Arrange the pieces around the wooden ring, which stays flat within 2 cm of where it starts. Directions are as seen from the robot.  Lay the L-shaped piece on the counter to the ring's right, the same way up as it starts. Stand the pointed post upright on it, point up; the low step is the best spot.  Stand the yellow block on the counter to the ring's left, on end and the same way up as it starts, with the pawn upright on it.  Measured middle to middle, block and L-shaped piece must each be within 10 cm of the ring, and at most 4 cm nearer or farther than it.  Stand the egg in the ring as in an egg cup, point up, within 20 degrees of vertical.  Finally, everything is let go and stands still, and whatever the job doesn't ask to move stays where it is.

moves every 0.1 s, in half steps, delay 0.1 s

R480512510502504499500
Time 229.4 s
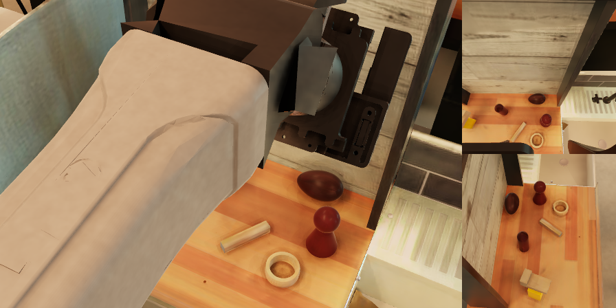C549 R518599338532568566590500457073

R461522521504508498500
R441536529506512498500
R435554525504520498500
R449558519500524500500
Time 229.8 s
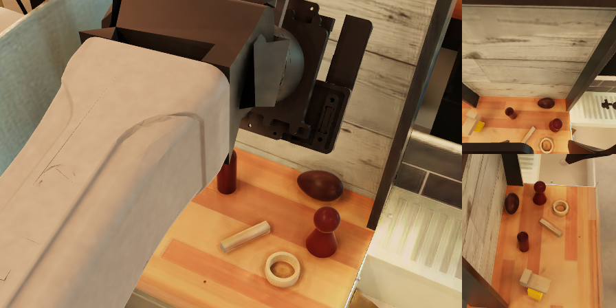C549 R510600343531565569591500459073

R455558521502528499500
R456556525503528497500
R452564526501526497500
R451574527499526498493
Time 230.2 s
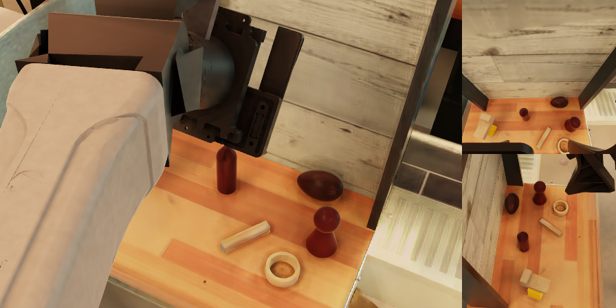C549 R497605348536561570589501454073

R452578526497528497493
R452578524498528496500
R450576525498526496500
R450576525500526496500
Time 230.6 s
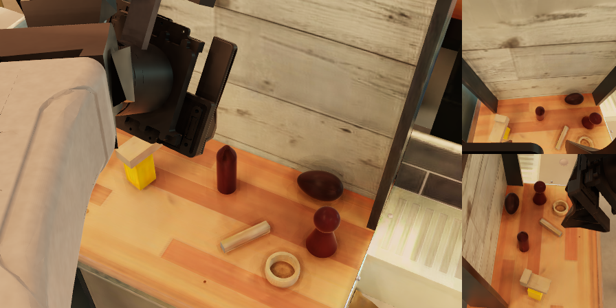C549 R486612354541560569585502448067

R453574524500526496500
R452572526500526494495
R449566528502526495495
R448556532504524494500
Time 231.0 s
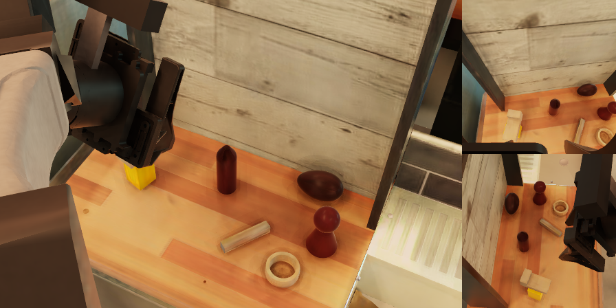C549 R478621358546560565582500442062

R453548537507522495500
R462542533508522494500
R472542527507520495500
R478540520504516494500
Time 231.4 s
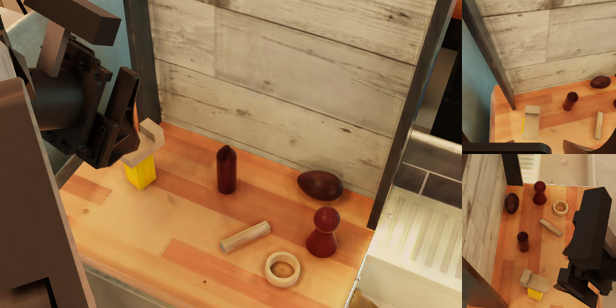C549 R468627364551558564577501437061

R481536517502514495500
R491528510500510496500
R503528507498508494500
R512530504496506495500
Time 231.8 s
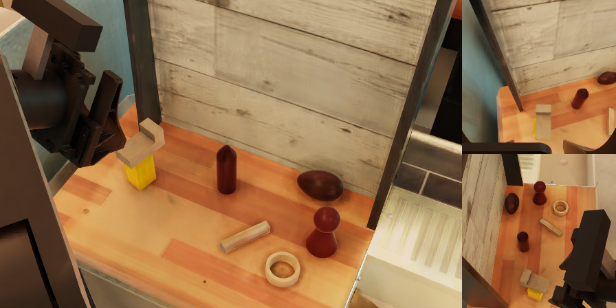C549 R465629367554556563575503433061

R516532507495506493500
R516534508496504495500
R517534510496504495500
R522534512495504493500
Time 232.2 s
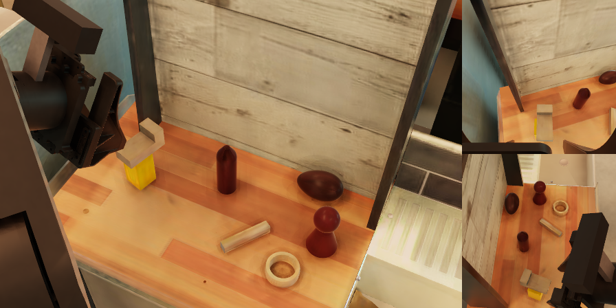C549 R465630368554555564574505433061

R522536506493504494500
R518536501491502493500
R514532498491502493500
R512532497491500493500
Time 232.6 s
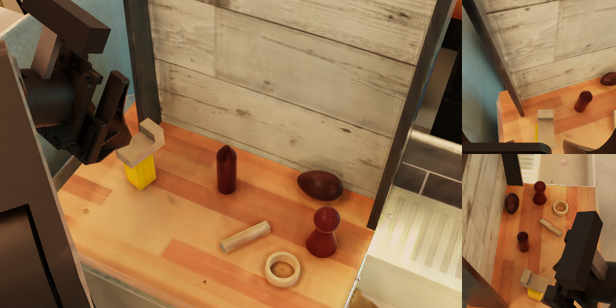C549 R466631370555555564573506432061

R513532495491500493500
R513532495491500493500
R512530493491500493500
R510524492491500495500
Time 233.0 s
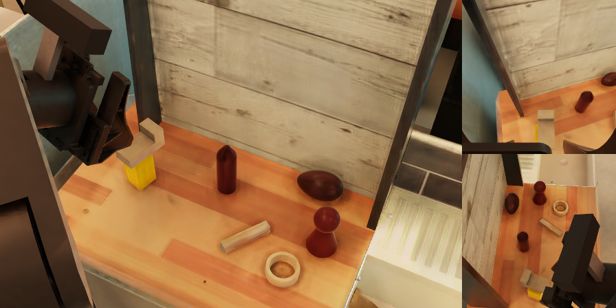C549 R466633370555555563573503432061

R508514492494500496500
R506508493
R504506494
R503506492
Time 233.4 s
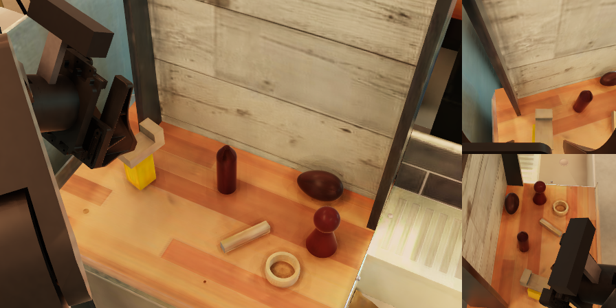C549 R467634370556555562574501432061

R502504495
R502502495
hold
hold
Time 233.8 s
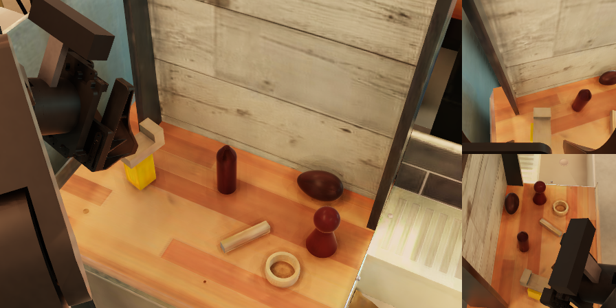C549 R467635369556556561574500432061

R505502502
R509506505
R512508508
R512512512
R511512515
R507512517
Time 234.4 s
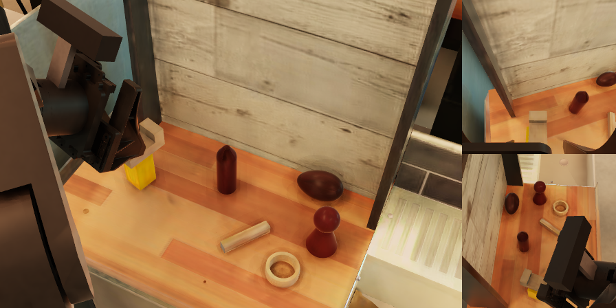C549 R470636370558555560573499431061

R507510517501500502500
R505510517
R503510518
R504506520
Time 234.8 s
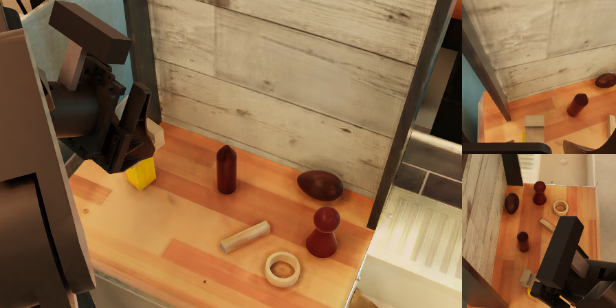C549 R472638371559556559572497430061

R499502520504498505500
R498502520504496505500
R498506520504496505500
R498510522502496506500
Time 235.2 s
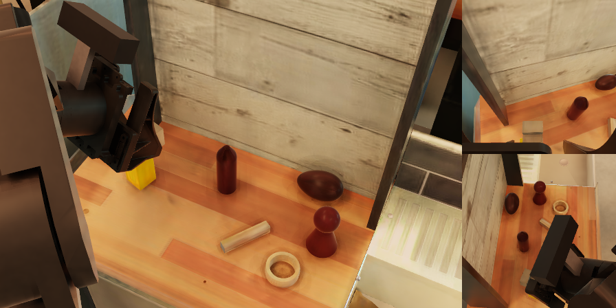C549 R474639373560555559571498430061

R500512522502496506500
R500512522500496506500
R497510523502494506500
R495510524503494507500
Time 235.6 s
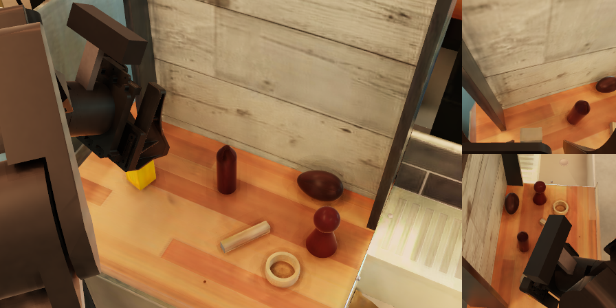C549 R476641374561554558571496429061

R495510526503494507500
R495510526503494507500
R495508524503494507500
R489504520503494507500
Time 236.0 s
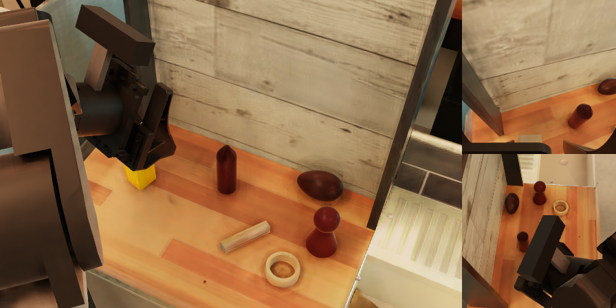C549 R478642376561554558570496429061

R485500517503492507500
R483500516503492507500
R485500515501494508500
R486500512501494508500
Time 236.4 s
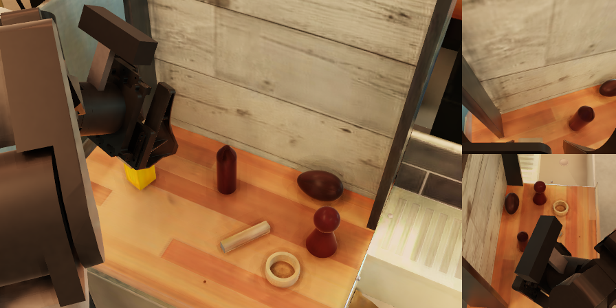C549 R478642376560554559571497430061

R488500512501494508500
R491496510502496506500
R493494509
R497494508
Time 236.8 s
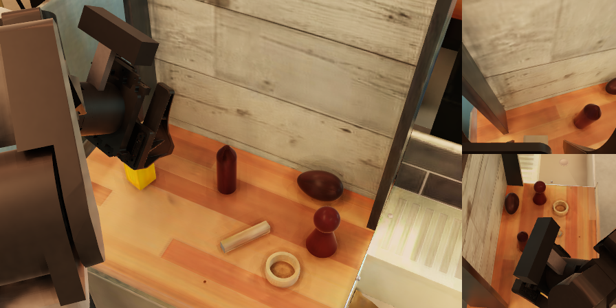C549 R477643377557556560573499432061

R499494507
R500494506
R500494506
R500494504
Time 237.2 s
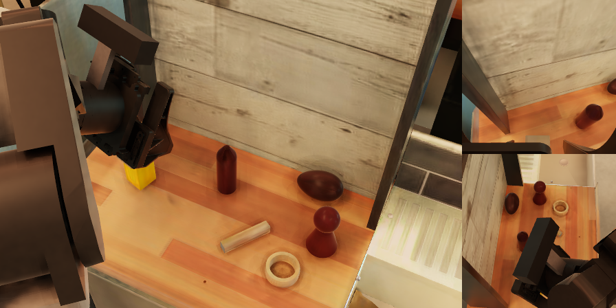C549 R476643377557556560573499432061

R501496502
hold
hold
hold
R502500499499502498460
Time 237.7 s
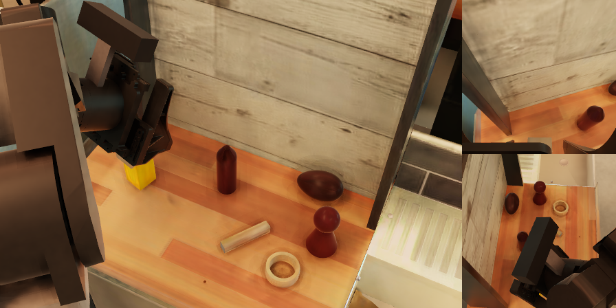C549 R476642378557556561573500432061

R502500499499502498460
R502500499499502498460
R503500497499502498473
R503500497499500498476
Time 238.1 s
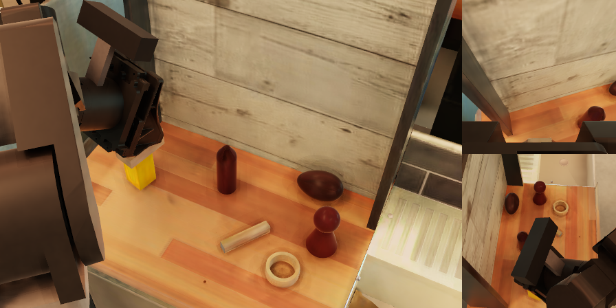C549 R476642378557556561573500432025

R503500497499500498476
R503500497499502498476
R495478487
R487456479
R479424465
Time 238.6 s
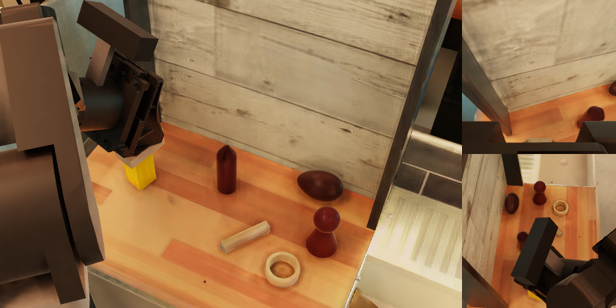C549 R477642377558556559573498431025

R473392455503500501490
R494396444508494503490
R525416435510492502490
R550454432505490502490
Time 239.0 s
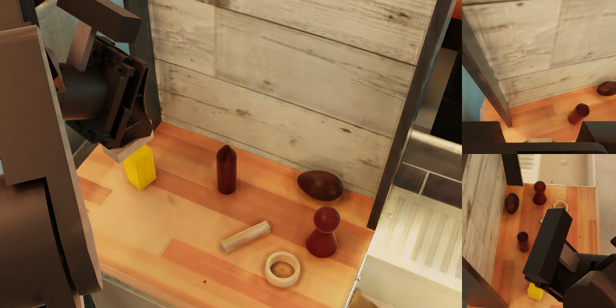C549 R475630372556555562574500433025

R564498430498488501490
R564516441499484503490
R556514451502482504490
R550506460507478506490
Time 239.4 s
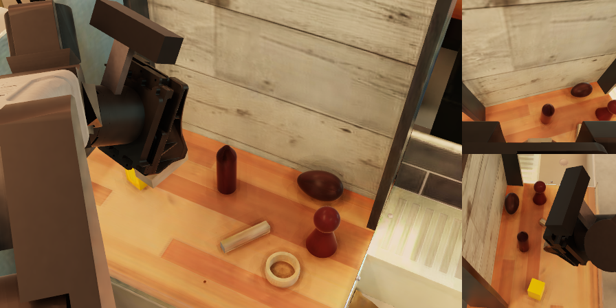C549 R488633359557557559575494434025

R547500468511478506490
R546502470513478505490
R547506468510476504490
R548510469510476504490
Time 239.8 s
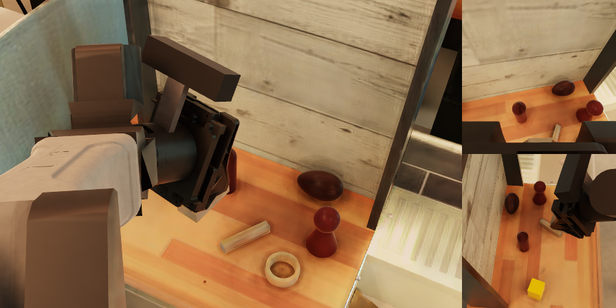C549 R499636352553558562577496437025

R546510470510476502490
R544510471512474502490
R542512472512472502490
R542512472511472500490
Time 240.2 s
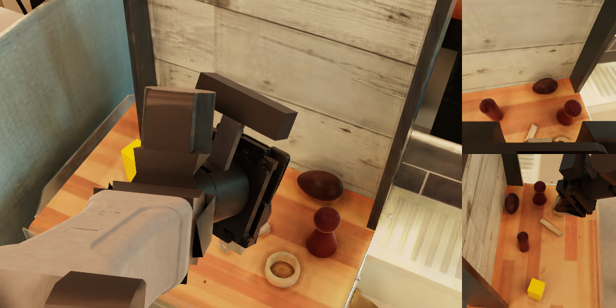C549 R511641344550559563580497440025

R543512474513472499490
R544512475513472499490
R542512476513472499490
R539516479512472497490
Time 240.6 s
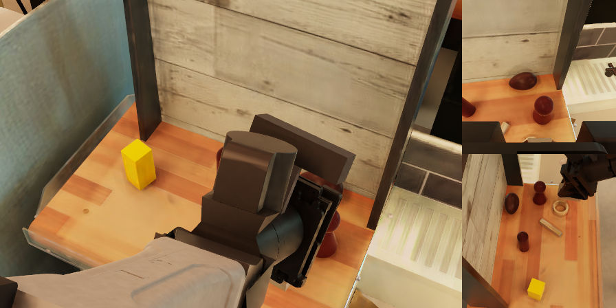C549 R522646336547559565582498443025

R532522483512470497490
R522530485508472499490
R514530486506474498490
R497514499507476497490
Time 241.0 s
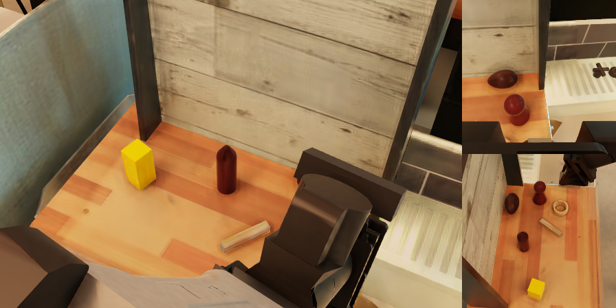C549 R531650332543559569585499448025

R488514507507480497490
R482518509508484499490
R482526503506488500490
R482526499504492500490
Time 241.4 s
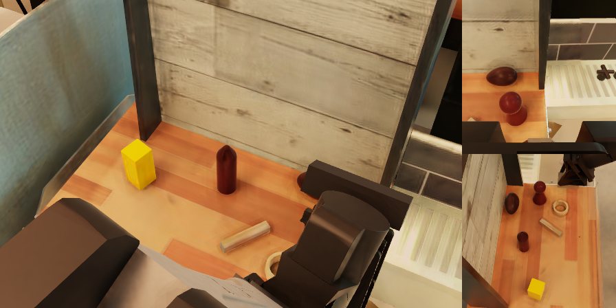C549 R531653332540557572588499452025

R487514499506492498490
R490510502506494498490
R489510505506494498490
R487516501504494500490
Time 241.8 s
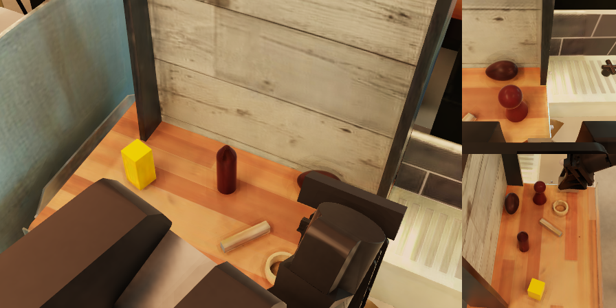C549 R531655333540557572588499453025

R486516497504494500490
R484512498504494500490
R486506497504494500490
R487502499504494500490
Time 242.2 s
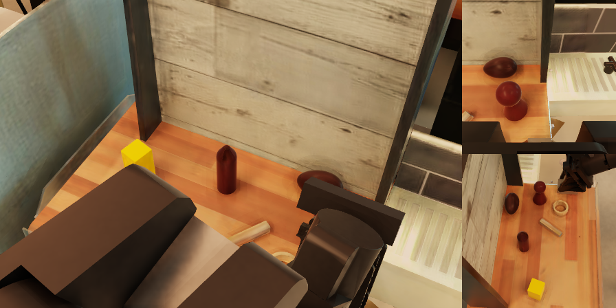C549 R531657332540557572588499453025

R487502499504494500490
R484502498504494500490
R483504496503494501490
R486504497503494501490
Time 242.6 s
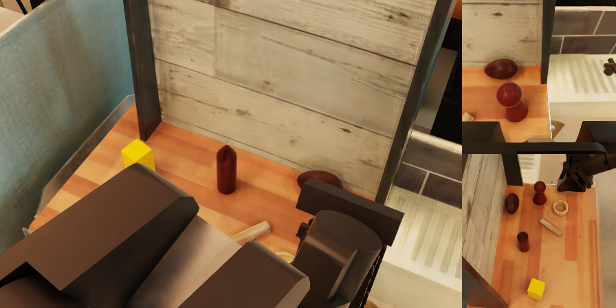C549 R530658332539556573588499453024

R491500499
R493500499
R497500497
R498502496
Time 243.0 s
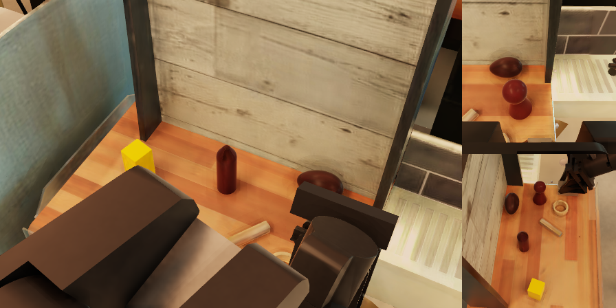C549 R529657333538555575589499455024

R499502498
hold
hold
R499502498498502501519
R499502498498502501519
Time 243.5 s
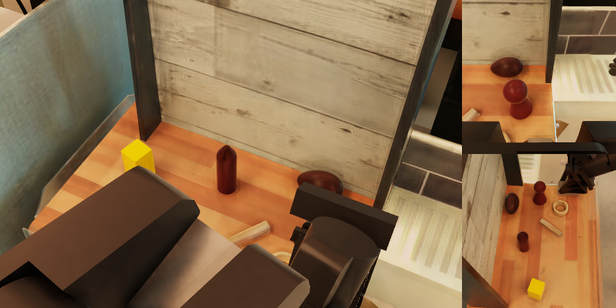C549 R529657333537555575590500456025

R499502498498502501518
hold
hold
hold
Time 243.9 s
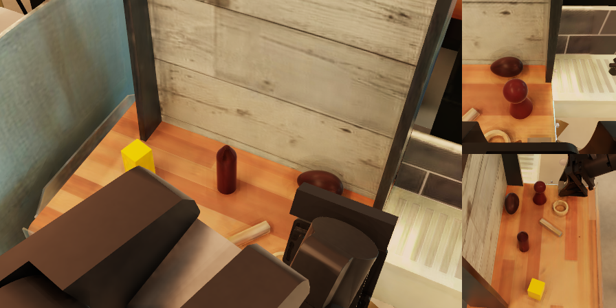C549 R529658333537555575590500456043

hold
R491484478
R480468456
R450448452498504501500
R430440457496506502500
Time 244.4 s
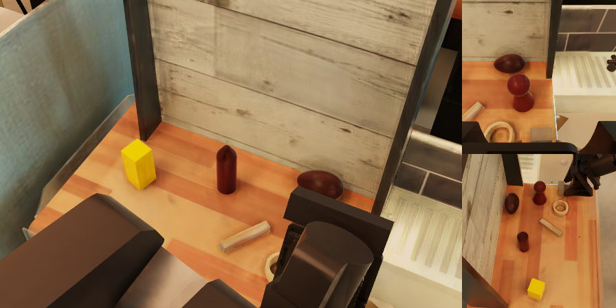C549 R526653328538554575589499455043

R417460482493510505504
R409490501488512512500
R415516505481520517500
R451518496482524514500
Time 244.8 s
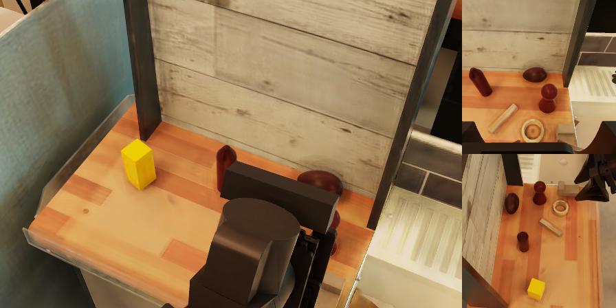C549 R510646330535555576591499458046

R465492515492528508507
R467474535499528503507
R450468553501524502500
R464474543503520503500
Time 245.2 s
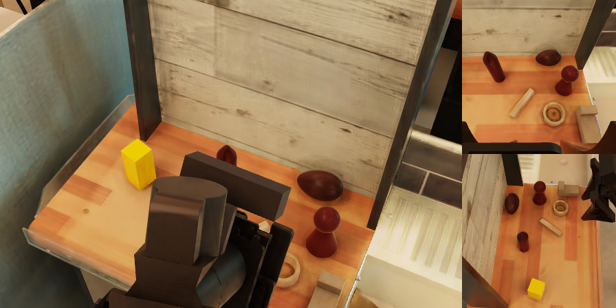C549 R500646333537560570589499454054

R467478540503524503505
R461480542501524502505
R444478553499522503500
R457476548503518503500
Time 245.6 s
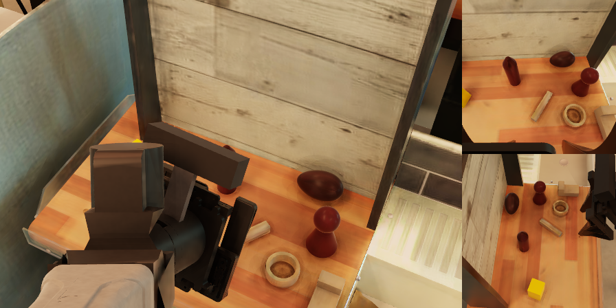C549 R492645339540563567587498450058

R461476547505522502500
R456482546503522501500
R440482555501520502500
R452482546503516503500
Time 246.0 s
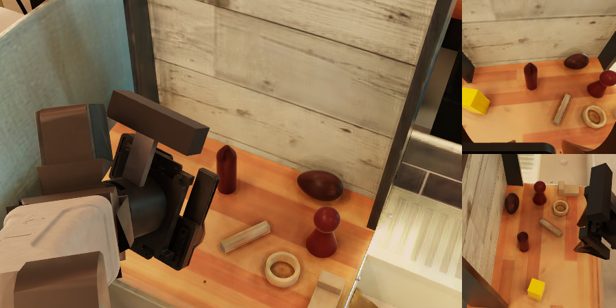C549 R483643346543563564584498445058

R456482546503518503500
R454484547501518502500
R439486558499516503500
R447488546502512504500
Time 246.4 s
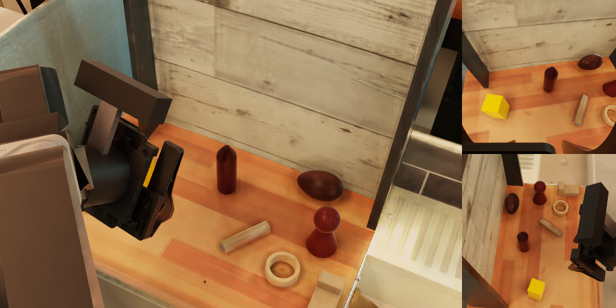C549 R475641353546564561581498441058

R455490542502514504500
R462496539500516500500
R458498545500514500500
R459496543501512502500
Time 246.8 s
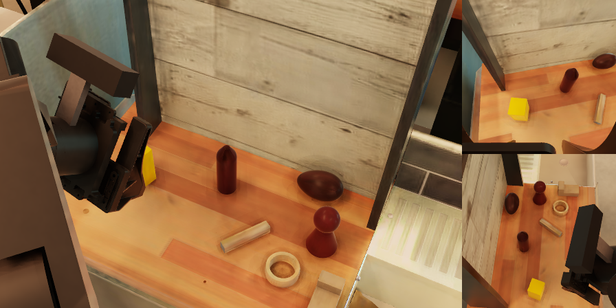C549 R467640360548565559578499438058

R468496533501510502500
R478496526501508502500
R489504522502506499500
R498510520
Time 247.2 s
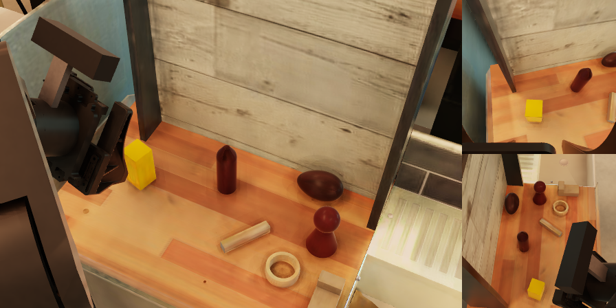C549 R464640363549566557577499436058

R500512522
R502510525
R503508529504504500500
R503508533507502501500
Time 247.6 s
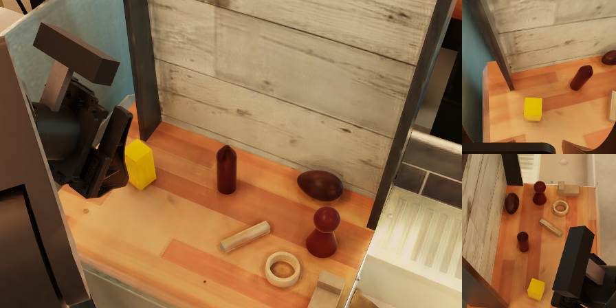C549 R464642363550567555576497436058

R504506535508502503500
R501500534510502502500
R498498531510502502500
R494498528507500501500
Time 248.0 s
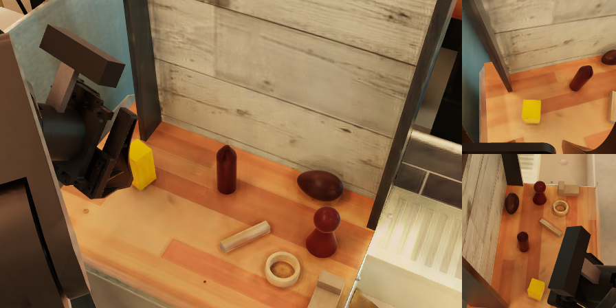C549 R465643363550567555576497435058

R496500528507500501500
R496498528507500501500
R495496526507500501500
R498492520507500501500
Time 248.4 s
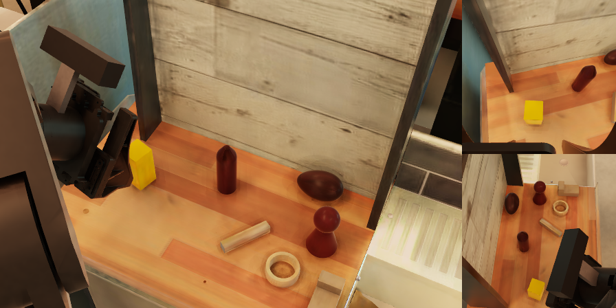C549 R465644365550566556576498435058

R497492514
R500496506
hold
hold
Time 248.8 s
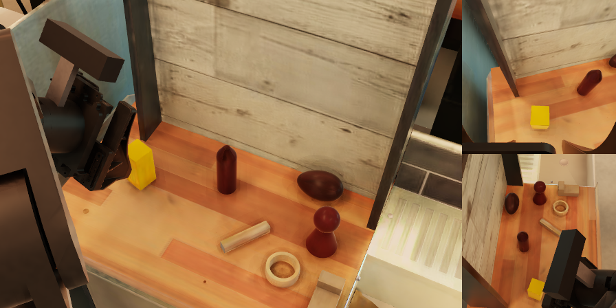C549 R465643367549565558576500435058

hold
R504504500
R509508505
R510512509
R510514509497502499500
R508514510
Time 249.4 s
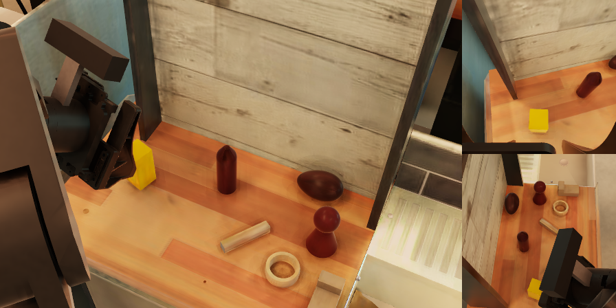C549 R466644368550565557575499434058

R506512510
R508512510
R507512512
R507514512501500502500
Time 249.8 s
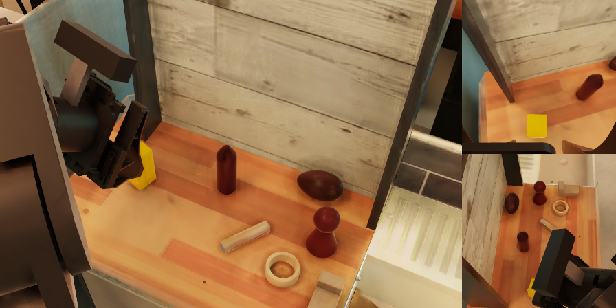C549 R468646370552565556574499433058

R502512510
R502512510
R502512510
R503514512
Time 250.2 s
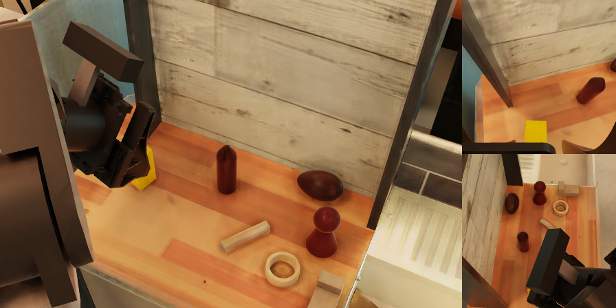C549 R470647371552564556574499433058

R503516512
R501518513
R499516513
R499516513
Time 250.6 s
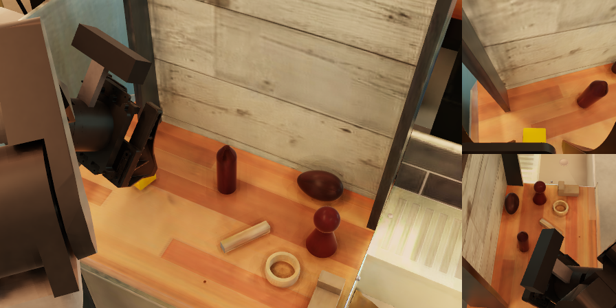C549 R472649373553564556573498432058

R499516513498496505500
R498516512498496505500
R496516510499496507500
R490512506499496507500
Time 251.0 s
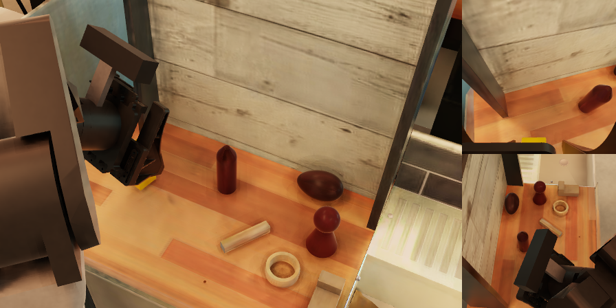C549 R474651375554564555573497432058

R488510503499496507500
R486508502499496507500
R487508501499496507500
R487508501498496505500
R487508499498496505500
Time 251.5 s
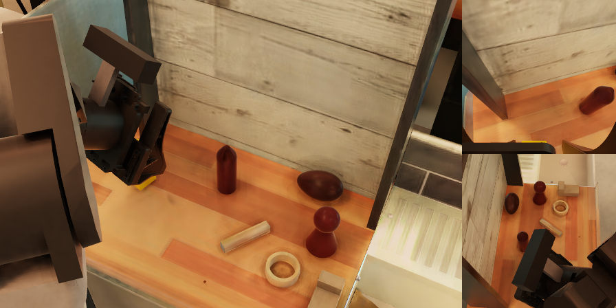C549 R474651375554564555573498432058

R489506500498496505500
R491504499
R493504499
R496502500
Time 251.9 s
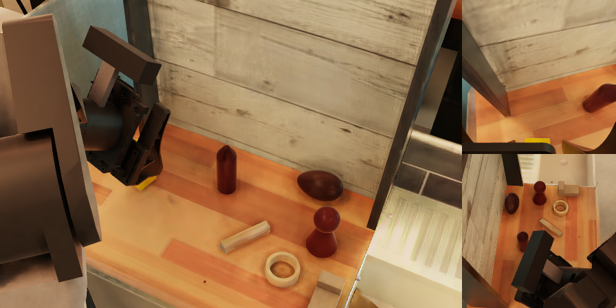C549 R472652375551565556574499433058

hold
hold
hold
hold
R500498500500500500460
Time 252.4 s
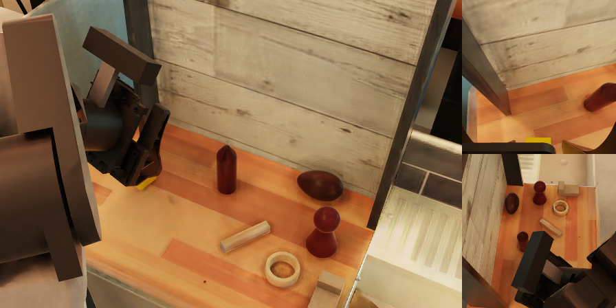C549 R472652375551566556574499433058

R502498499500500500460
R501500497500500500460
R499500498500500500475
R501500497500500500476
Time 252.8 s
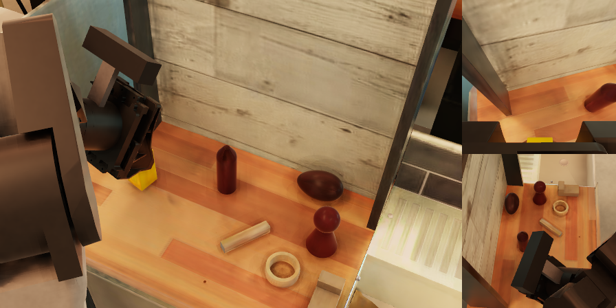C549 R472652375551566556574499433025

R501500497500500500476
R501500497500500500476
R494480492
R489458483
R497438462500492500490
R506416441500482500490
R524420427502474499490
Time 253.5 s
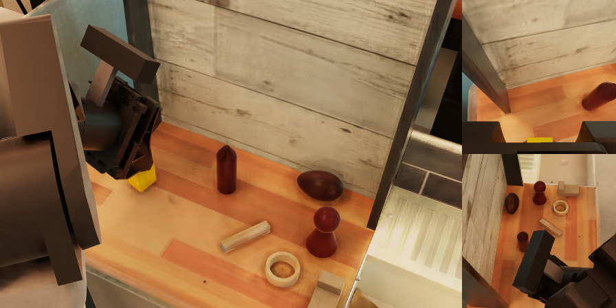C549 R472648373549566557576500435025

R542442418501466497490
R545472430498468496490
R556492436498468496490
R557492444502466499490
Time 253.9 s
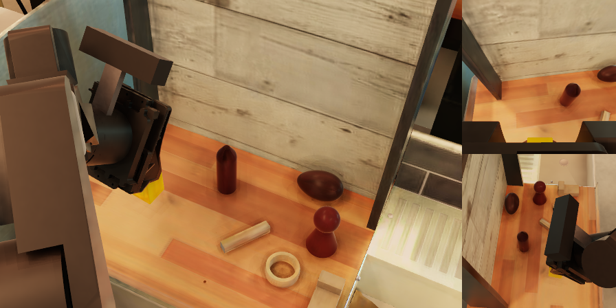C549 R479642360541567562584498446025

R548488450504464500490
R549484452507464501490
R546486455509460501490
R543494452508462499490
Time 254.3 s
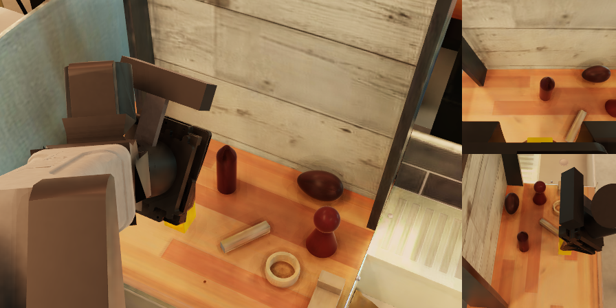C549 R489642350531567567591499458025

R540504451506462498490
R533510458506462498490
R528512463506464498490
R520510470506470498490
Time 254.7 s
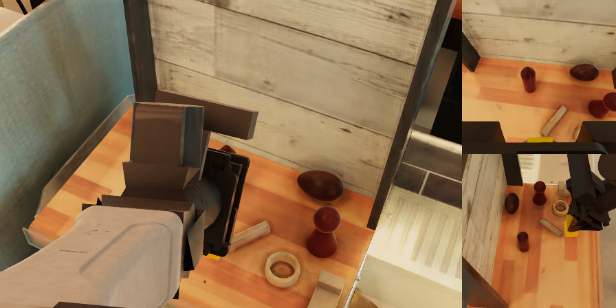C549 R497645342522568570595499470025

R507512484508476499490
R496514495508484499490
R493516499508490499490
R497518499506494498490
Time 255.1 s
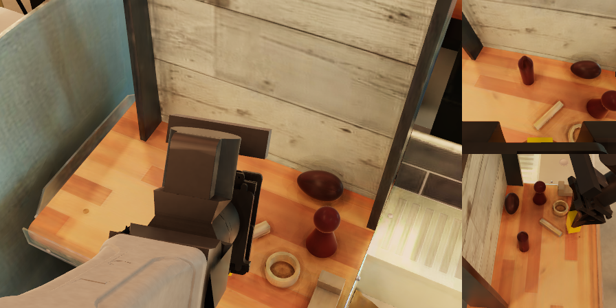C549 R498647341516566573598500478025

R499518498
R500522494
R499524492
R499526492
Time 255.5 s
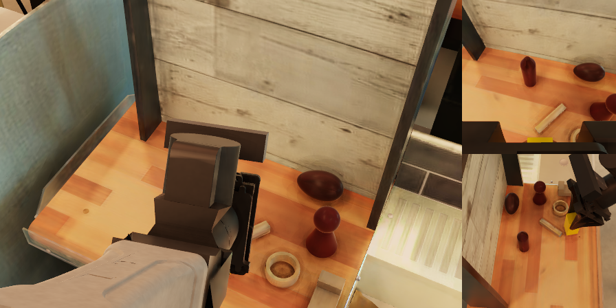C549 R498649342516565574598500480025

R498524490
R498520490
R499514492
R499512492
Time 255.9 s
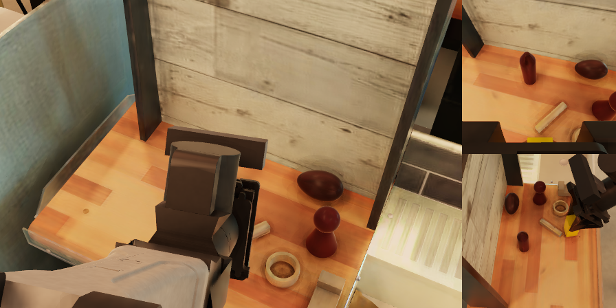C549 R498651341516565574598500480025

R500512489
R499512487
R499512487
R499510487
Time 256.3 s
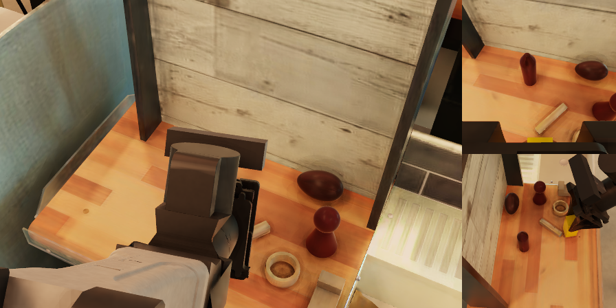C549 R498652341516565574598499480024

R500504494
hold
hold
hold
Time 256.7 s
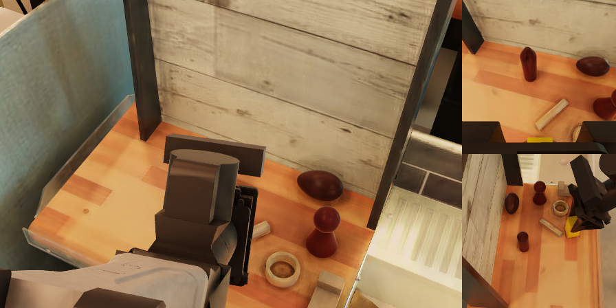C549 R498652340515565574598499480024

R502500499500500500538
R502500499500500500538
R502500499500500500536
R500500500500500500515
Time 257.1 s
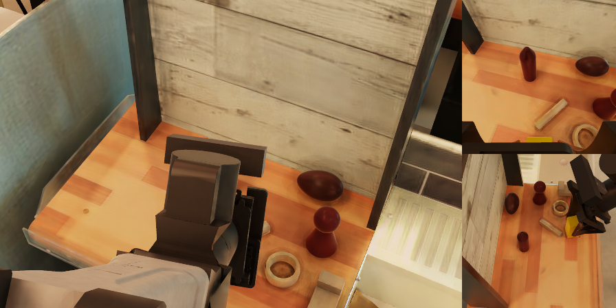C549 R498652340516565574598499480056

hold
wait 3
R500474500
R500450500
R502414499
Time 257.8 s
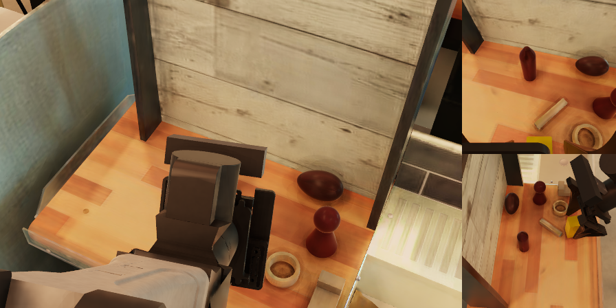C549 R498651339515566574598499480062

R504384505
R520370501502500499500
R531376485498500501500
R550422464494500502500
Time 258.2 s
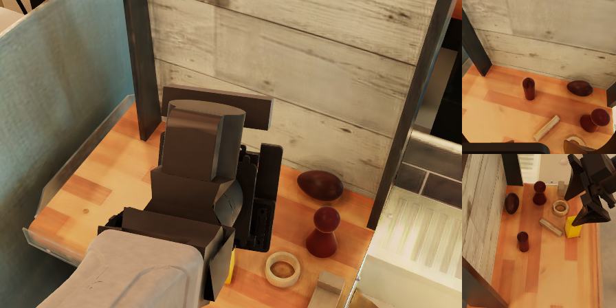C549 R502630343518559579598499479062

R560460456494498502500
R554488458494494502500
R550510469496490502500
R548520480502488499500
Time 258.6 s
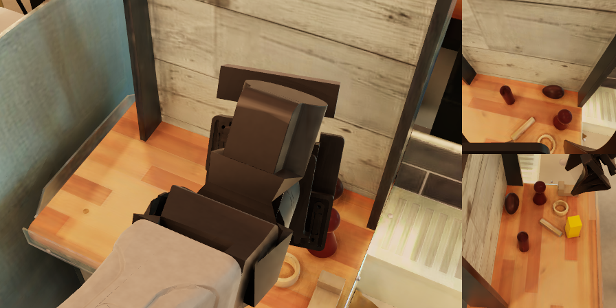C549 R514626337521559578597499475062

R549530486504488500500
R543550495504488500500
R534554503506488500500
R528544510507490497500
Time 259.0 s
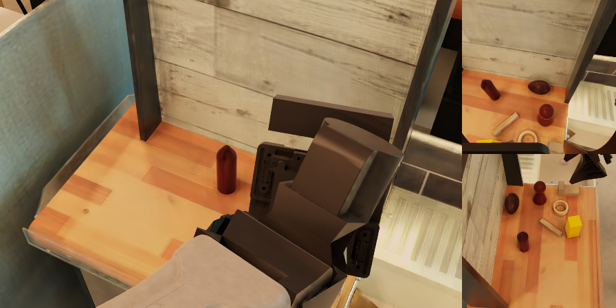C549 R522634333519559578597501476062

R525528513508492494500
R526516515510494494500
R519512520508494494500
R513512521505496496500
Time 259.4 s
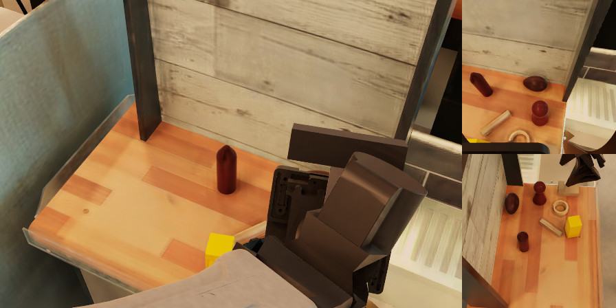C549 R526638334517557580598500479062

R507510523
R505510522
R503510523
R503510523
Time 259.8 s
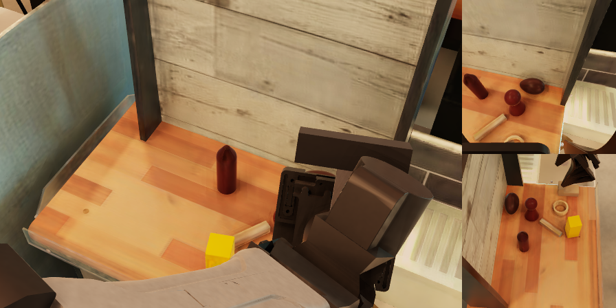C549 R528640336517556581598500479062

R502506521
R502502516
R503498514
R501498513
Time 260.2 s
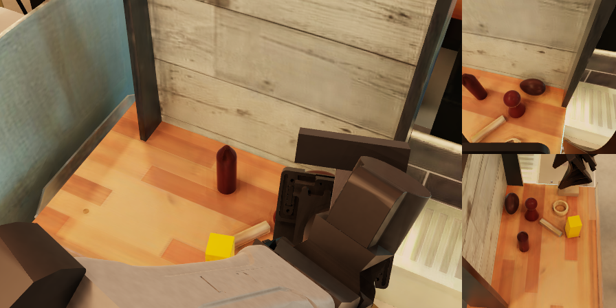C549 R528641337517556581598499480062

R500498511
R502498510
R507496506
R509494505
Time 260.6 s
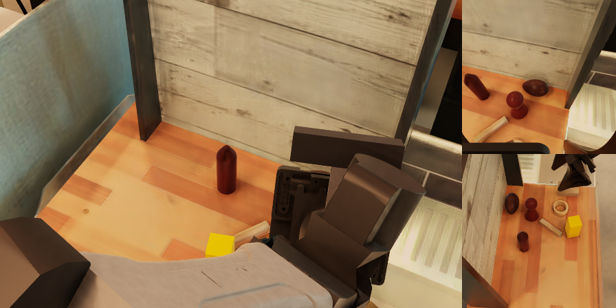C549 R527642338516556581598500482062

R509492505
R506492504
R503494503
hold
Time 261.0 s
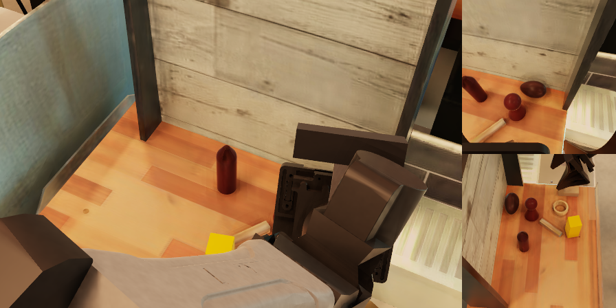C549 R527641339517556581598499480062

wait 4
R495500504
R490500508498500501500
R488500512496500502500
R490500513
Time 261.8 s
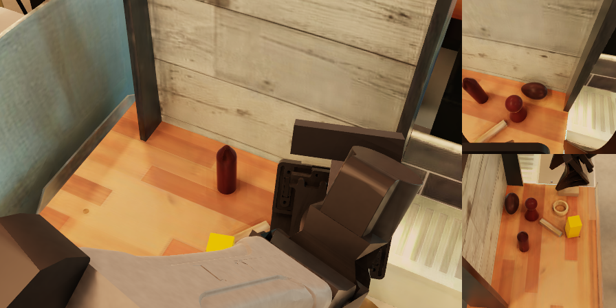C549 R526640340517555582598499481062

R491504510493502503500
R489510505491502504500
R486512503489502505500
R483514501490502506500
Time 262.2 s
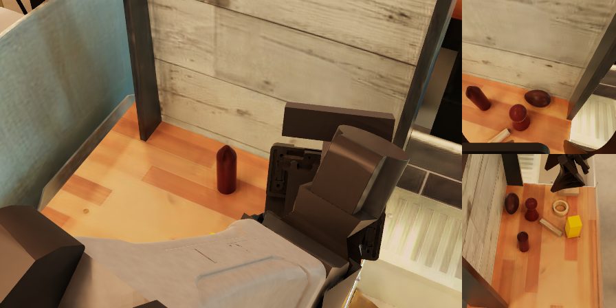C549 R525639344517555582598498481062

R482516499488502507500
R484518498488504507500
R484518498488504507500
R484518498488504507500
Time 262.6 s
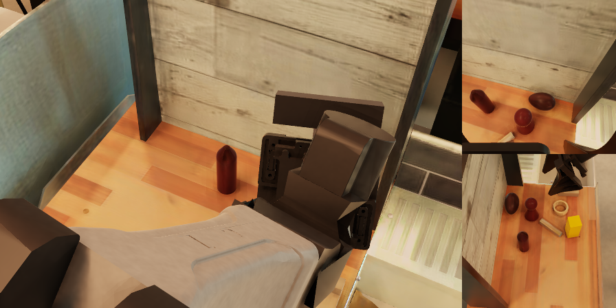C549 R523639346517557581598498481062

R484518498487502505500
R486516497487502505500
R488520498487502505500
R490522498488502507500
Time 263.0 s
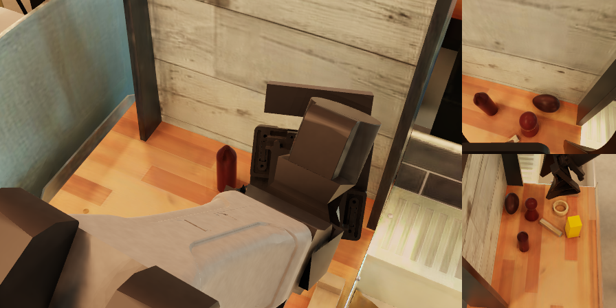C549 R522638348516558579598498481062

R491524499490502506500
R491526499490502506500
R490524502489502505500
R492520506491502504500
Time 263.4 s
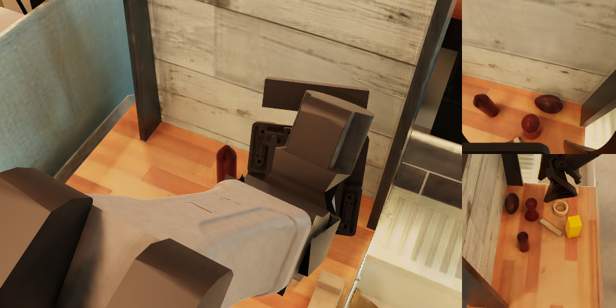C549 R521641350516561578598499481062

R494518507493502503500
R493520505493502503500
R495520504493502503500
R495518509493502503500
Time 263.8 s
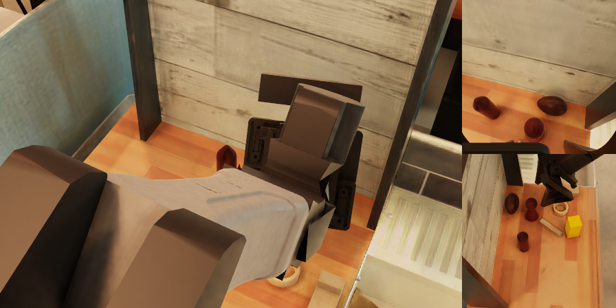C549 R520642352515563576598499481062

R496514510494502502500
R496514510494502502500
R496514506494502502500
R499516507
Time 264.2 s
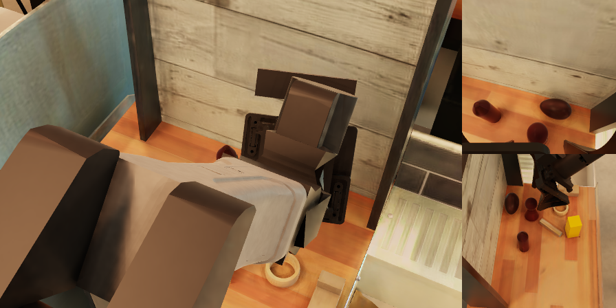C549 R519643355515564576598499481062

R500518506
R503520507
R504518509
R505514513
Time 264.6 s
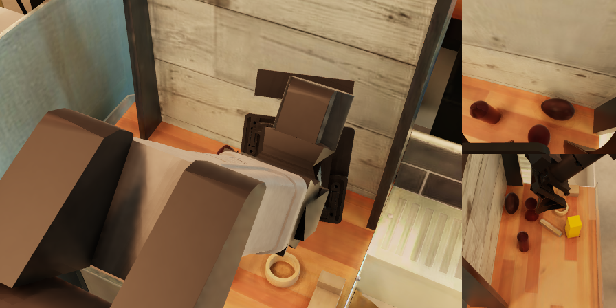C549 R519646356515566574598500480062

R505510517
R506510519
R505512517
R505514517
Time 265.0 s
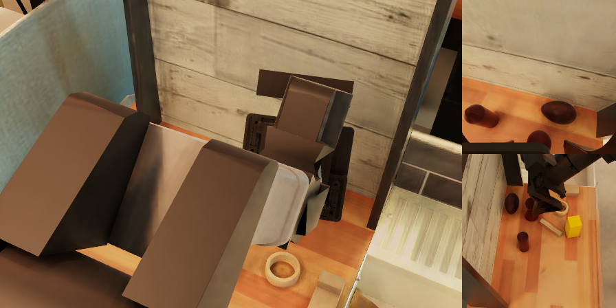C549 R519648358515566574598500480062

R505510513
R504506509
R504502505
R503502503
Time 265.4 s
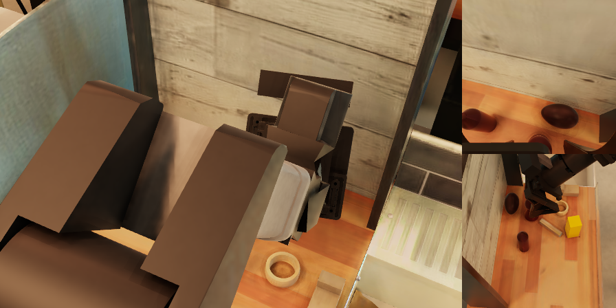C549 R520649359515565574598500480062

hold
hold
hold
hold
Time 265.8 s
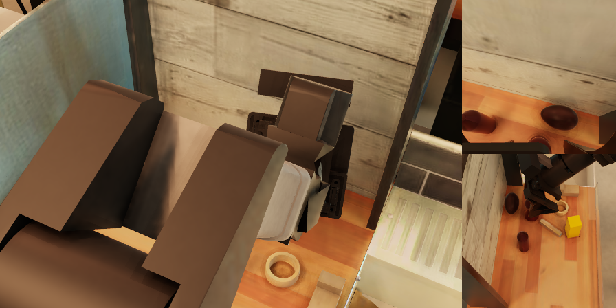C549 R520649360515565574598500480062

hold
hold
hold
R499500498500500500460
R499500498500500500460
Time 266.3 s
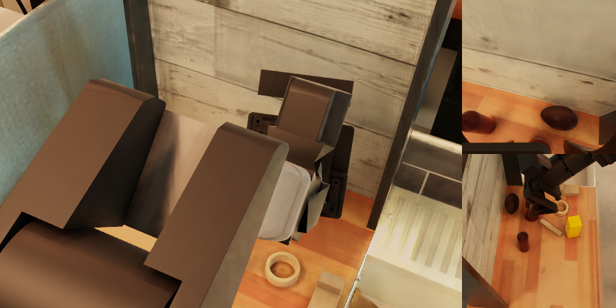C549 R520649360515565574598500480049

R499500498500500500460
R499500498500500500472
R499500498500500500474
R499500498500500500474
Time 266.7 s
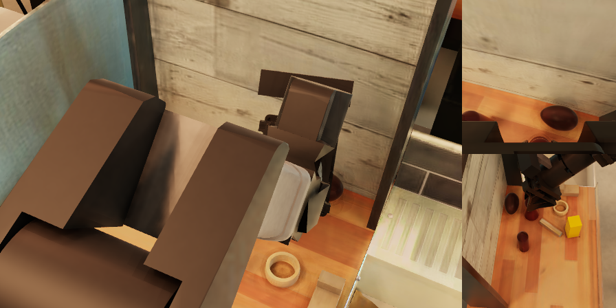C549 R520649360515565574598500480027

R499500498500500500474
R498480490
R496460480
R492428464
R487398453
R472384442
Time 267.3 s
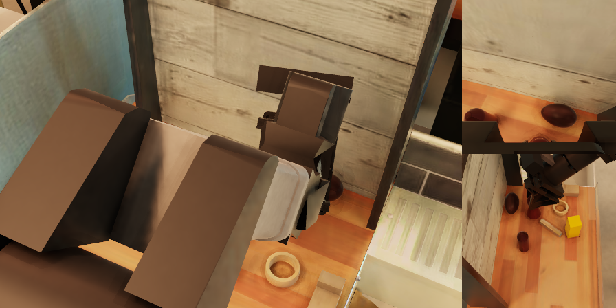C549 R519642357516564575598499480027

R462388434
R443418430493498503490
R430448429489500505490
R426472437487500505490
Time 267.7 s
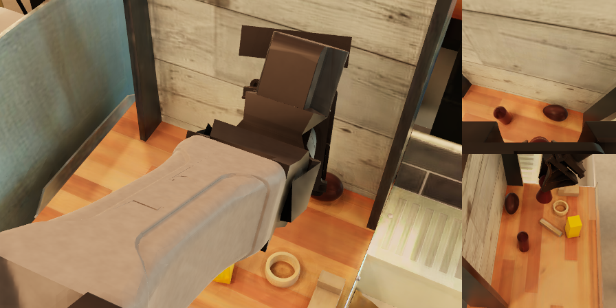C549 R513625351517561578598498480027

R425502440488500507490
R434526441487504505490
R440542443487504505490
R453542448487506505490
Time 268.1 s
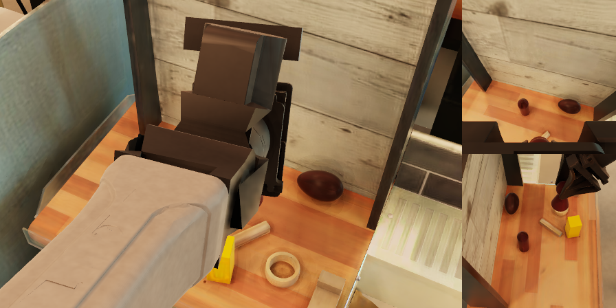C549 R502624346514561578599499483027

R475540461489506505490
R491536469493506503490
R496538476494504500490
R496534480
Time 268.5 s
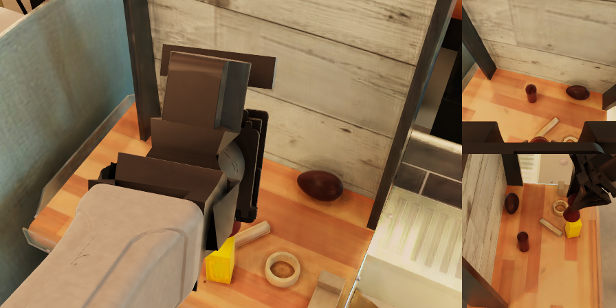C549 R499629342515565574598500481027

R497522488
R498516494
R498518494
R498522494
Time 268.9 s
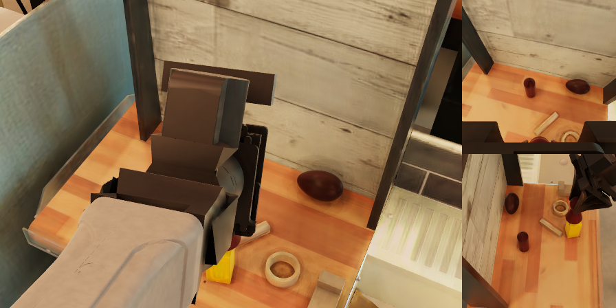C549 R499631342515565574598499480027

R496524491
R497522493
R497520493
R497518493
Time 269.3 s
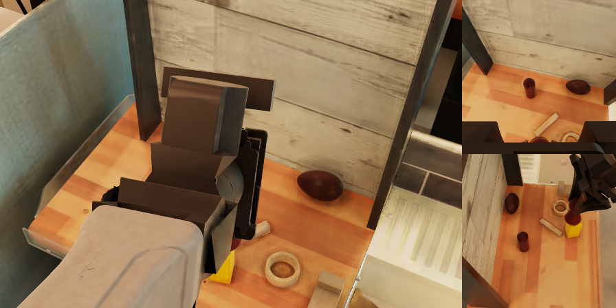C549 R499632342516564575598499480027

R496518491
R495518489
R495518489
R495518489
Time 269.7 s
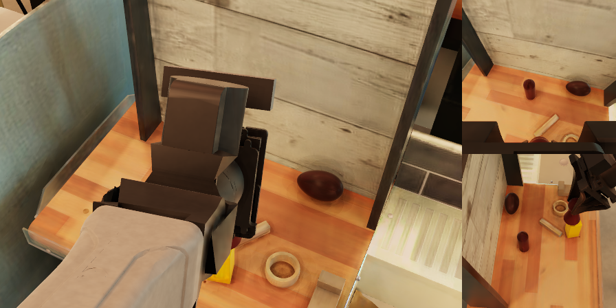C549 R499632342516564575598499480027

R495516489
R497508493
R498504496
hold
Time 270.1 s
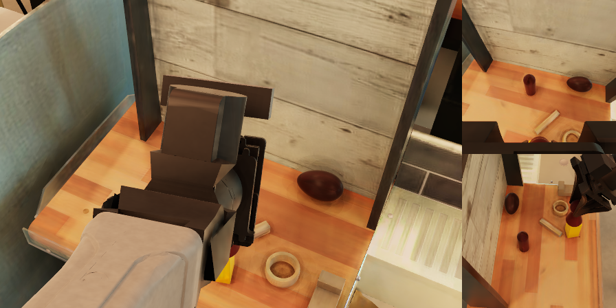C549 R499634341515565574598499480027

hold
R499502498500500500538
R499502498500500500538
R499502498498500501535
R500498500500500500514
R501496502
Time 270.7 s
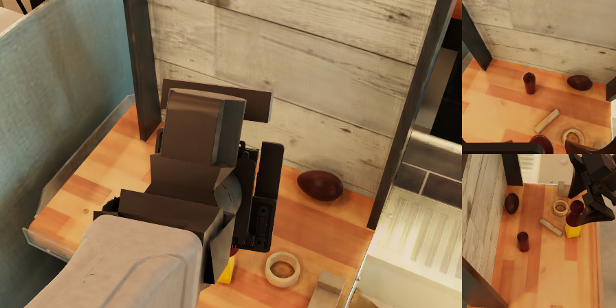C549 R499635341515565574598499480064

R501496502
R501496502
R501496502
R501472502
R501448502
R506416510
R515388520
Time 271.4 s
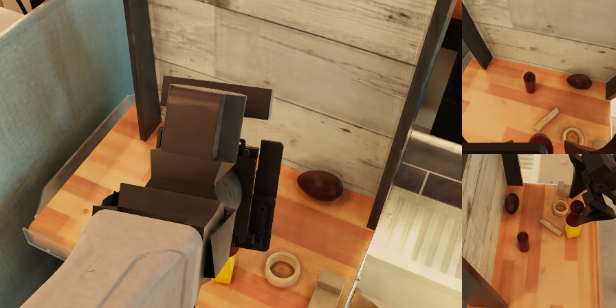C549 R499631341515566573598499480064

R533402534504500500510
R548436538500500500510
R554476536493500503506
R555508538496498500500
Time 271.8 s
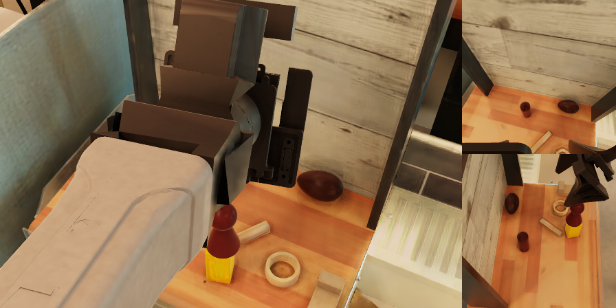C549 R506617349520562576597499476075

R554514542506498498500
R555506549515500494500
R563508558528504490500
R568518559536506487500
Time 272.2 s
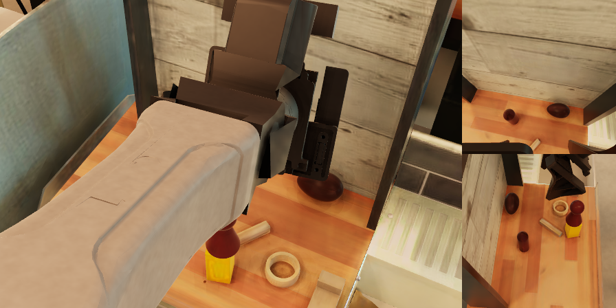C549 R514621354523561576596499472074

R556522546532506489500
R550538538532508489500
R547542535536510487500
R545534529536510487500
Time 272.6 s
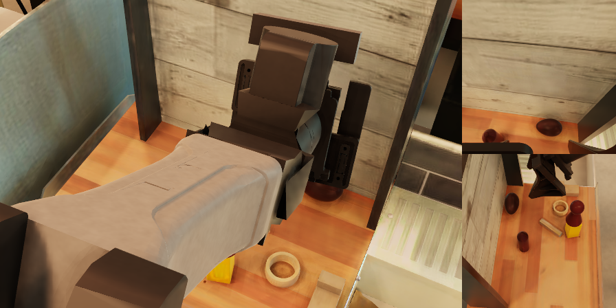C549 R520628358529552581595498467074

R539538521530510490500
R536526520530510490500
R533520517528510490500
R531520511522510491500
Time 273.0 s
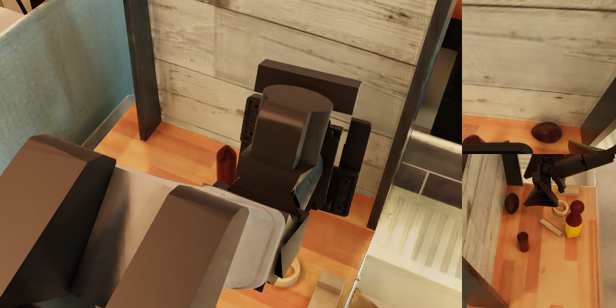C549 R523640360533542585593499464074

R527514508520508492500
R526506511517506493500
R524504512513506495500
R524504510509506496500
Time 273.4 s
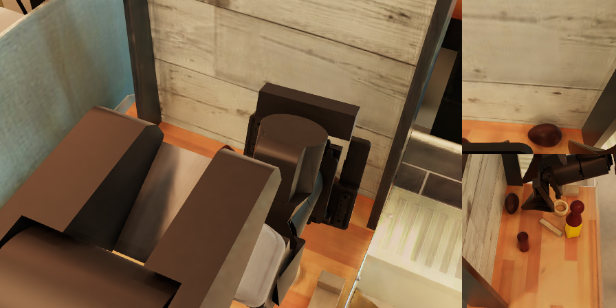C549 R525643361535537586593500462074

R521508509507504497500
R518512508504504498500
R518514508
R518508508
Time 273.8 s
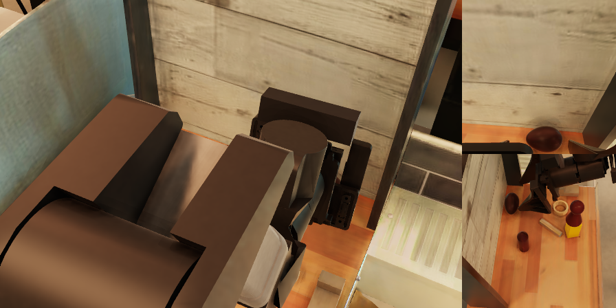C549 R525646362536536586593500462074

R518500508506504498500
R518492508506504498500
R518490508506504498500
R518492506506504498500
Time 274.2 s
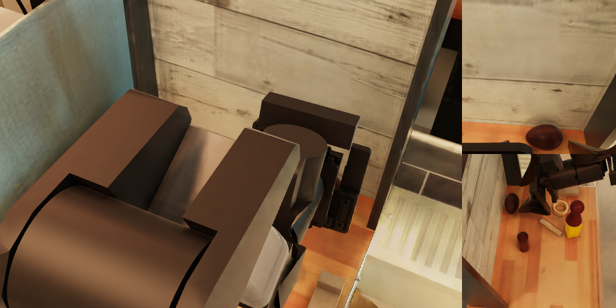C549 R526647363536536586592500462074

R518492506504504498500
R517494504
R513494505
R509494505
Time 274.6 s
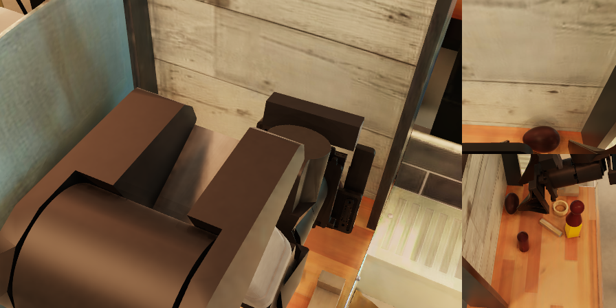C549 R527646363537535586592500460074

R502496504
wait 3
R501506502
R502510506
R504514509
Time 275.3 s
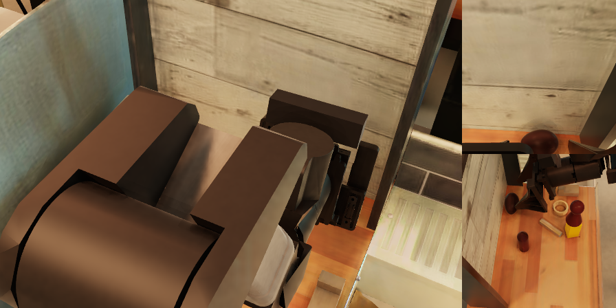C549 R528646364537534586592500460074

R504516509
R506514508
R506512508
R506510510
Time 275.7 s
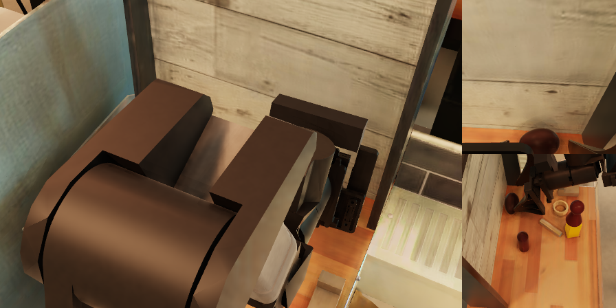C549 R528650365537535586592500460074

R506510510
R507510512
R506510510
R505512511
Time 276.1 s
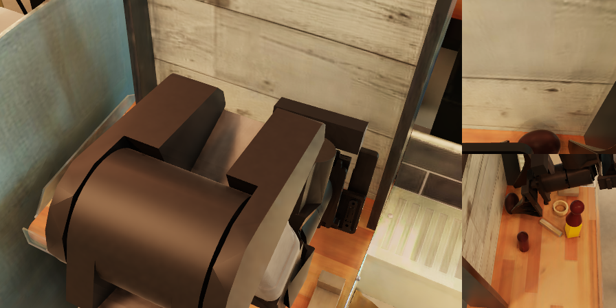C549 R529652366537535586592500460074

R505510511
R504512509
R504512509
R504512509
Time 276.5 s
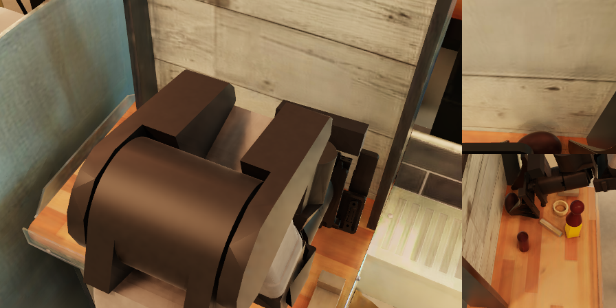C549 R530654368537535586592500460074

R505514511
R505514511
R504514509
R503510507
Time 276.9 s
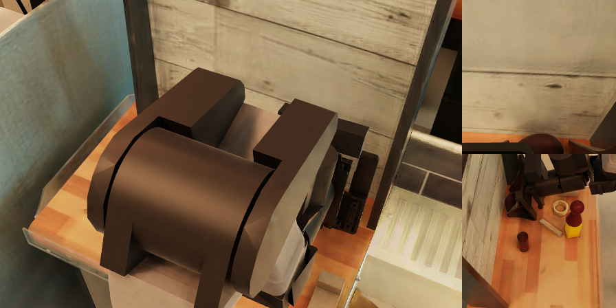C549 R531657369537535586592500460074

R502504504
hold
hold
hold
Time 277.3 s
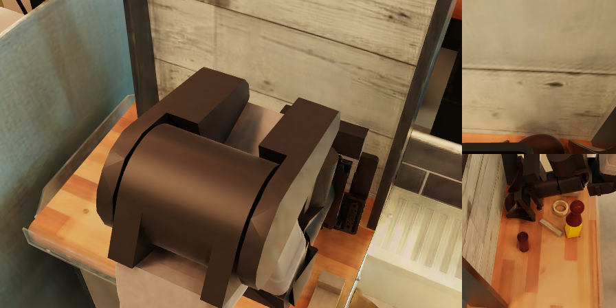C549 R531658370537534586592500460074

hold
R498500501500500500460
R498502501500500500460
R500502500500500500460
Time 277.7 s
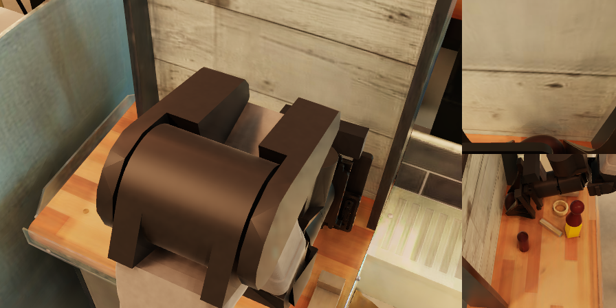C549 R531657370538534586592500460058

R498502501500500500460
R498502501500500500460
R498502501500500500460
R498476496
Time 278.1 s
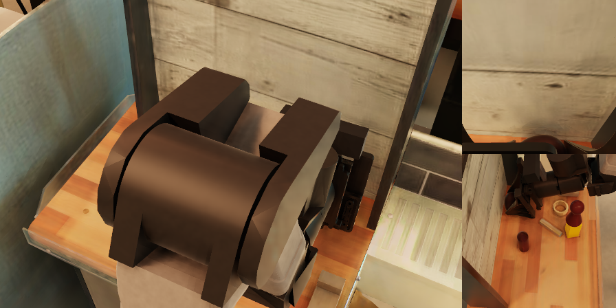C549 R531657370538534586592500460058

R500452494
R485418489495506498490
R472386485493510494490
R450370479490516491490
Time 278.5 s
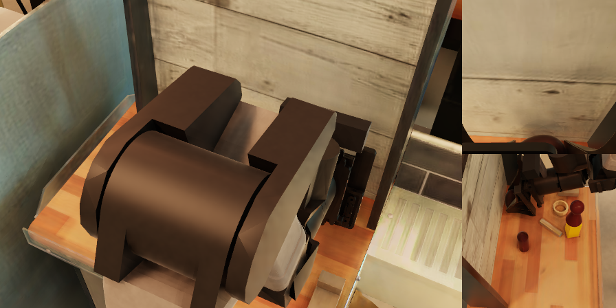C549 R531649369541534585590498457058

R426384472482520492490
R412416461472526494490
R412434450465532493490
R421458440466534492490
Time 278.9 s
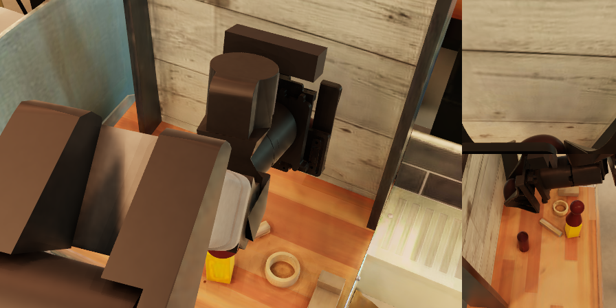C549 R517628370548533581587492452058

R431472433469534493490
R444480432474532494490
R443490435479526496490
R436492440488518496490
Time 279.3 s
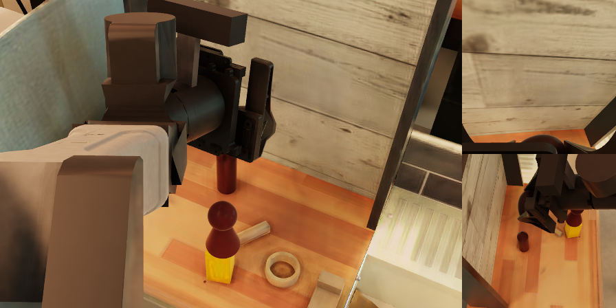C549 R504625365557541571581484444058

R433494443495514498490
R438510450503506501490
R442526453508500503490
R450542452510496504490
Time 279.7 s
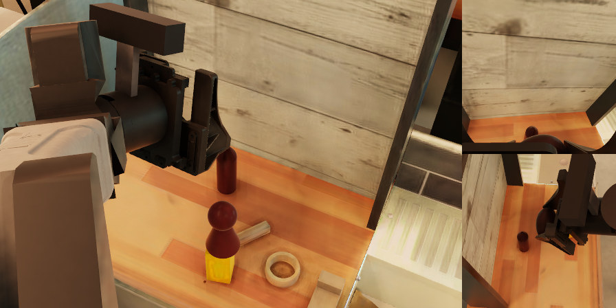C549 R492627361558541570580483443058

R453556459514490507490
R456556473522484511490
R459552484528482515490
R463556494528482515490
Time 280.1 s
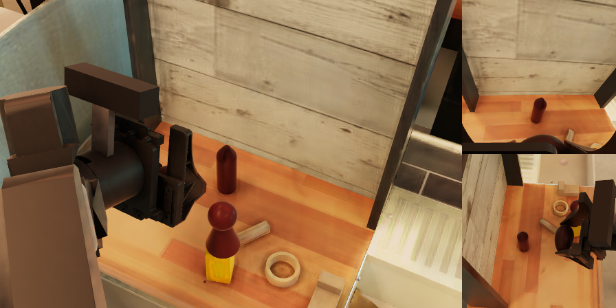C549 R487639353554540574583486446058

R460558503525480513490
R461554505521480513490
R464540506521480513490
R470514510518482512490
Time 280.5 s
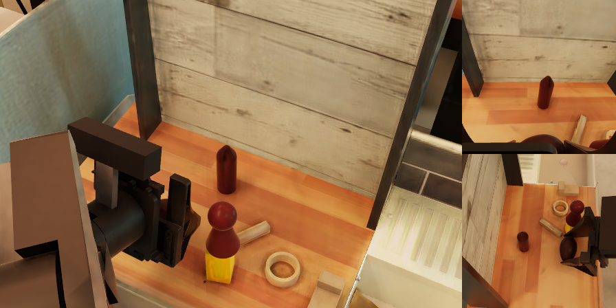C549 R484651352549537579586493450058

R474508511515486509490
R477510507511488506490
R482520499505488502490
R484526493501490502490
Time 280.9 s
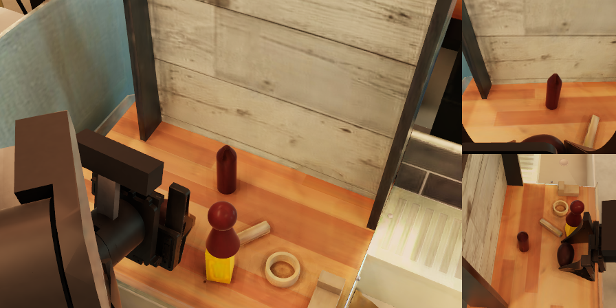C549 R483653354547533582587499451058

R485518491501490502490
R484514493501490502490
R484514493500490500490
R485518491498490501490
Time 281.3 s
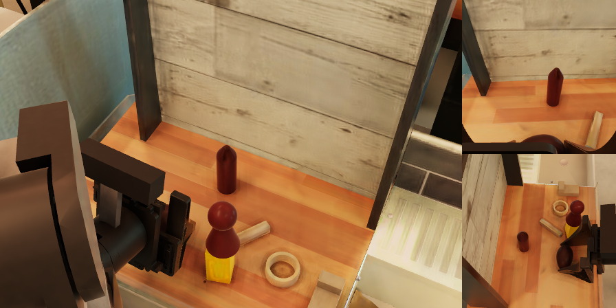C549 R483655355547532582587500451058

R486518488496490500490
R486516488498490501490
R486512488498490501490
R486510488496490500490
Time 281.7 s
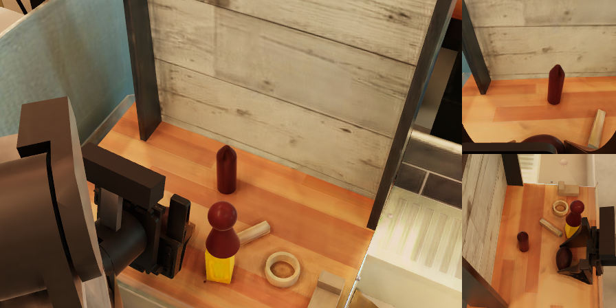C549 R482657355546532582587500451058

R486508488496490500490
R486506488496490500490
R486506488496490500490
R487504490497490499490
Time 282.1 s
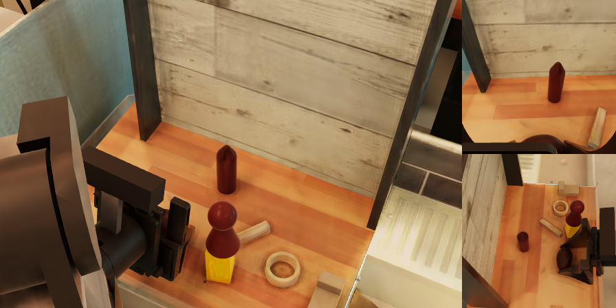C549 R482657354546532583588500452058

R492504492497492499490
R495504493496494500490
R497504497
R498504496
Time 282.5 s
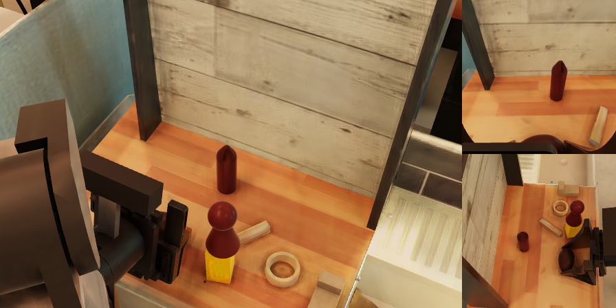C549 R481657354544532584589500454058

R498504496
R500504496
R500504496
R503504497
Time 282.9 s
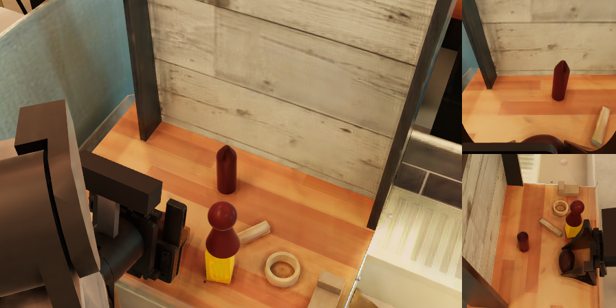C549 R480657354542533585589500455058

R503504497
R503504497
R503504497
R503504497
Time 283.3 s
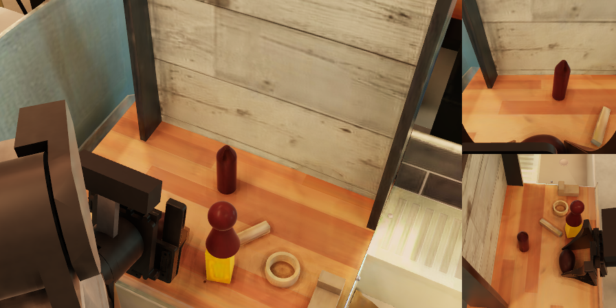C549 R480657354542533584590500455058

R503504497
R503504497
R504504498
R503504497
R501502497
R502502499
R504504498
R502502499
hold
R502502499499502498517
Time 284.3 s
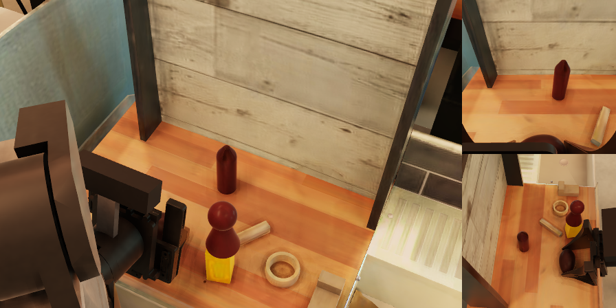C549 R480657353542533584590500455058

R502502499499502498517
R502502499499502498516
R500496504
R498488510510500502500
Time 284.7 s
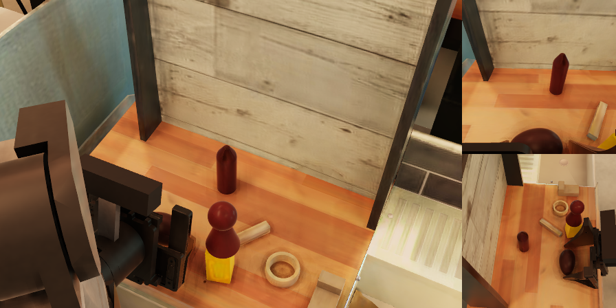C549 R481659352543537583589497455074

R498486512510500502500
R498486512510500502500
R498488510510500502500
R491470495507500501500
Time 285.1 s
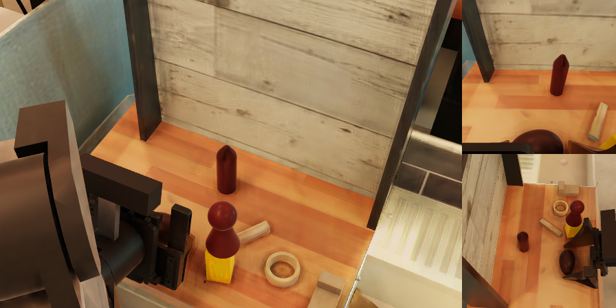C549 R481658353542535584589498455073

R486452477503500501500
R485446474490492496500
R490448476477484492500
R498474479462480486500
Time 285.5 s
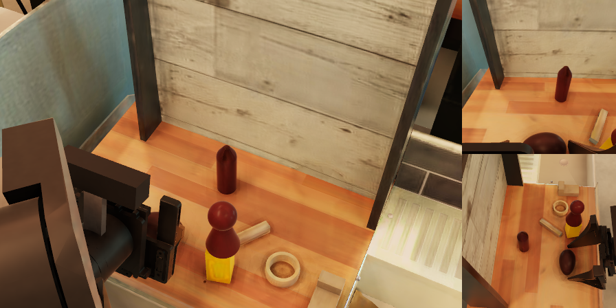C549 R478649351540533586591500458073

R496496480447472481500
R493502483442466481500
R497502482442464481500
R499500481443462482500
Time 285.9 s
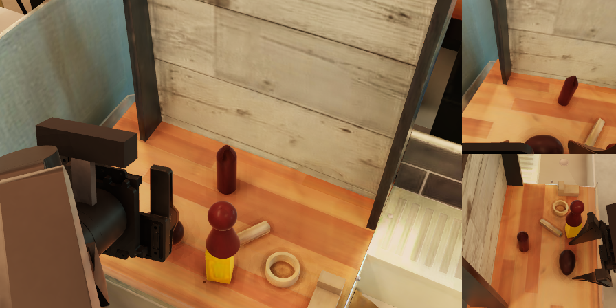C549 R477646351532547582595486471073

R496500480443462482500
R495496483446460484500
R495492483446460484500
R495492483446460484500
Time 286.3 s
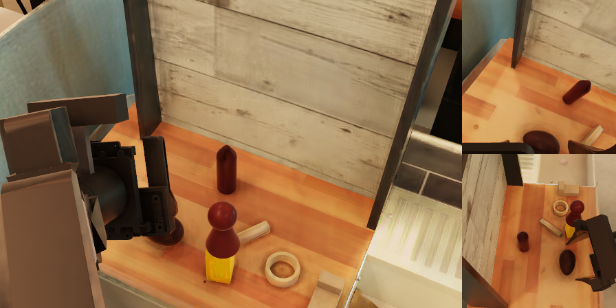C549 R476645351524562575596474491073

R497494482446462484500
R500504478444462484500
R505510474441462483500
R506510472441464483500
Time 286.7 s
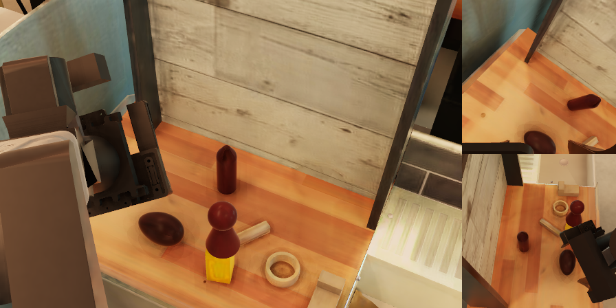C549 R475643353518575564593466513073

R505504474442464485500
R503500477444464484500
R505498476445464486500
R506498474445464486500
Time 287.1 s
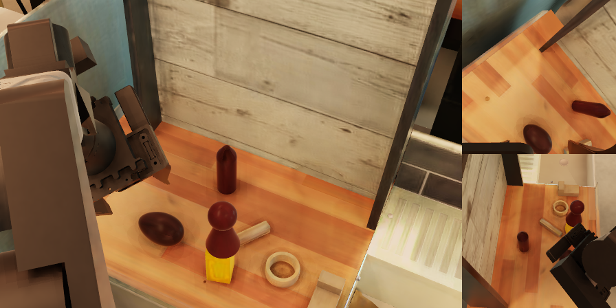C549 R474642354516586549586464535073

R508496473443464487500
R508494473443464487500
R509492475443464487500
R508492473445464486500
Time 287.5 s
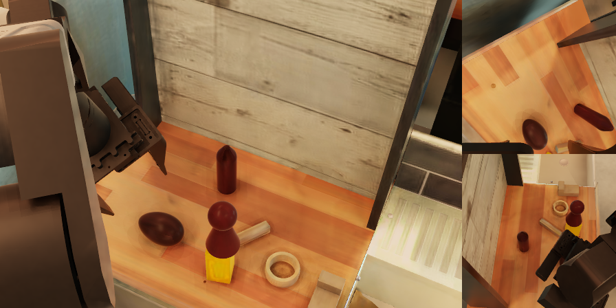C549 R474642355517593531576467556073

R507492471445464486500
R507492471445464486500
R508490473443466487500
R505488474443464487500
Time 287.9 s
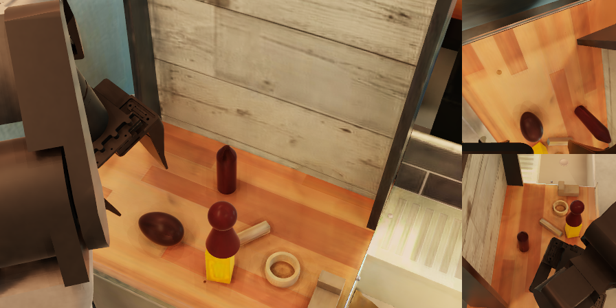C549 R475642356521597513565476572073

R502486473443464489500
R504488472445464488500
R507490471445464486500
R512498471459474489500
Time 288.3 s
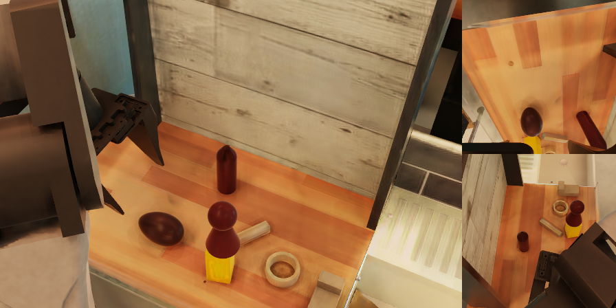C549 R475643356526597496551490585073

R515500472471482493500
R518500475482490494500
R516502481487494495500
R518508480490496496500
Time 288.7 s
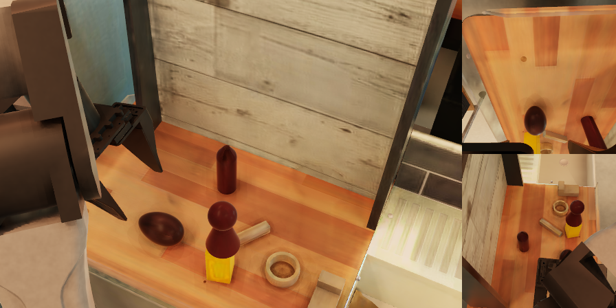C549 R475644355527596489546496589073

R518512482490496496500
R517512484491496495500
R512506493494496496500
R511502495
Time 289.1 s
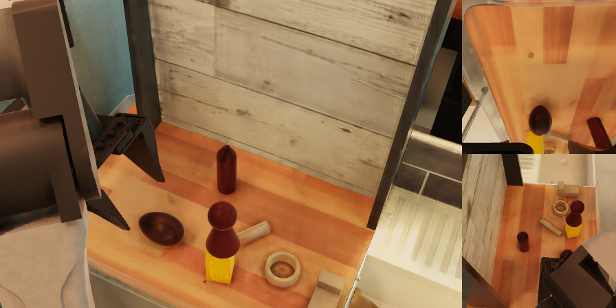C549 R476645353529595486545499589073

R510500498
R509500496
R509500496
R507502497
R506502498
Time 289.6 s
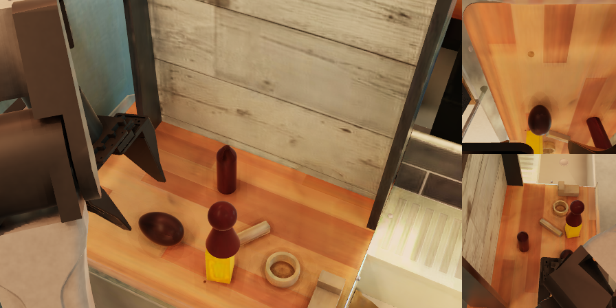C549 R476645353529595486544499590073

R506502498
R503502497
R503502497
hold
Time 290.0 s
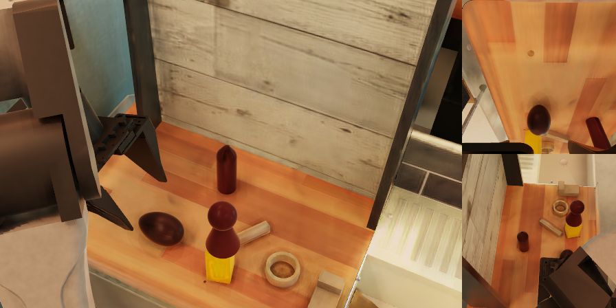C549 R476646353530594486544499590073

hold
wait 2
R504504498
R506510498
R506516500
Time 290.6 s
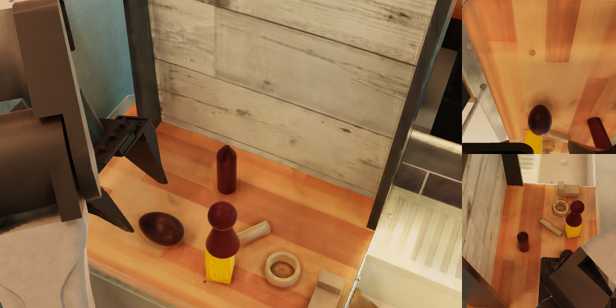C549 R477646352530594485544500590073

R507518501
R506518504
R507518506
R505518507
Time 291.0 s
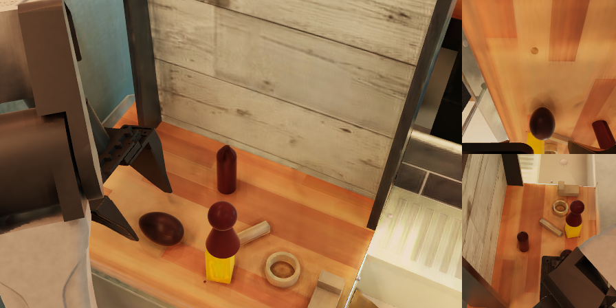C549 R478649351530594484544501590073

R506518508
R505520507
R503514507
R503514507
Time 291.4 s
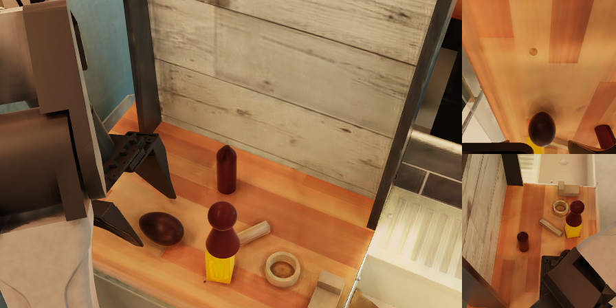C549 R479651350530594484544501590073

R503516507
R505518507
R506520504
R507520506
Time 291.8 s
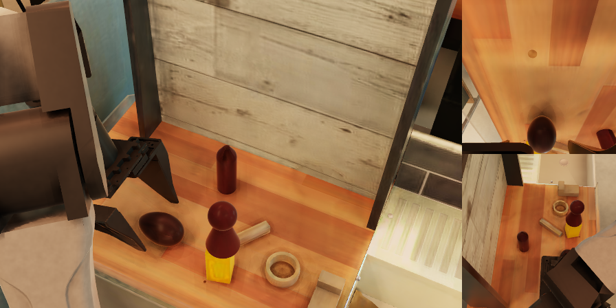C549 R480654350530594484544501590073

R505520507
R505520507
R505520507
R504518505
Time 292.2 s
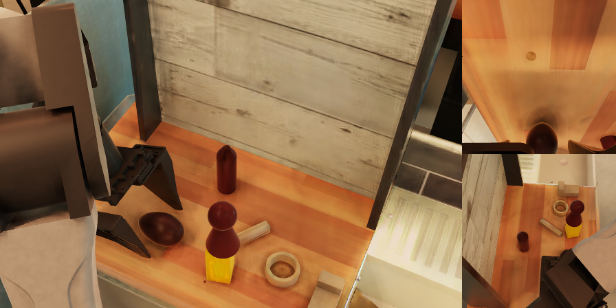C549 R481657350530594484544501590073

R503514507
R501510508
R499506509
R501502508
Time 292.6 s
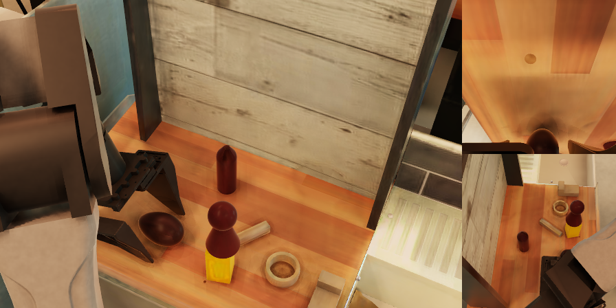C549 R481658350530594484544501590073

R500502506
R500502506
R500500504
hold
R501500502501500502460
R501500502501500502460
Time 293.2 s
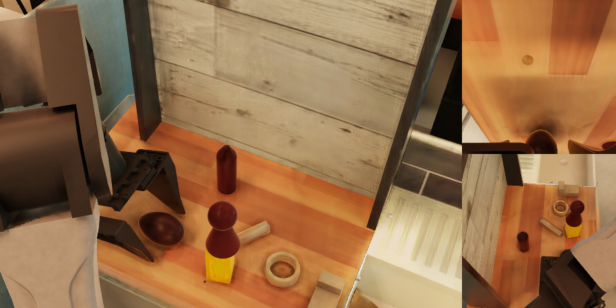C549 R481658350530594485544500590067

R500500500500500500460
R499500498500500500461
R497500499500500500465
R497500499500500500465
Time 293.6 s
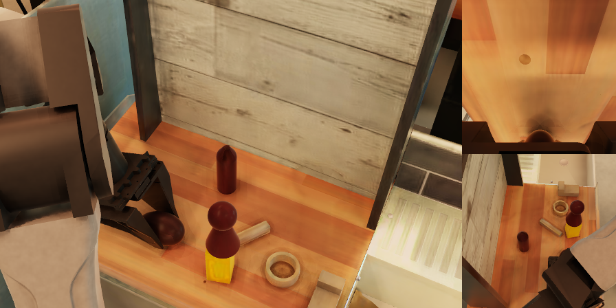C549 R482659350530594485544500590035

R497500499500500500465
R497472499
R497446499
R500408500507502506490
R503370501512506512490
R509348505527510523490
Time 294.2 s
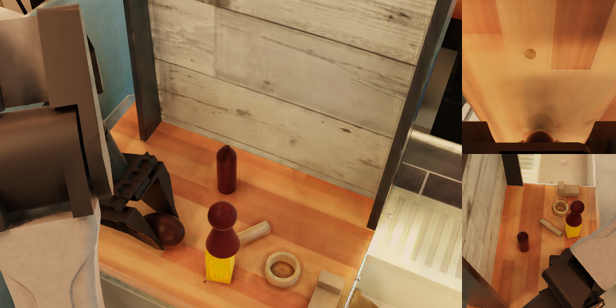C549 R482655349530594483544502590035

R516340507537514532490
R519356499540514540490
R519382488536512541490
R516410481531510543490
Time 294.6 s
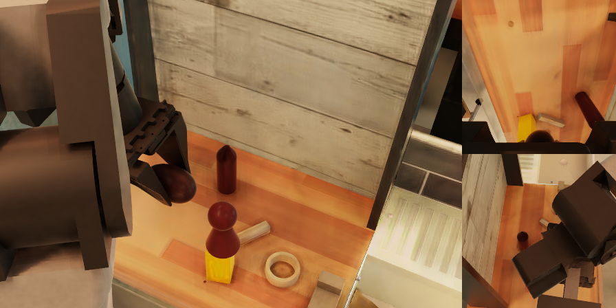C549 R488633351516599502552490584035

R512428478529510544490
R511436485534508545490
R510438492540508544490
R508442499544508544490
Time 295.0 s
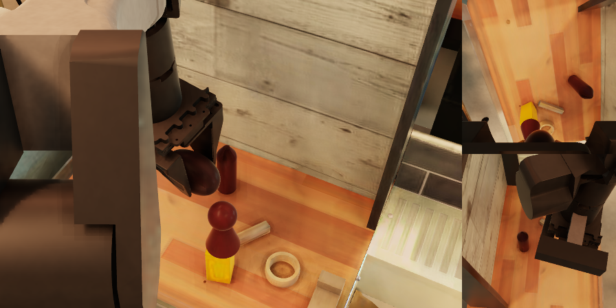C549 R494626346499599512562491578035

R509446505547508546490
R509454507549506545490
R510458509550506542490
R510464509550506542490
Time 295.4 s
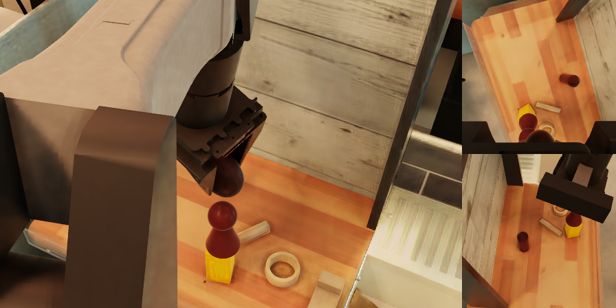C549 R500623343483594530571490570035

R510466513552504541490
R511474515554504541490
R512478514555504540490
R513484516557504537490
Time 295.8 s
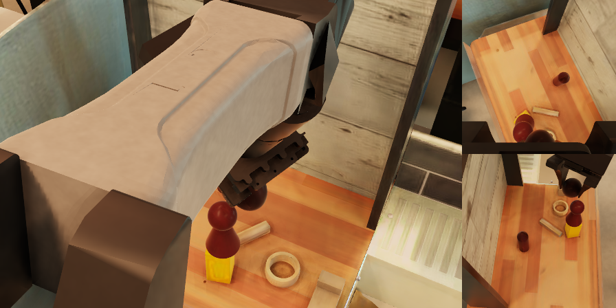C549 R505625341469583547579494561035

R515486520558504536490
R515494522559504534490
R518498523561504531490
R521510524561506531490
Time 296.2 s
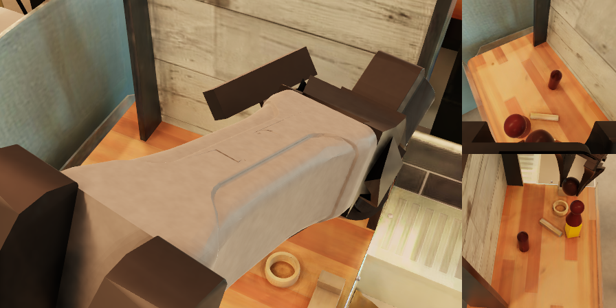C549 R510633338460566564585500552035

R524516527560506529490
R517504530548500521490
R511508528538498514490
R510502528534498510490
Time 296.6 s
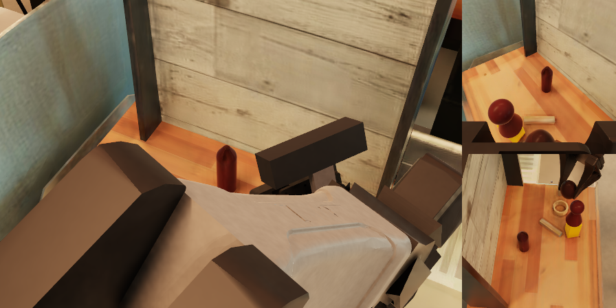C549 R513640338457548577588502548035

R508510520530498509490
R508514514522500511490
R508508514519500509490
R506498515518500508490
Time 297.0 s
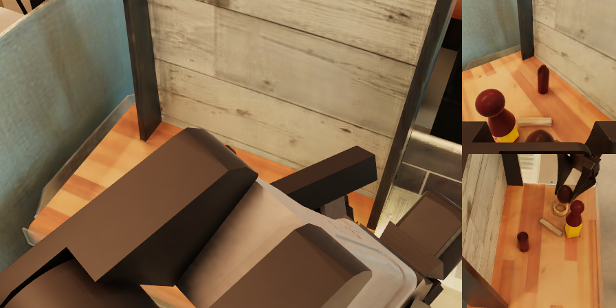C549 R515646339456540580588501547035

R503494514516498507490
R500494511513498505490
R499496509510498504490
R497498508509498505490
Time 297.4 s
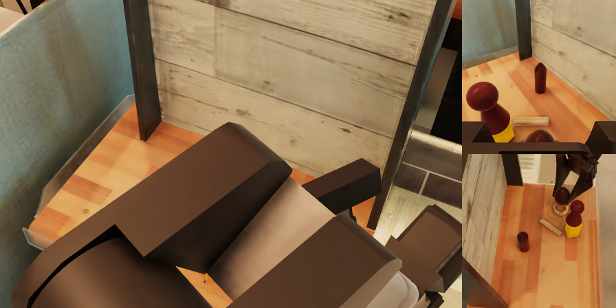C549 R515649340456537582588499547035

R499500507509498505490
R498496505507498506490
R496490506507498506490
R496484506507498506490
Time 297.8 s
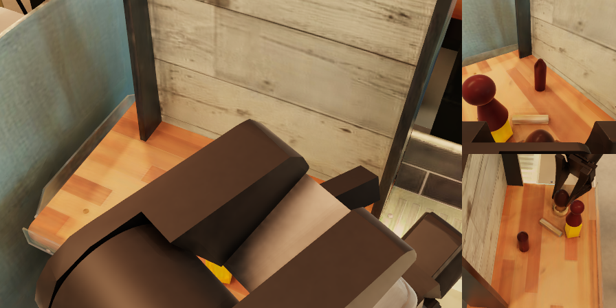C549 R516651340456537582588500547035

R496484506509498505490
R496484506507498506490
R495484504507498506490
R497486503504500505490
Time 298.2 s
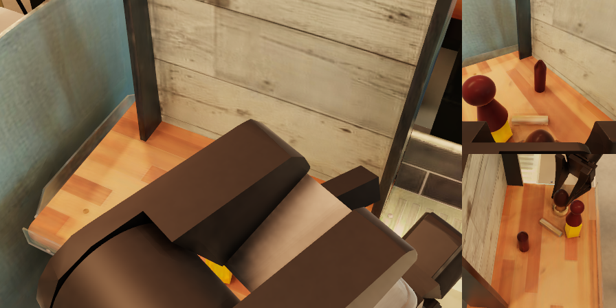C549 R515650340456535582588499548035

R499490503
R499492503
R501494502
hold
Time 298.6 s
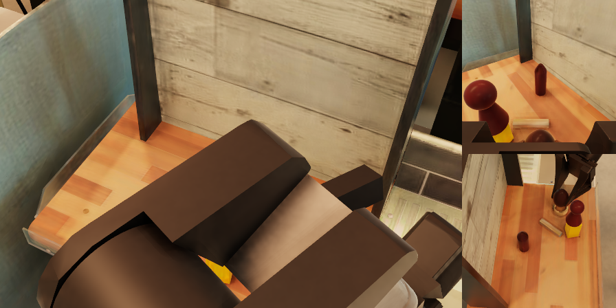C549 R515649341455534583588501548035

hold
hold
R500506500
R502514499
R502518499
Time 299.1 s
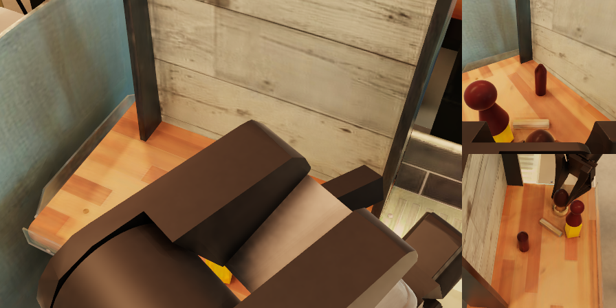C549 R515649341455533583588500548035

R503522501
R502528499
R501532497
R501532497
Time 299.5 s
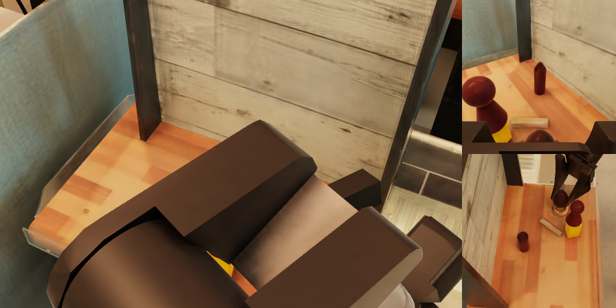C549 R515651341455533583588499548035

R502524499
R502518499
R500514500
R499514498
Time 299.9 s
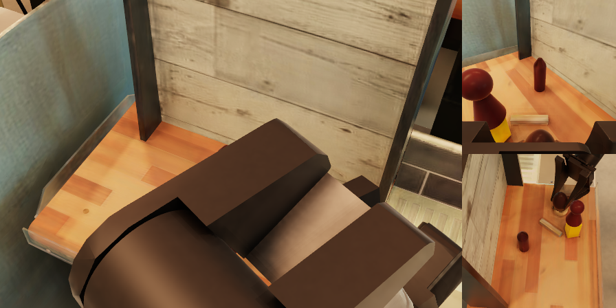C549 R516653341456533583588499547035

R498514496
R498514496
R498512496
R499508498
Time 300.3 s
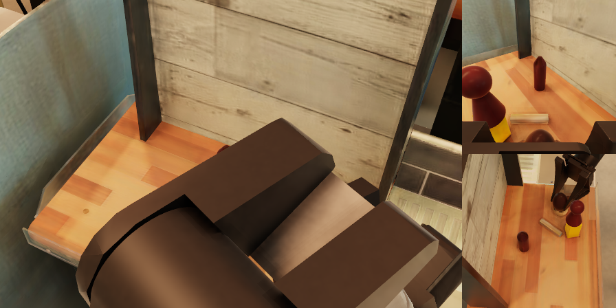C549 R515654341455533583588500547035

hold
hold
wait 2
R500500500502500499534
R502500499502500499534
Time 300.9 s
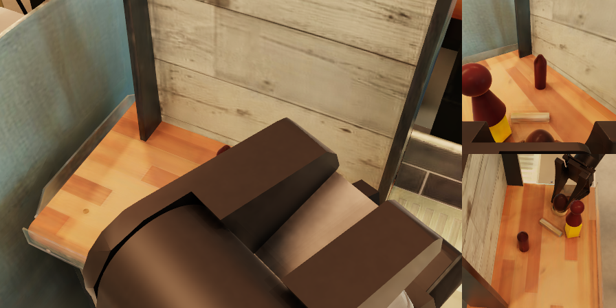C549 R515654341455534583588501547036

R500500500502500499533
R500500500500498500512
hold
hold
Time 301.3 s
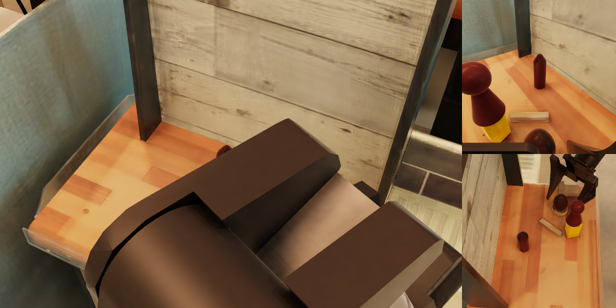C549 R515655341455533583588499547068

hold
hold
hold
R506476489
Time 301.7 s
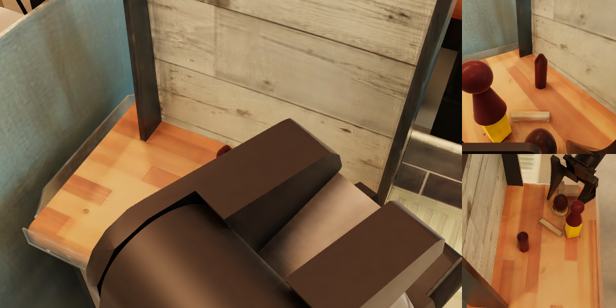C549 R515655340455533583588500548068

R517456478
R526422463501502497500
R529390455502502495500
R514364466499506492500
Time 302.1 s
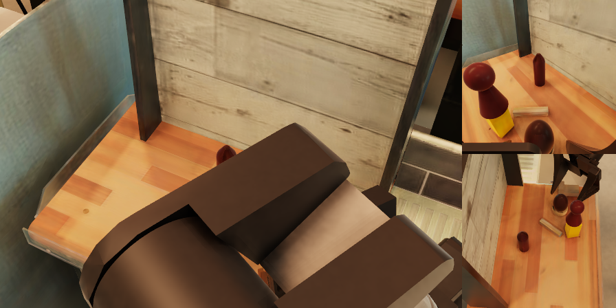C549 R518650336456534583589503546068

R498358475491508495500
R474362495484514498500
R470372510476520499500
R453400539468530500493
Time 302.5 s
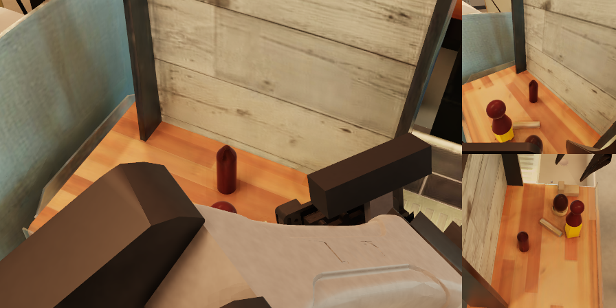C549 R519625335462536585591497542068

R449422560463540500493
R457468570464546497495
R477496575469552493500
R499508570476552490500
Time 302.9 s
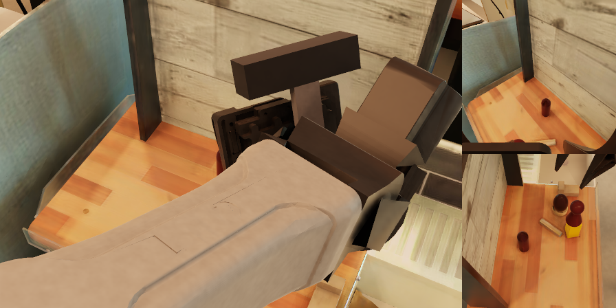C549 R506619344467552579593504536058

R506522567483550490500
R509538568486546488500
R507544569491542489500
R506548562495538489500
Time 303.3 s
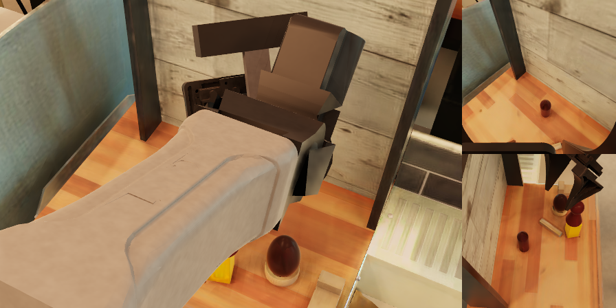C549 R501626352480562576597504522058

R509546553498534490500
R511544543501530491500
R507540534501524493500
R505534528502522495500
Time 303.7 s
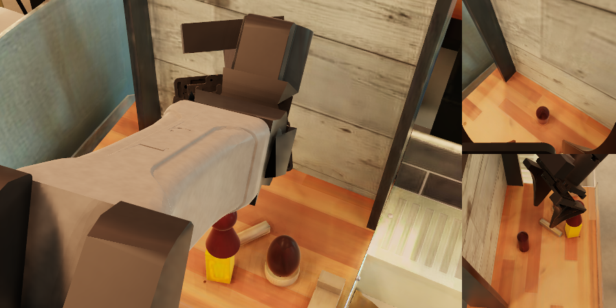C549 R500632358488565575599502514058

R505520522502518495500
R507516521505514496500
R508514518505512496500
R506514519506510498500
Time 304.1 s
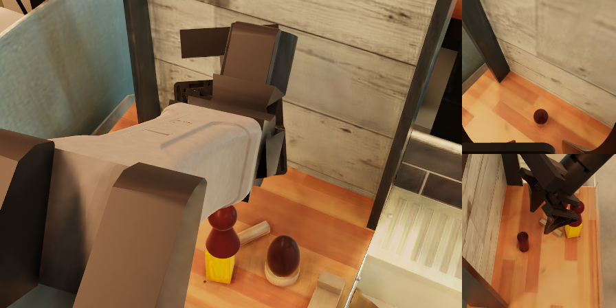C549 R501636361492566575600501510058

R503516518504510498500
R501516517506508498500
R501516517506508498500
R500512515506508498500
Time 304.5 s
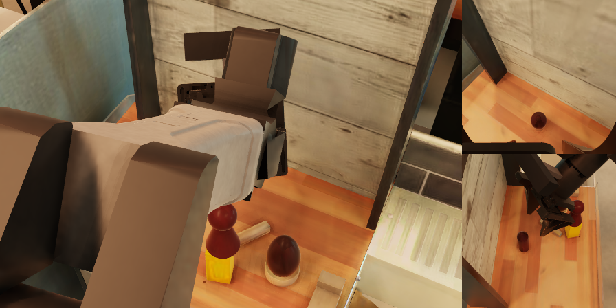C549 R501639363492566575600501509058

R501508513503508497500
R499506509503508497500
R500502506503508497500
R500502506504508498500
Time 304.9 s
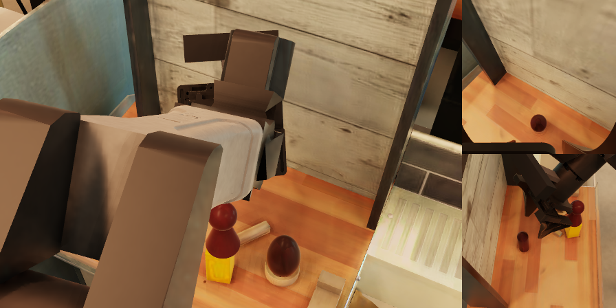C549 R501640364492566575600501509058

R502500506504508498500
R502500506504508498500
R500502504504506498500
hold
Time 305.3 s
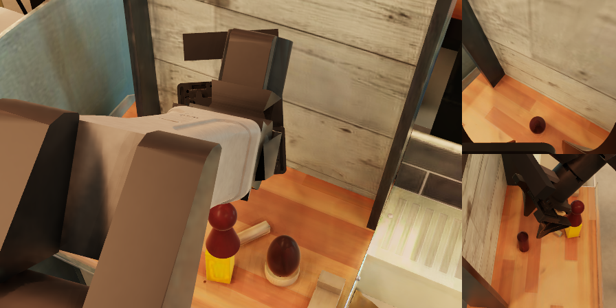C549 R501640364494565576600500507058

hold
hold
hold
hold
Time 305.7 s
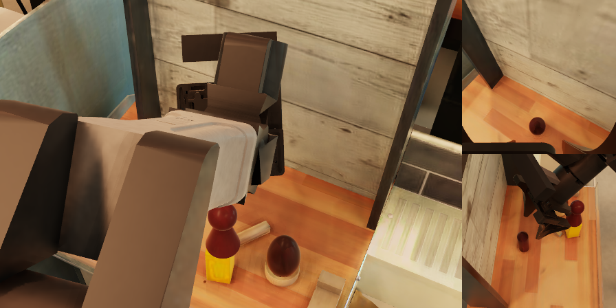C549 R501640365496564576600500506058

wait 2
R499506503
R498510505
R498514510
R498518512
R496518512
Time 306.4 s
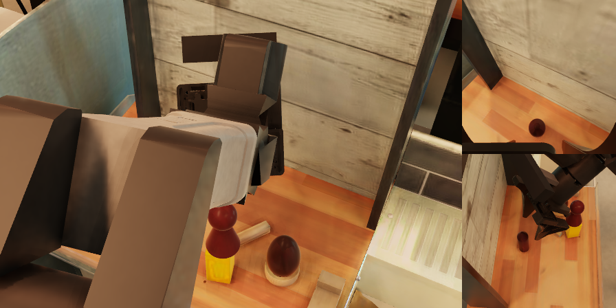C549 R501641365495565576600500506058

R497516514
R498512516
R499512518
R501510517
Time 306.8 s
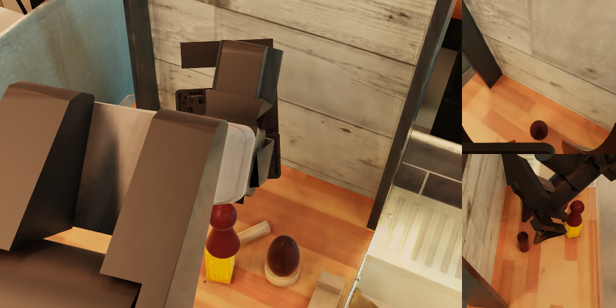C549 R500644366495565576600500506058

R501510519
R502508521
R503508523
R501506523
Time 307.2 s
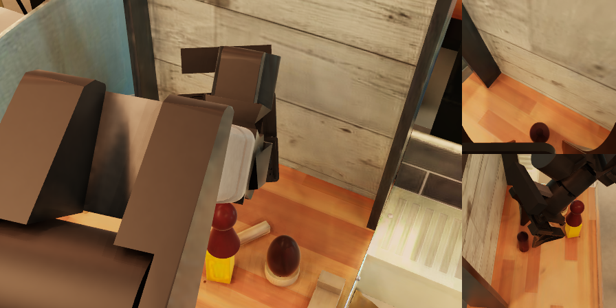C549 R500648367495566575600500506058

R503504527
R503502527
R503500529
R505498533
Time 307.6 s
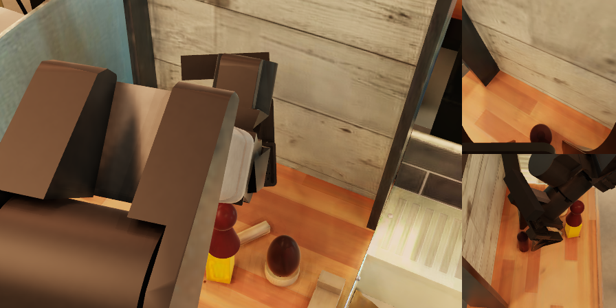C549 R499651368495567574600501506058

R506496534506500498500
R505492533506500498500
R507484532507500497500
R506478530510500498500
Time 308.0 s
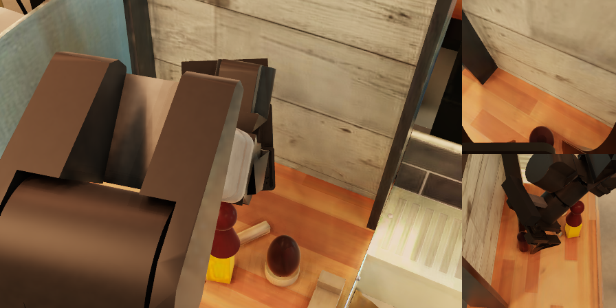C549 R499654369495568573600501506058

R507478527508500499500
R507478527508500499500
R506480526506500498500
R504482520
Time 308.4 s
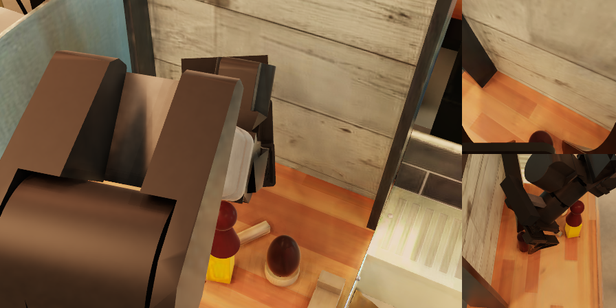C549 R500652371495566575600500506058

R502492510
hold
R498504496
R499504498
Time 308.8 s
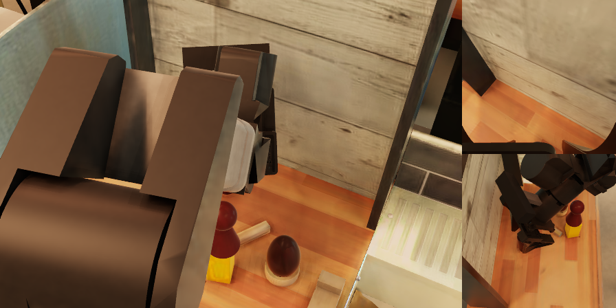C549 R500650373496565576600499506058

hold
hold
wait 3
R499500498500500500460
R499500498500500500460
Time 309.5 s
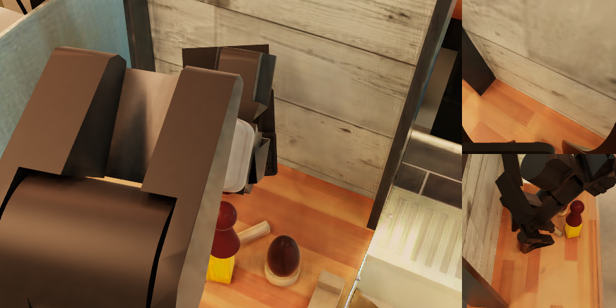C549 R500651373496565576600499506045

R499500498500500500460
R499500498500500500476
R499500498500500500478
R499500498500500500479
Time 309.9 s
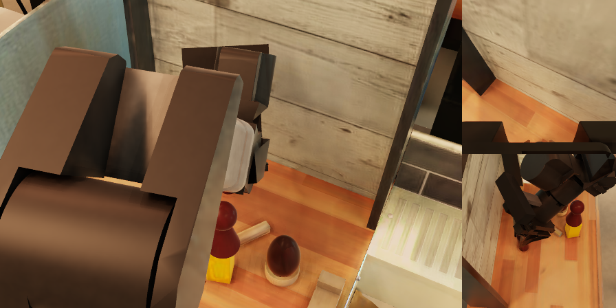C549 R500651373496565576600499506022

R499500498500500500479
R501478487
R501454476
R511418459
R522384448
R545372436
R567380427
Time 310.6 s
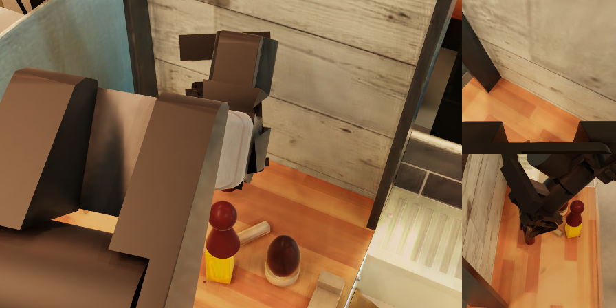C549 R502639367497565576600499504022

R569416420
R554448417496490502490
R539468417495486504490
R530482416497486503490
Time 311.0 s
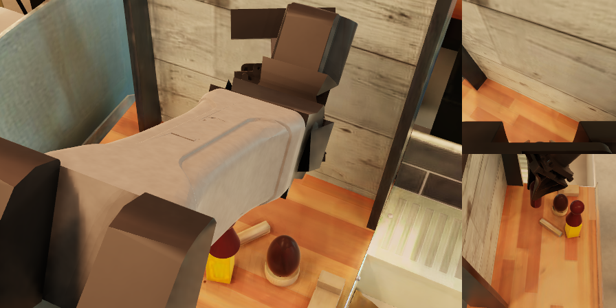C549 R515629356501566575600499500022

R530484416501486502490
R528488415504486500490
R517508411503486501490
R509530407501486502490
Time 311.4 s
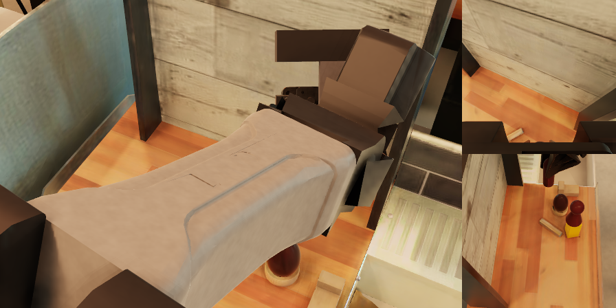C549 R524627344501566575600499499022

R503538408501484502490
R498548421503486501490
R494548438504486500490
R491546456508486499490
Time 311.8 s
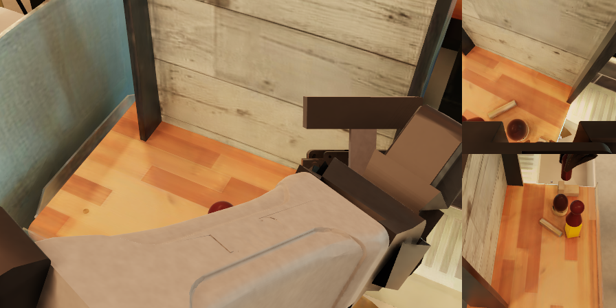C549 R527636331499569573600502500022

R494536470511486495490
R501516487512488493490
R504512498512490493490
R503514507512492493490
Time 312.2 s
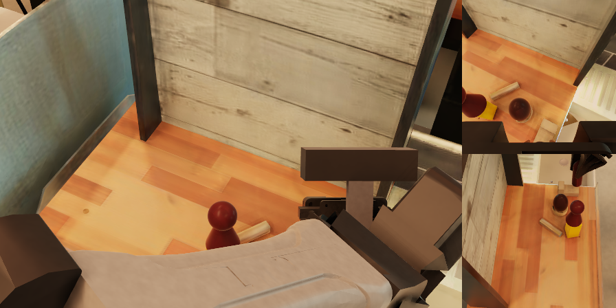C549 R526641326496569572600502503022

R502522504511492495490
R498526501510494498490
R498520501508494499490
R499516503509494496490
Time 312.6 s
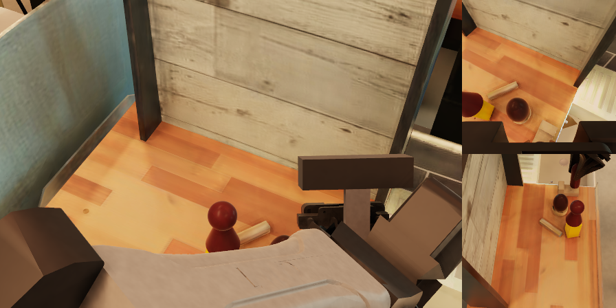C549 R526644326496568573600502503022

R502516504509494496490
R499518503507494497490
R498518501508494499490
R498514501508496499490
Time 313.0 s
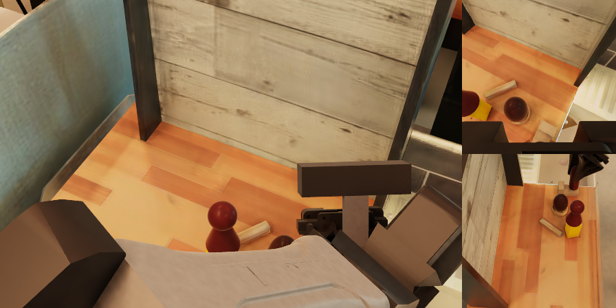C549 R526646327497568574600501504022

R498510501508496499490
R497506499508496499490
R496504500506496500490
R495504498506496500490
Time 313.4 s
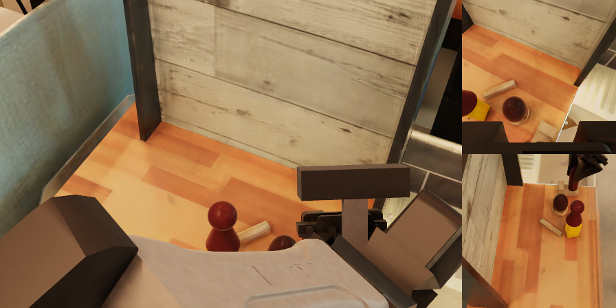C549 R527647327497567574600500504022

R495504498506496500490
R497504497506496500490
R497504497
R495504498
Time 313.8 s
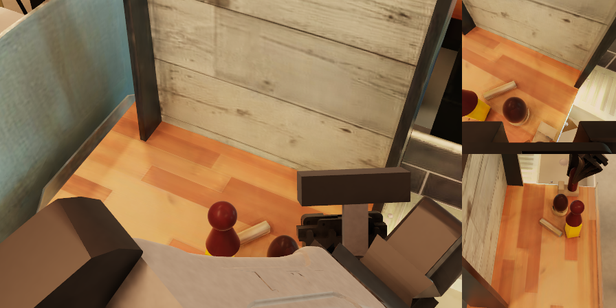C549 R527647327496565576600500505022

R497504497
R497504497
R497504497
R497504497
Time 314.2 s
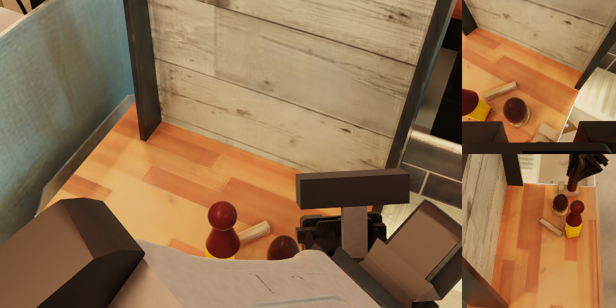C549 R526647327496564577600499506022

R497502497
R497504497
R497504497
R498504496
R498502496496500502538
R498502496496500502538
R498502496496500502535
R501500497498502501514
hold
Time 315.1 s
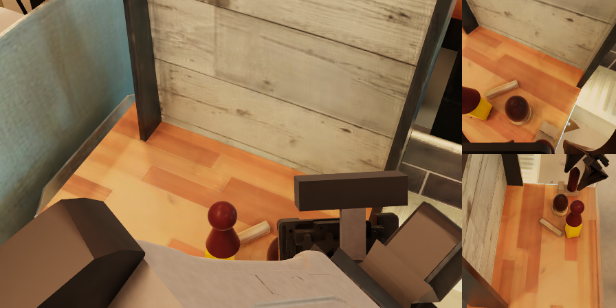C549 R526648327495565576600501506060

R504498500
R504498500
R503498501
R503476501
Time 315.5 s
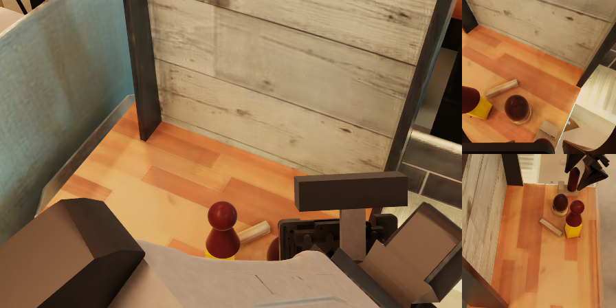C549 R526648327495565576600500506060

R503456501
R503422503
R511388511504500494500
R514364514507500491514
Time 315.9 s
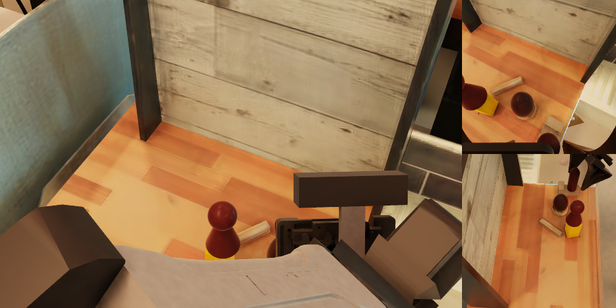C549 R525642326494567574600503506060

R508362508504500494514
R497408499502500499508
R493450494
R488484492
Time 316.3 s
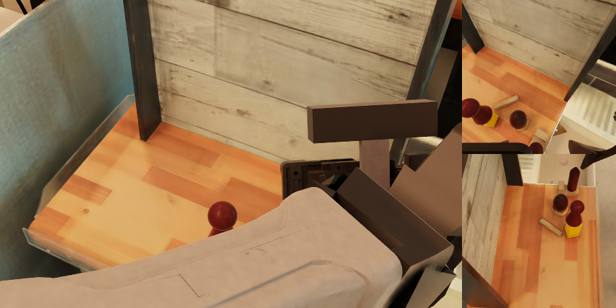C549 R527627327497565576600499505074

R492486497
R499482503
R504480505
R507478506505500496500
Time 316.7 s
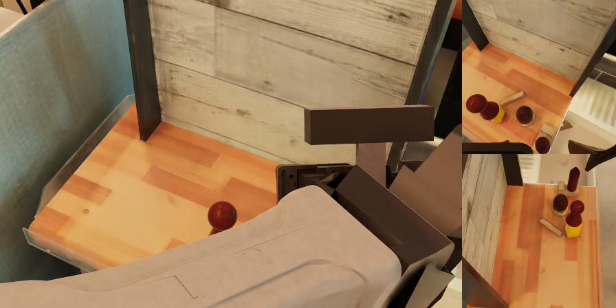C549 R525628326494567574600502505074

R508478508505500496500
R505482507505500496500
R502488506
R501496502
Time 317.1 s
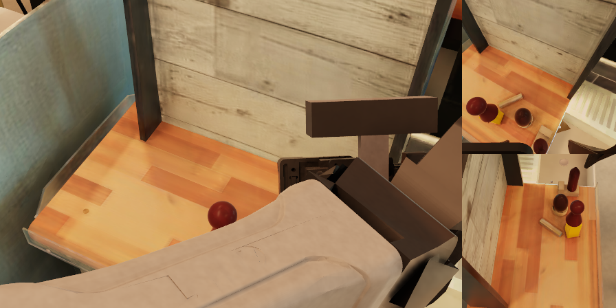C549 R526625327496565575600500505074

hold
hold
hold
hold
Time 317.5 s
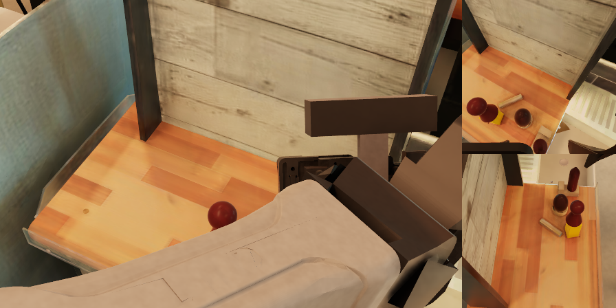C549 R526625327496565575600500505074

hold
hold
hold
hold
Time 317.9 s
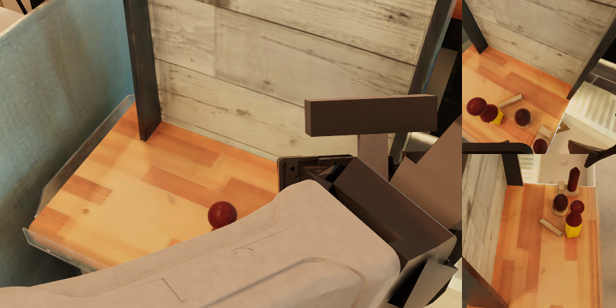C549 R526625327496565576600500505074

hold
hold
hold
hold
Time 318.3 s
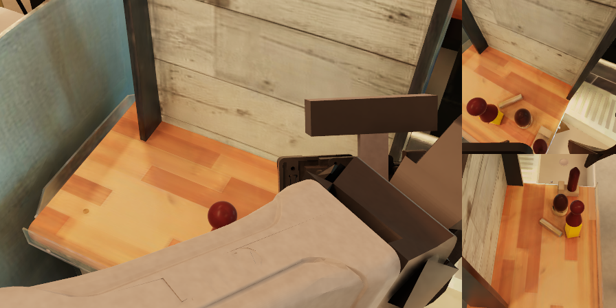C549 R526625327496565576600500505074

done
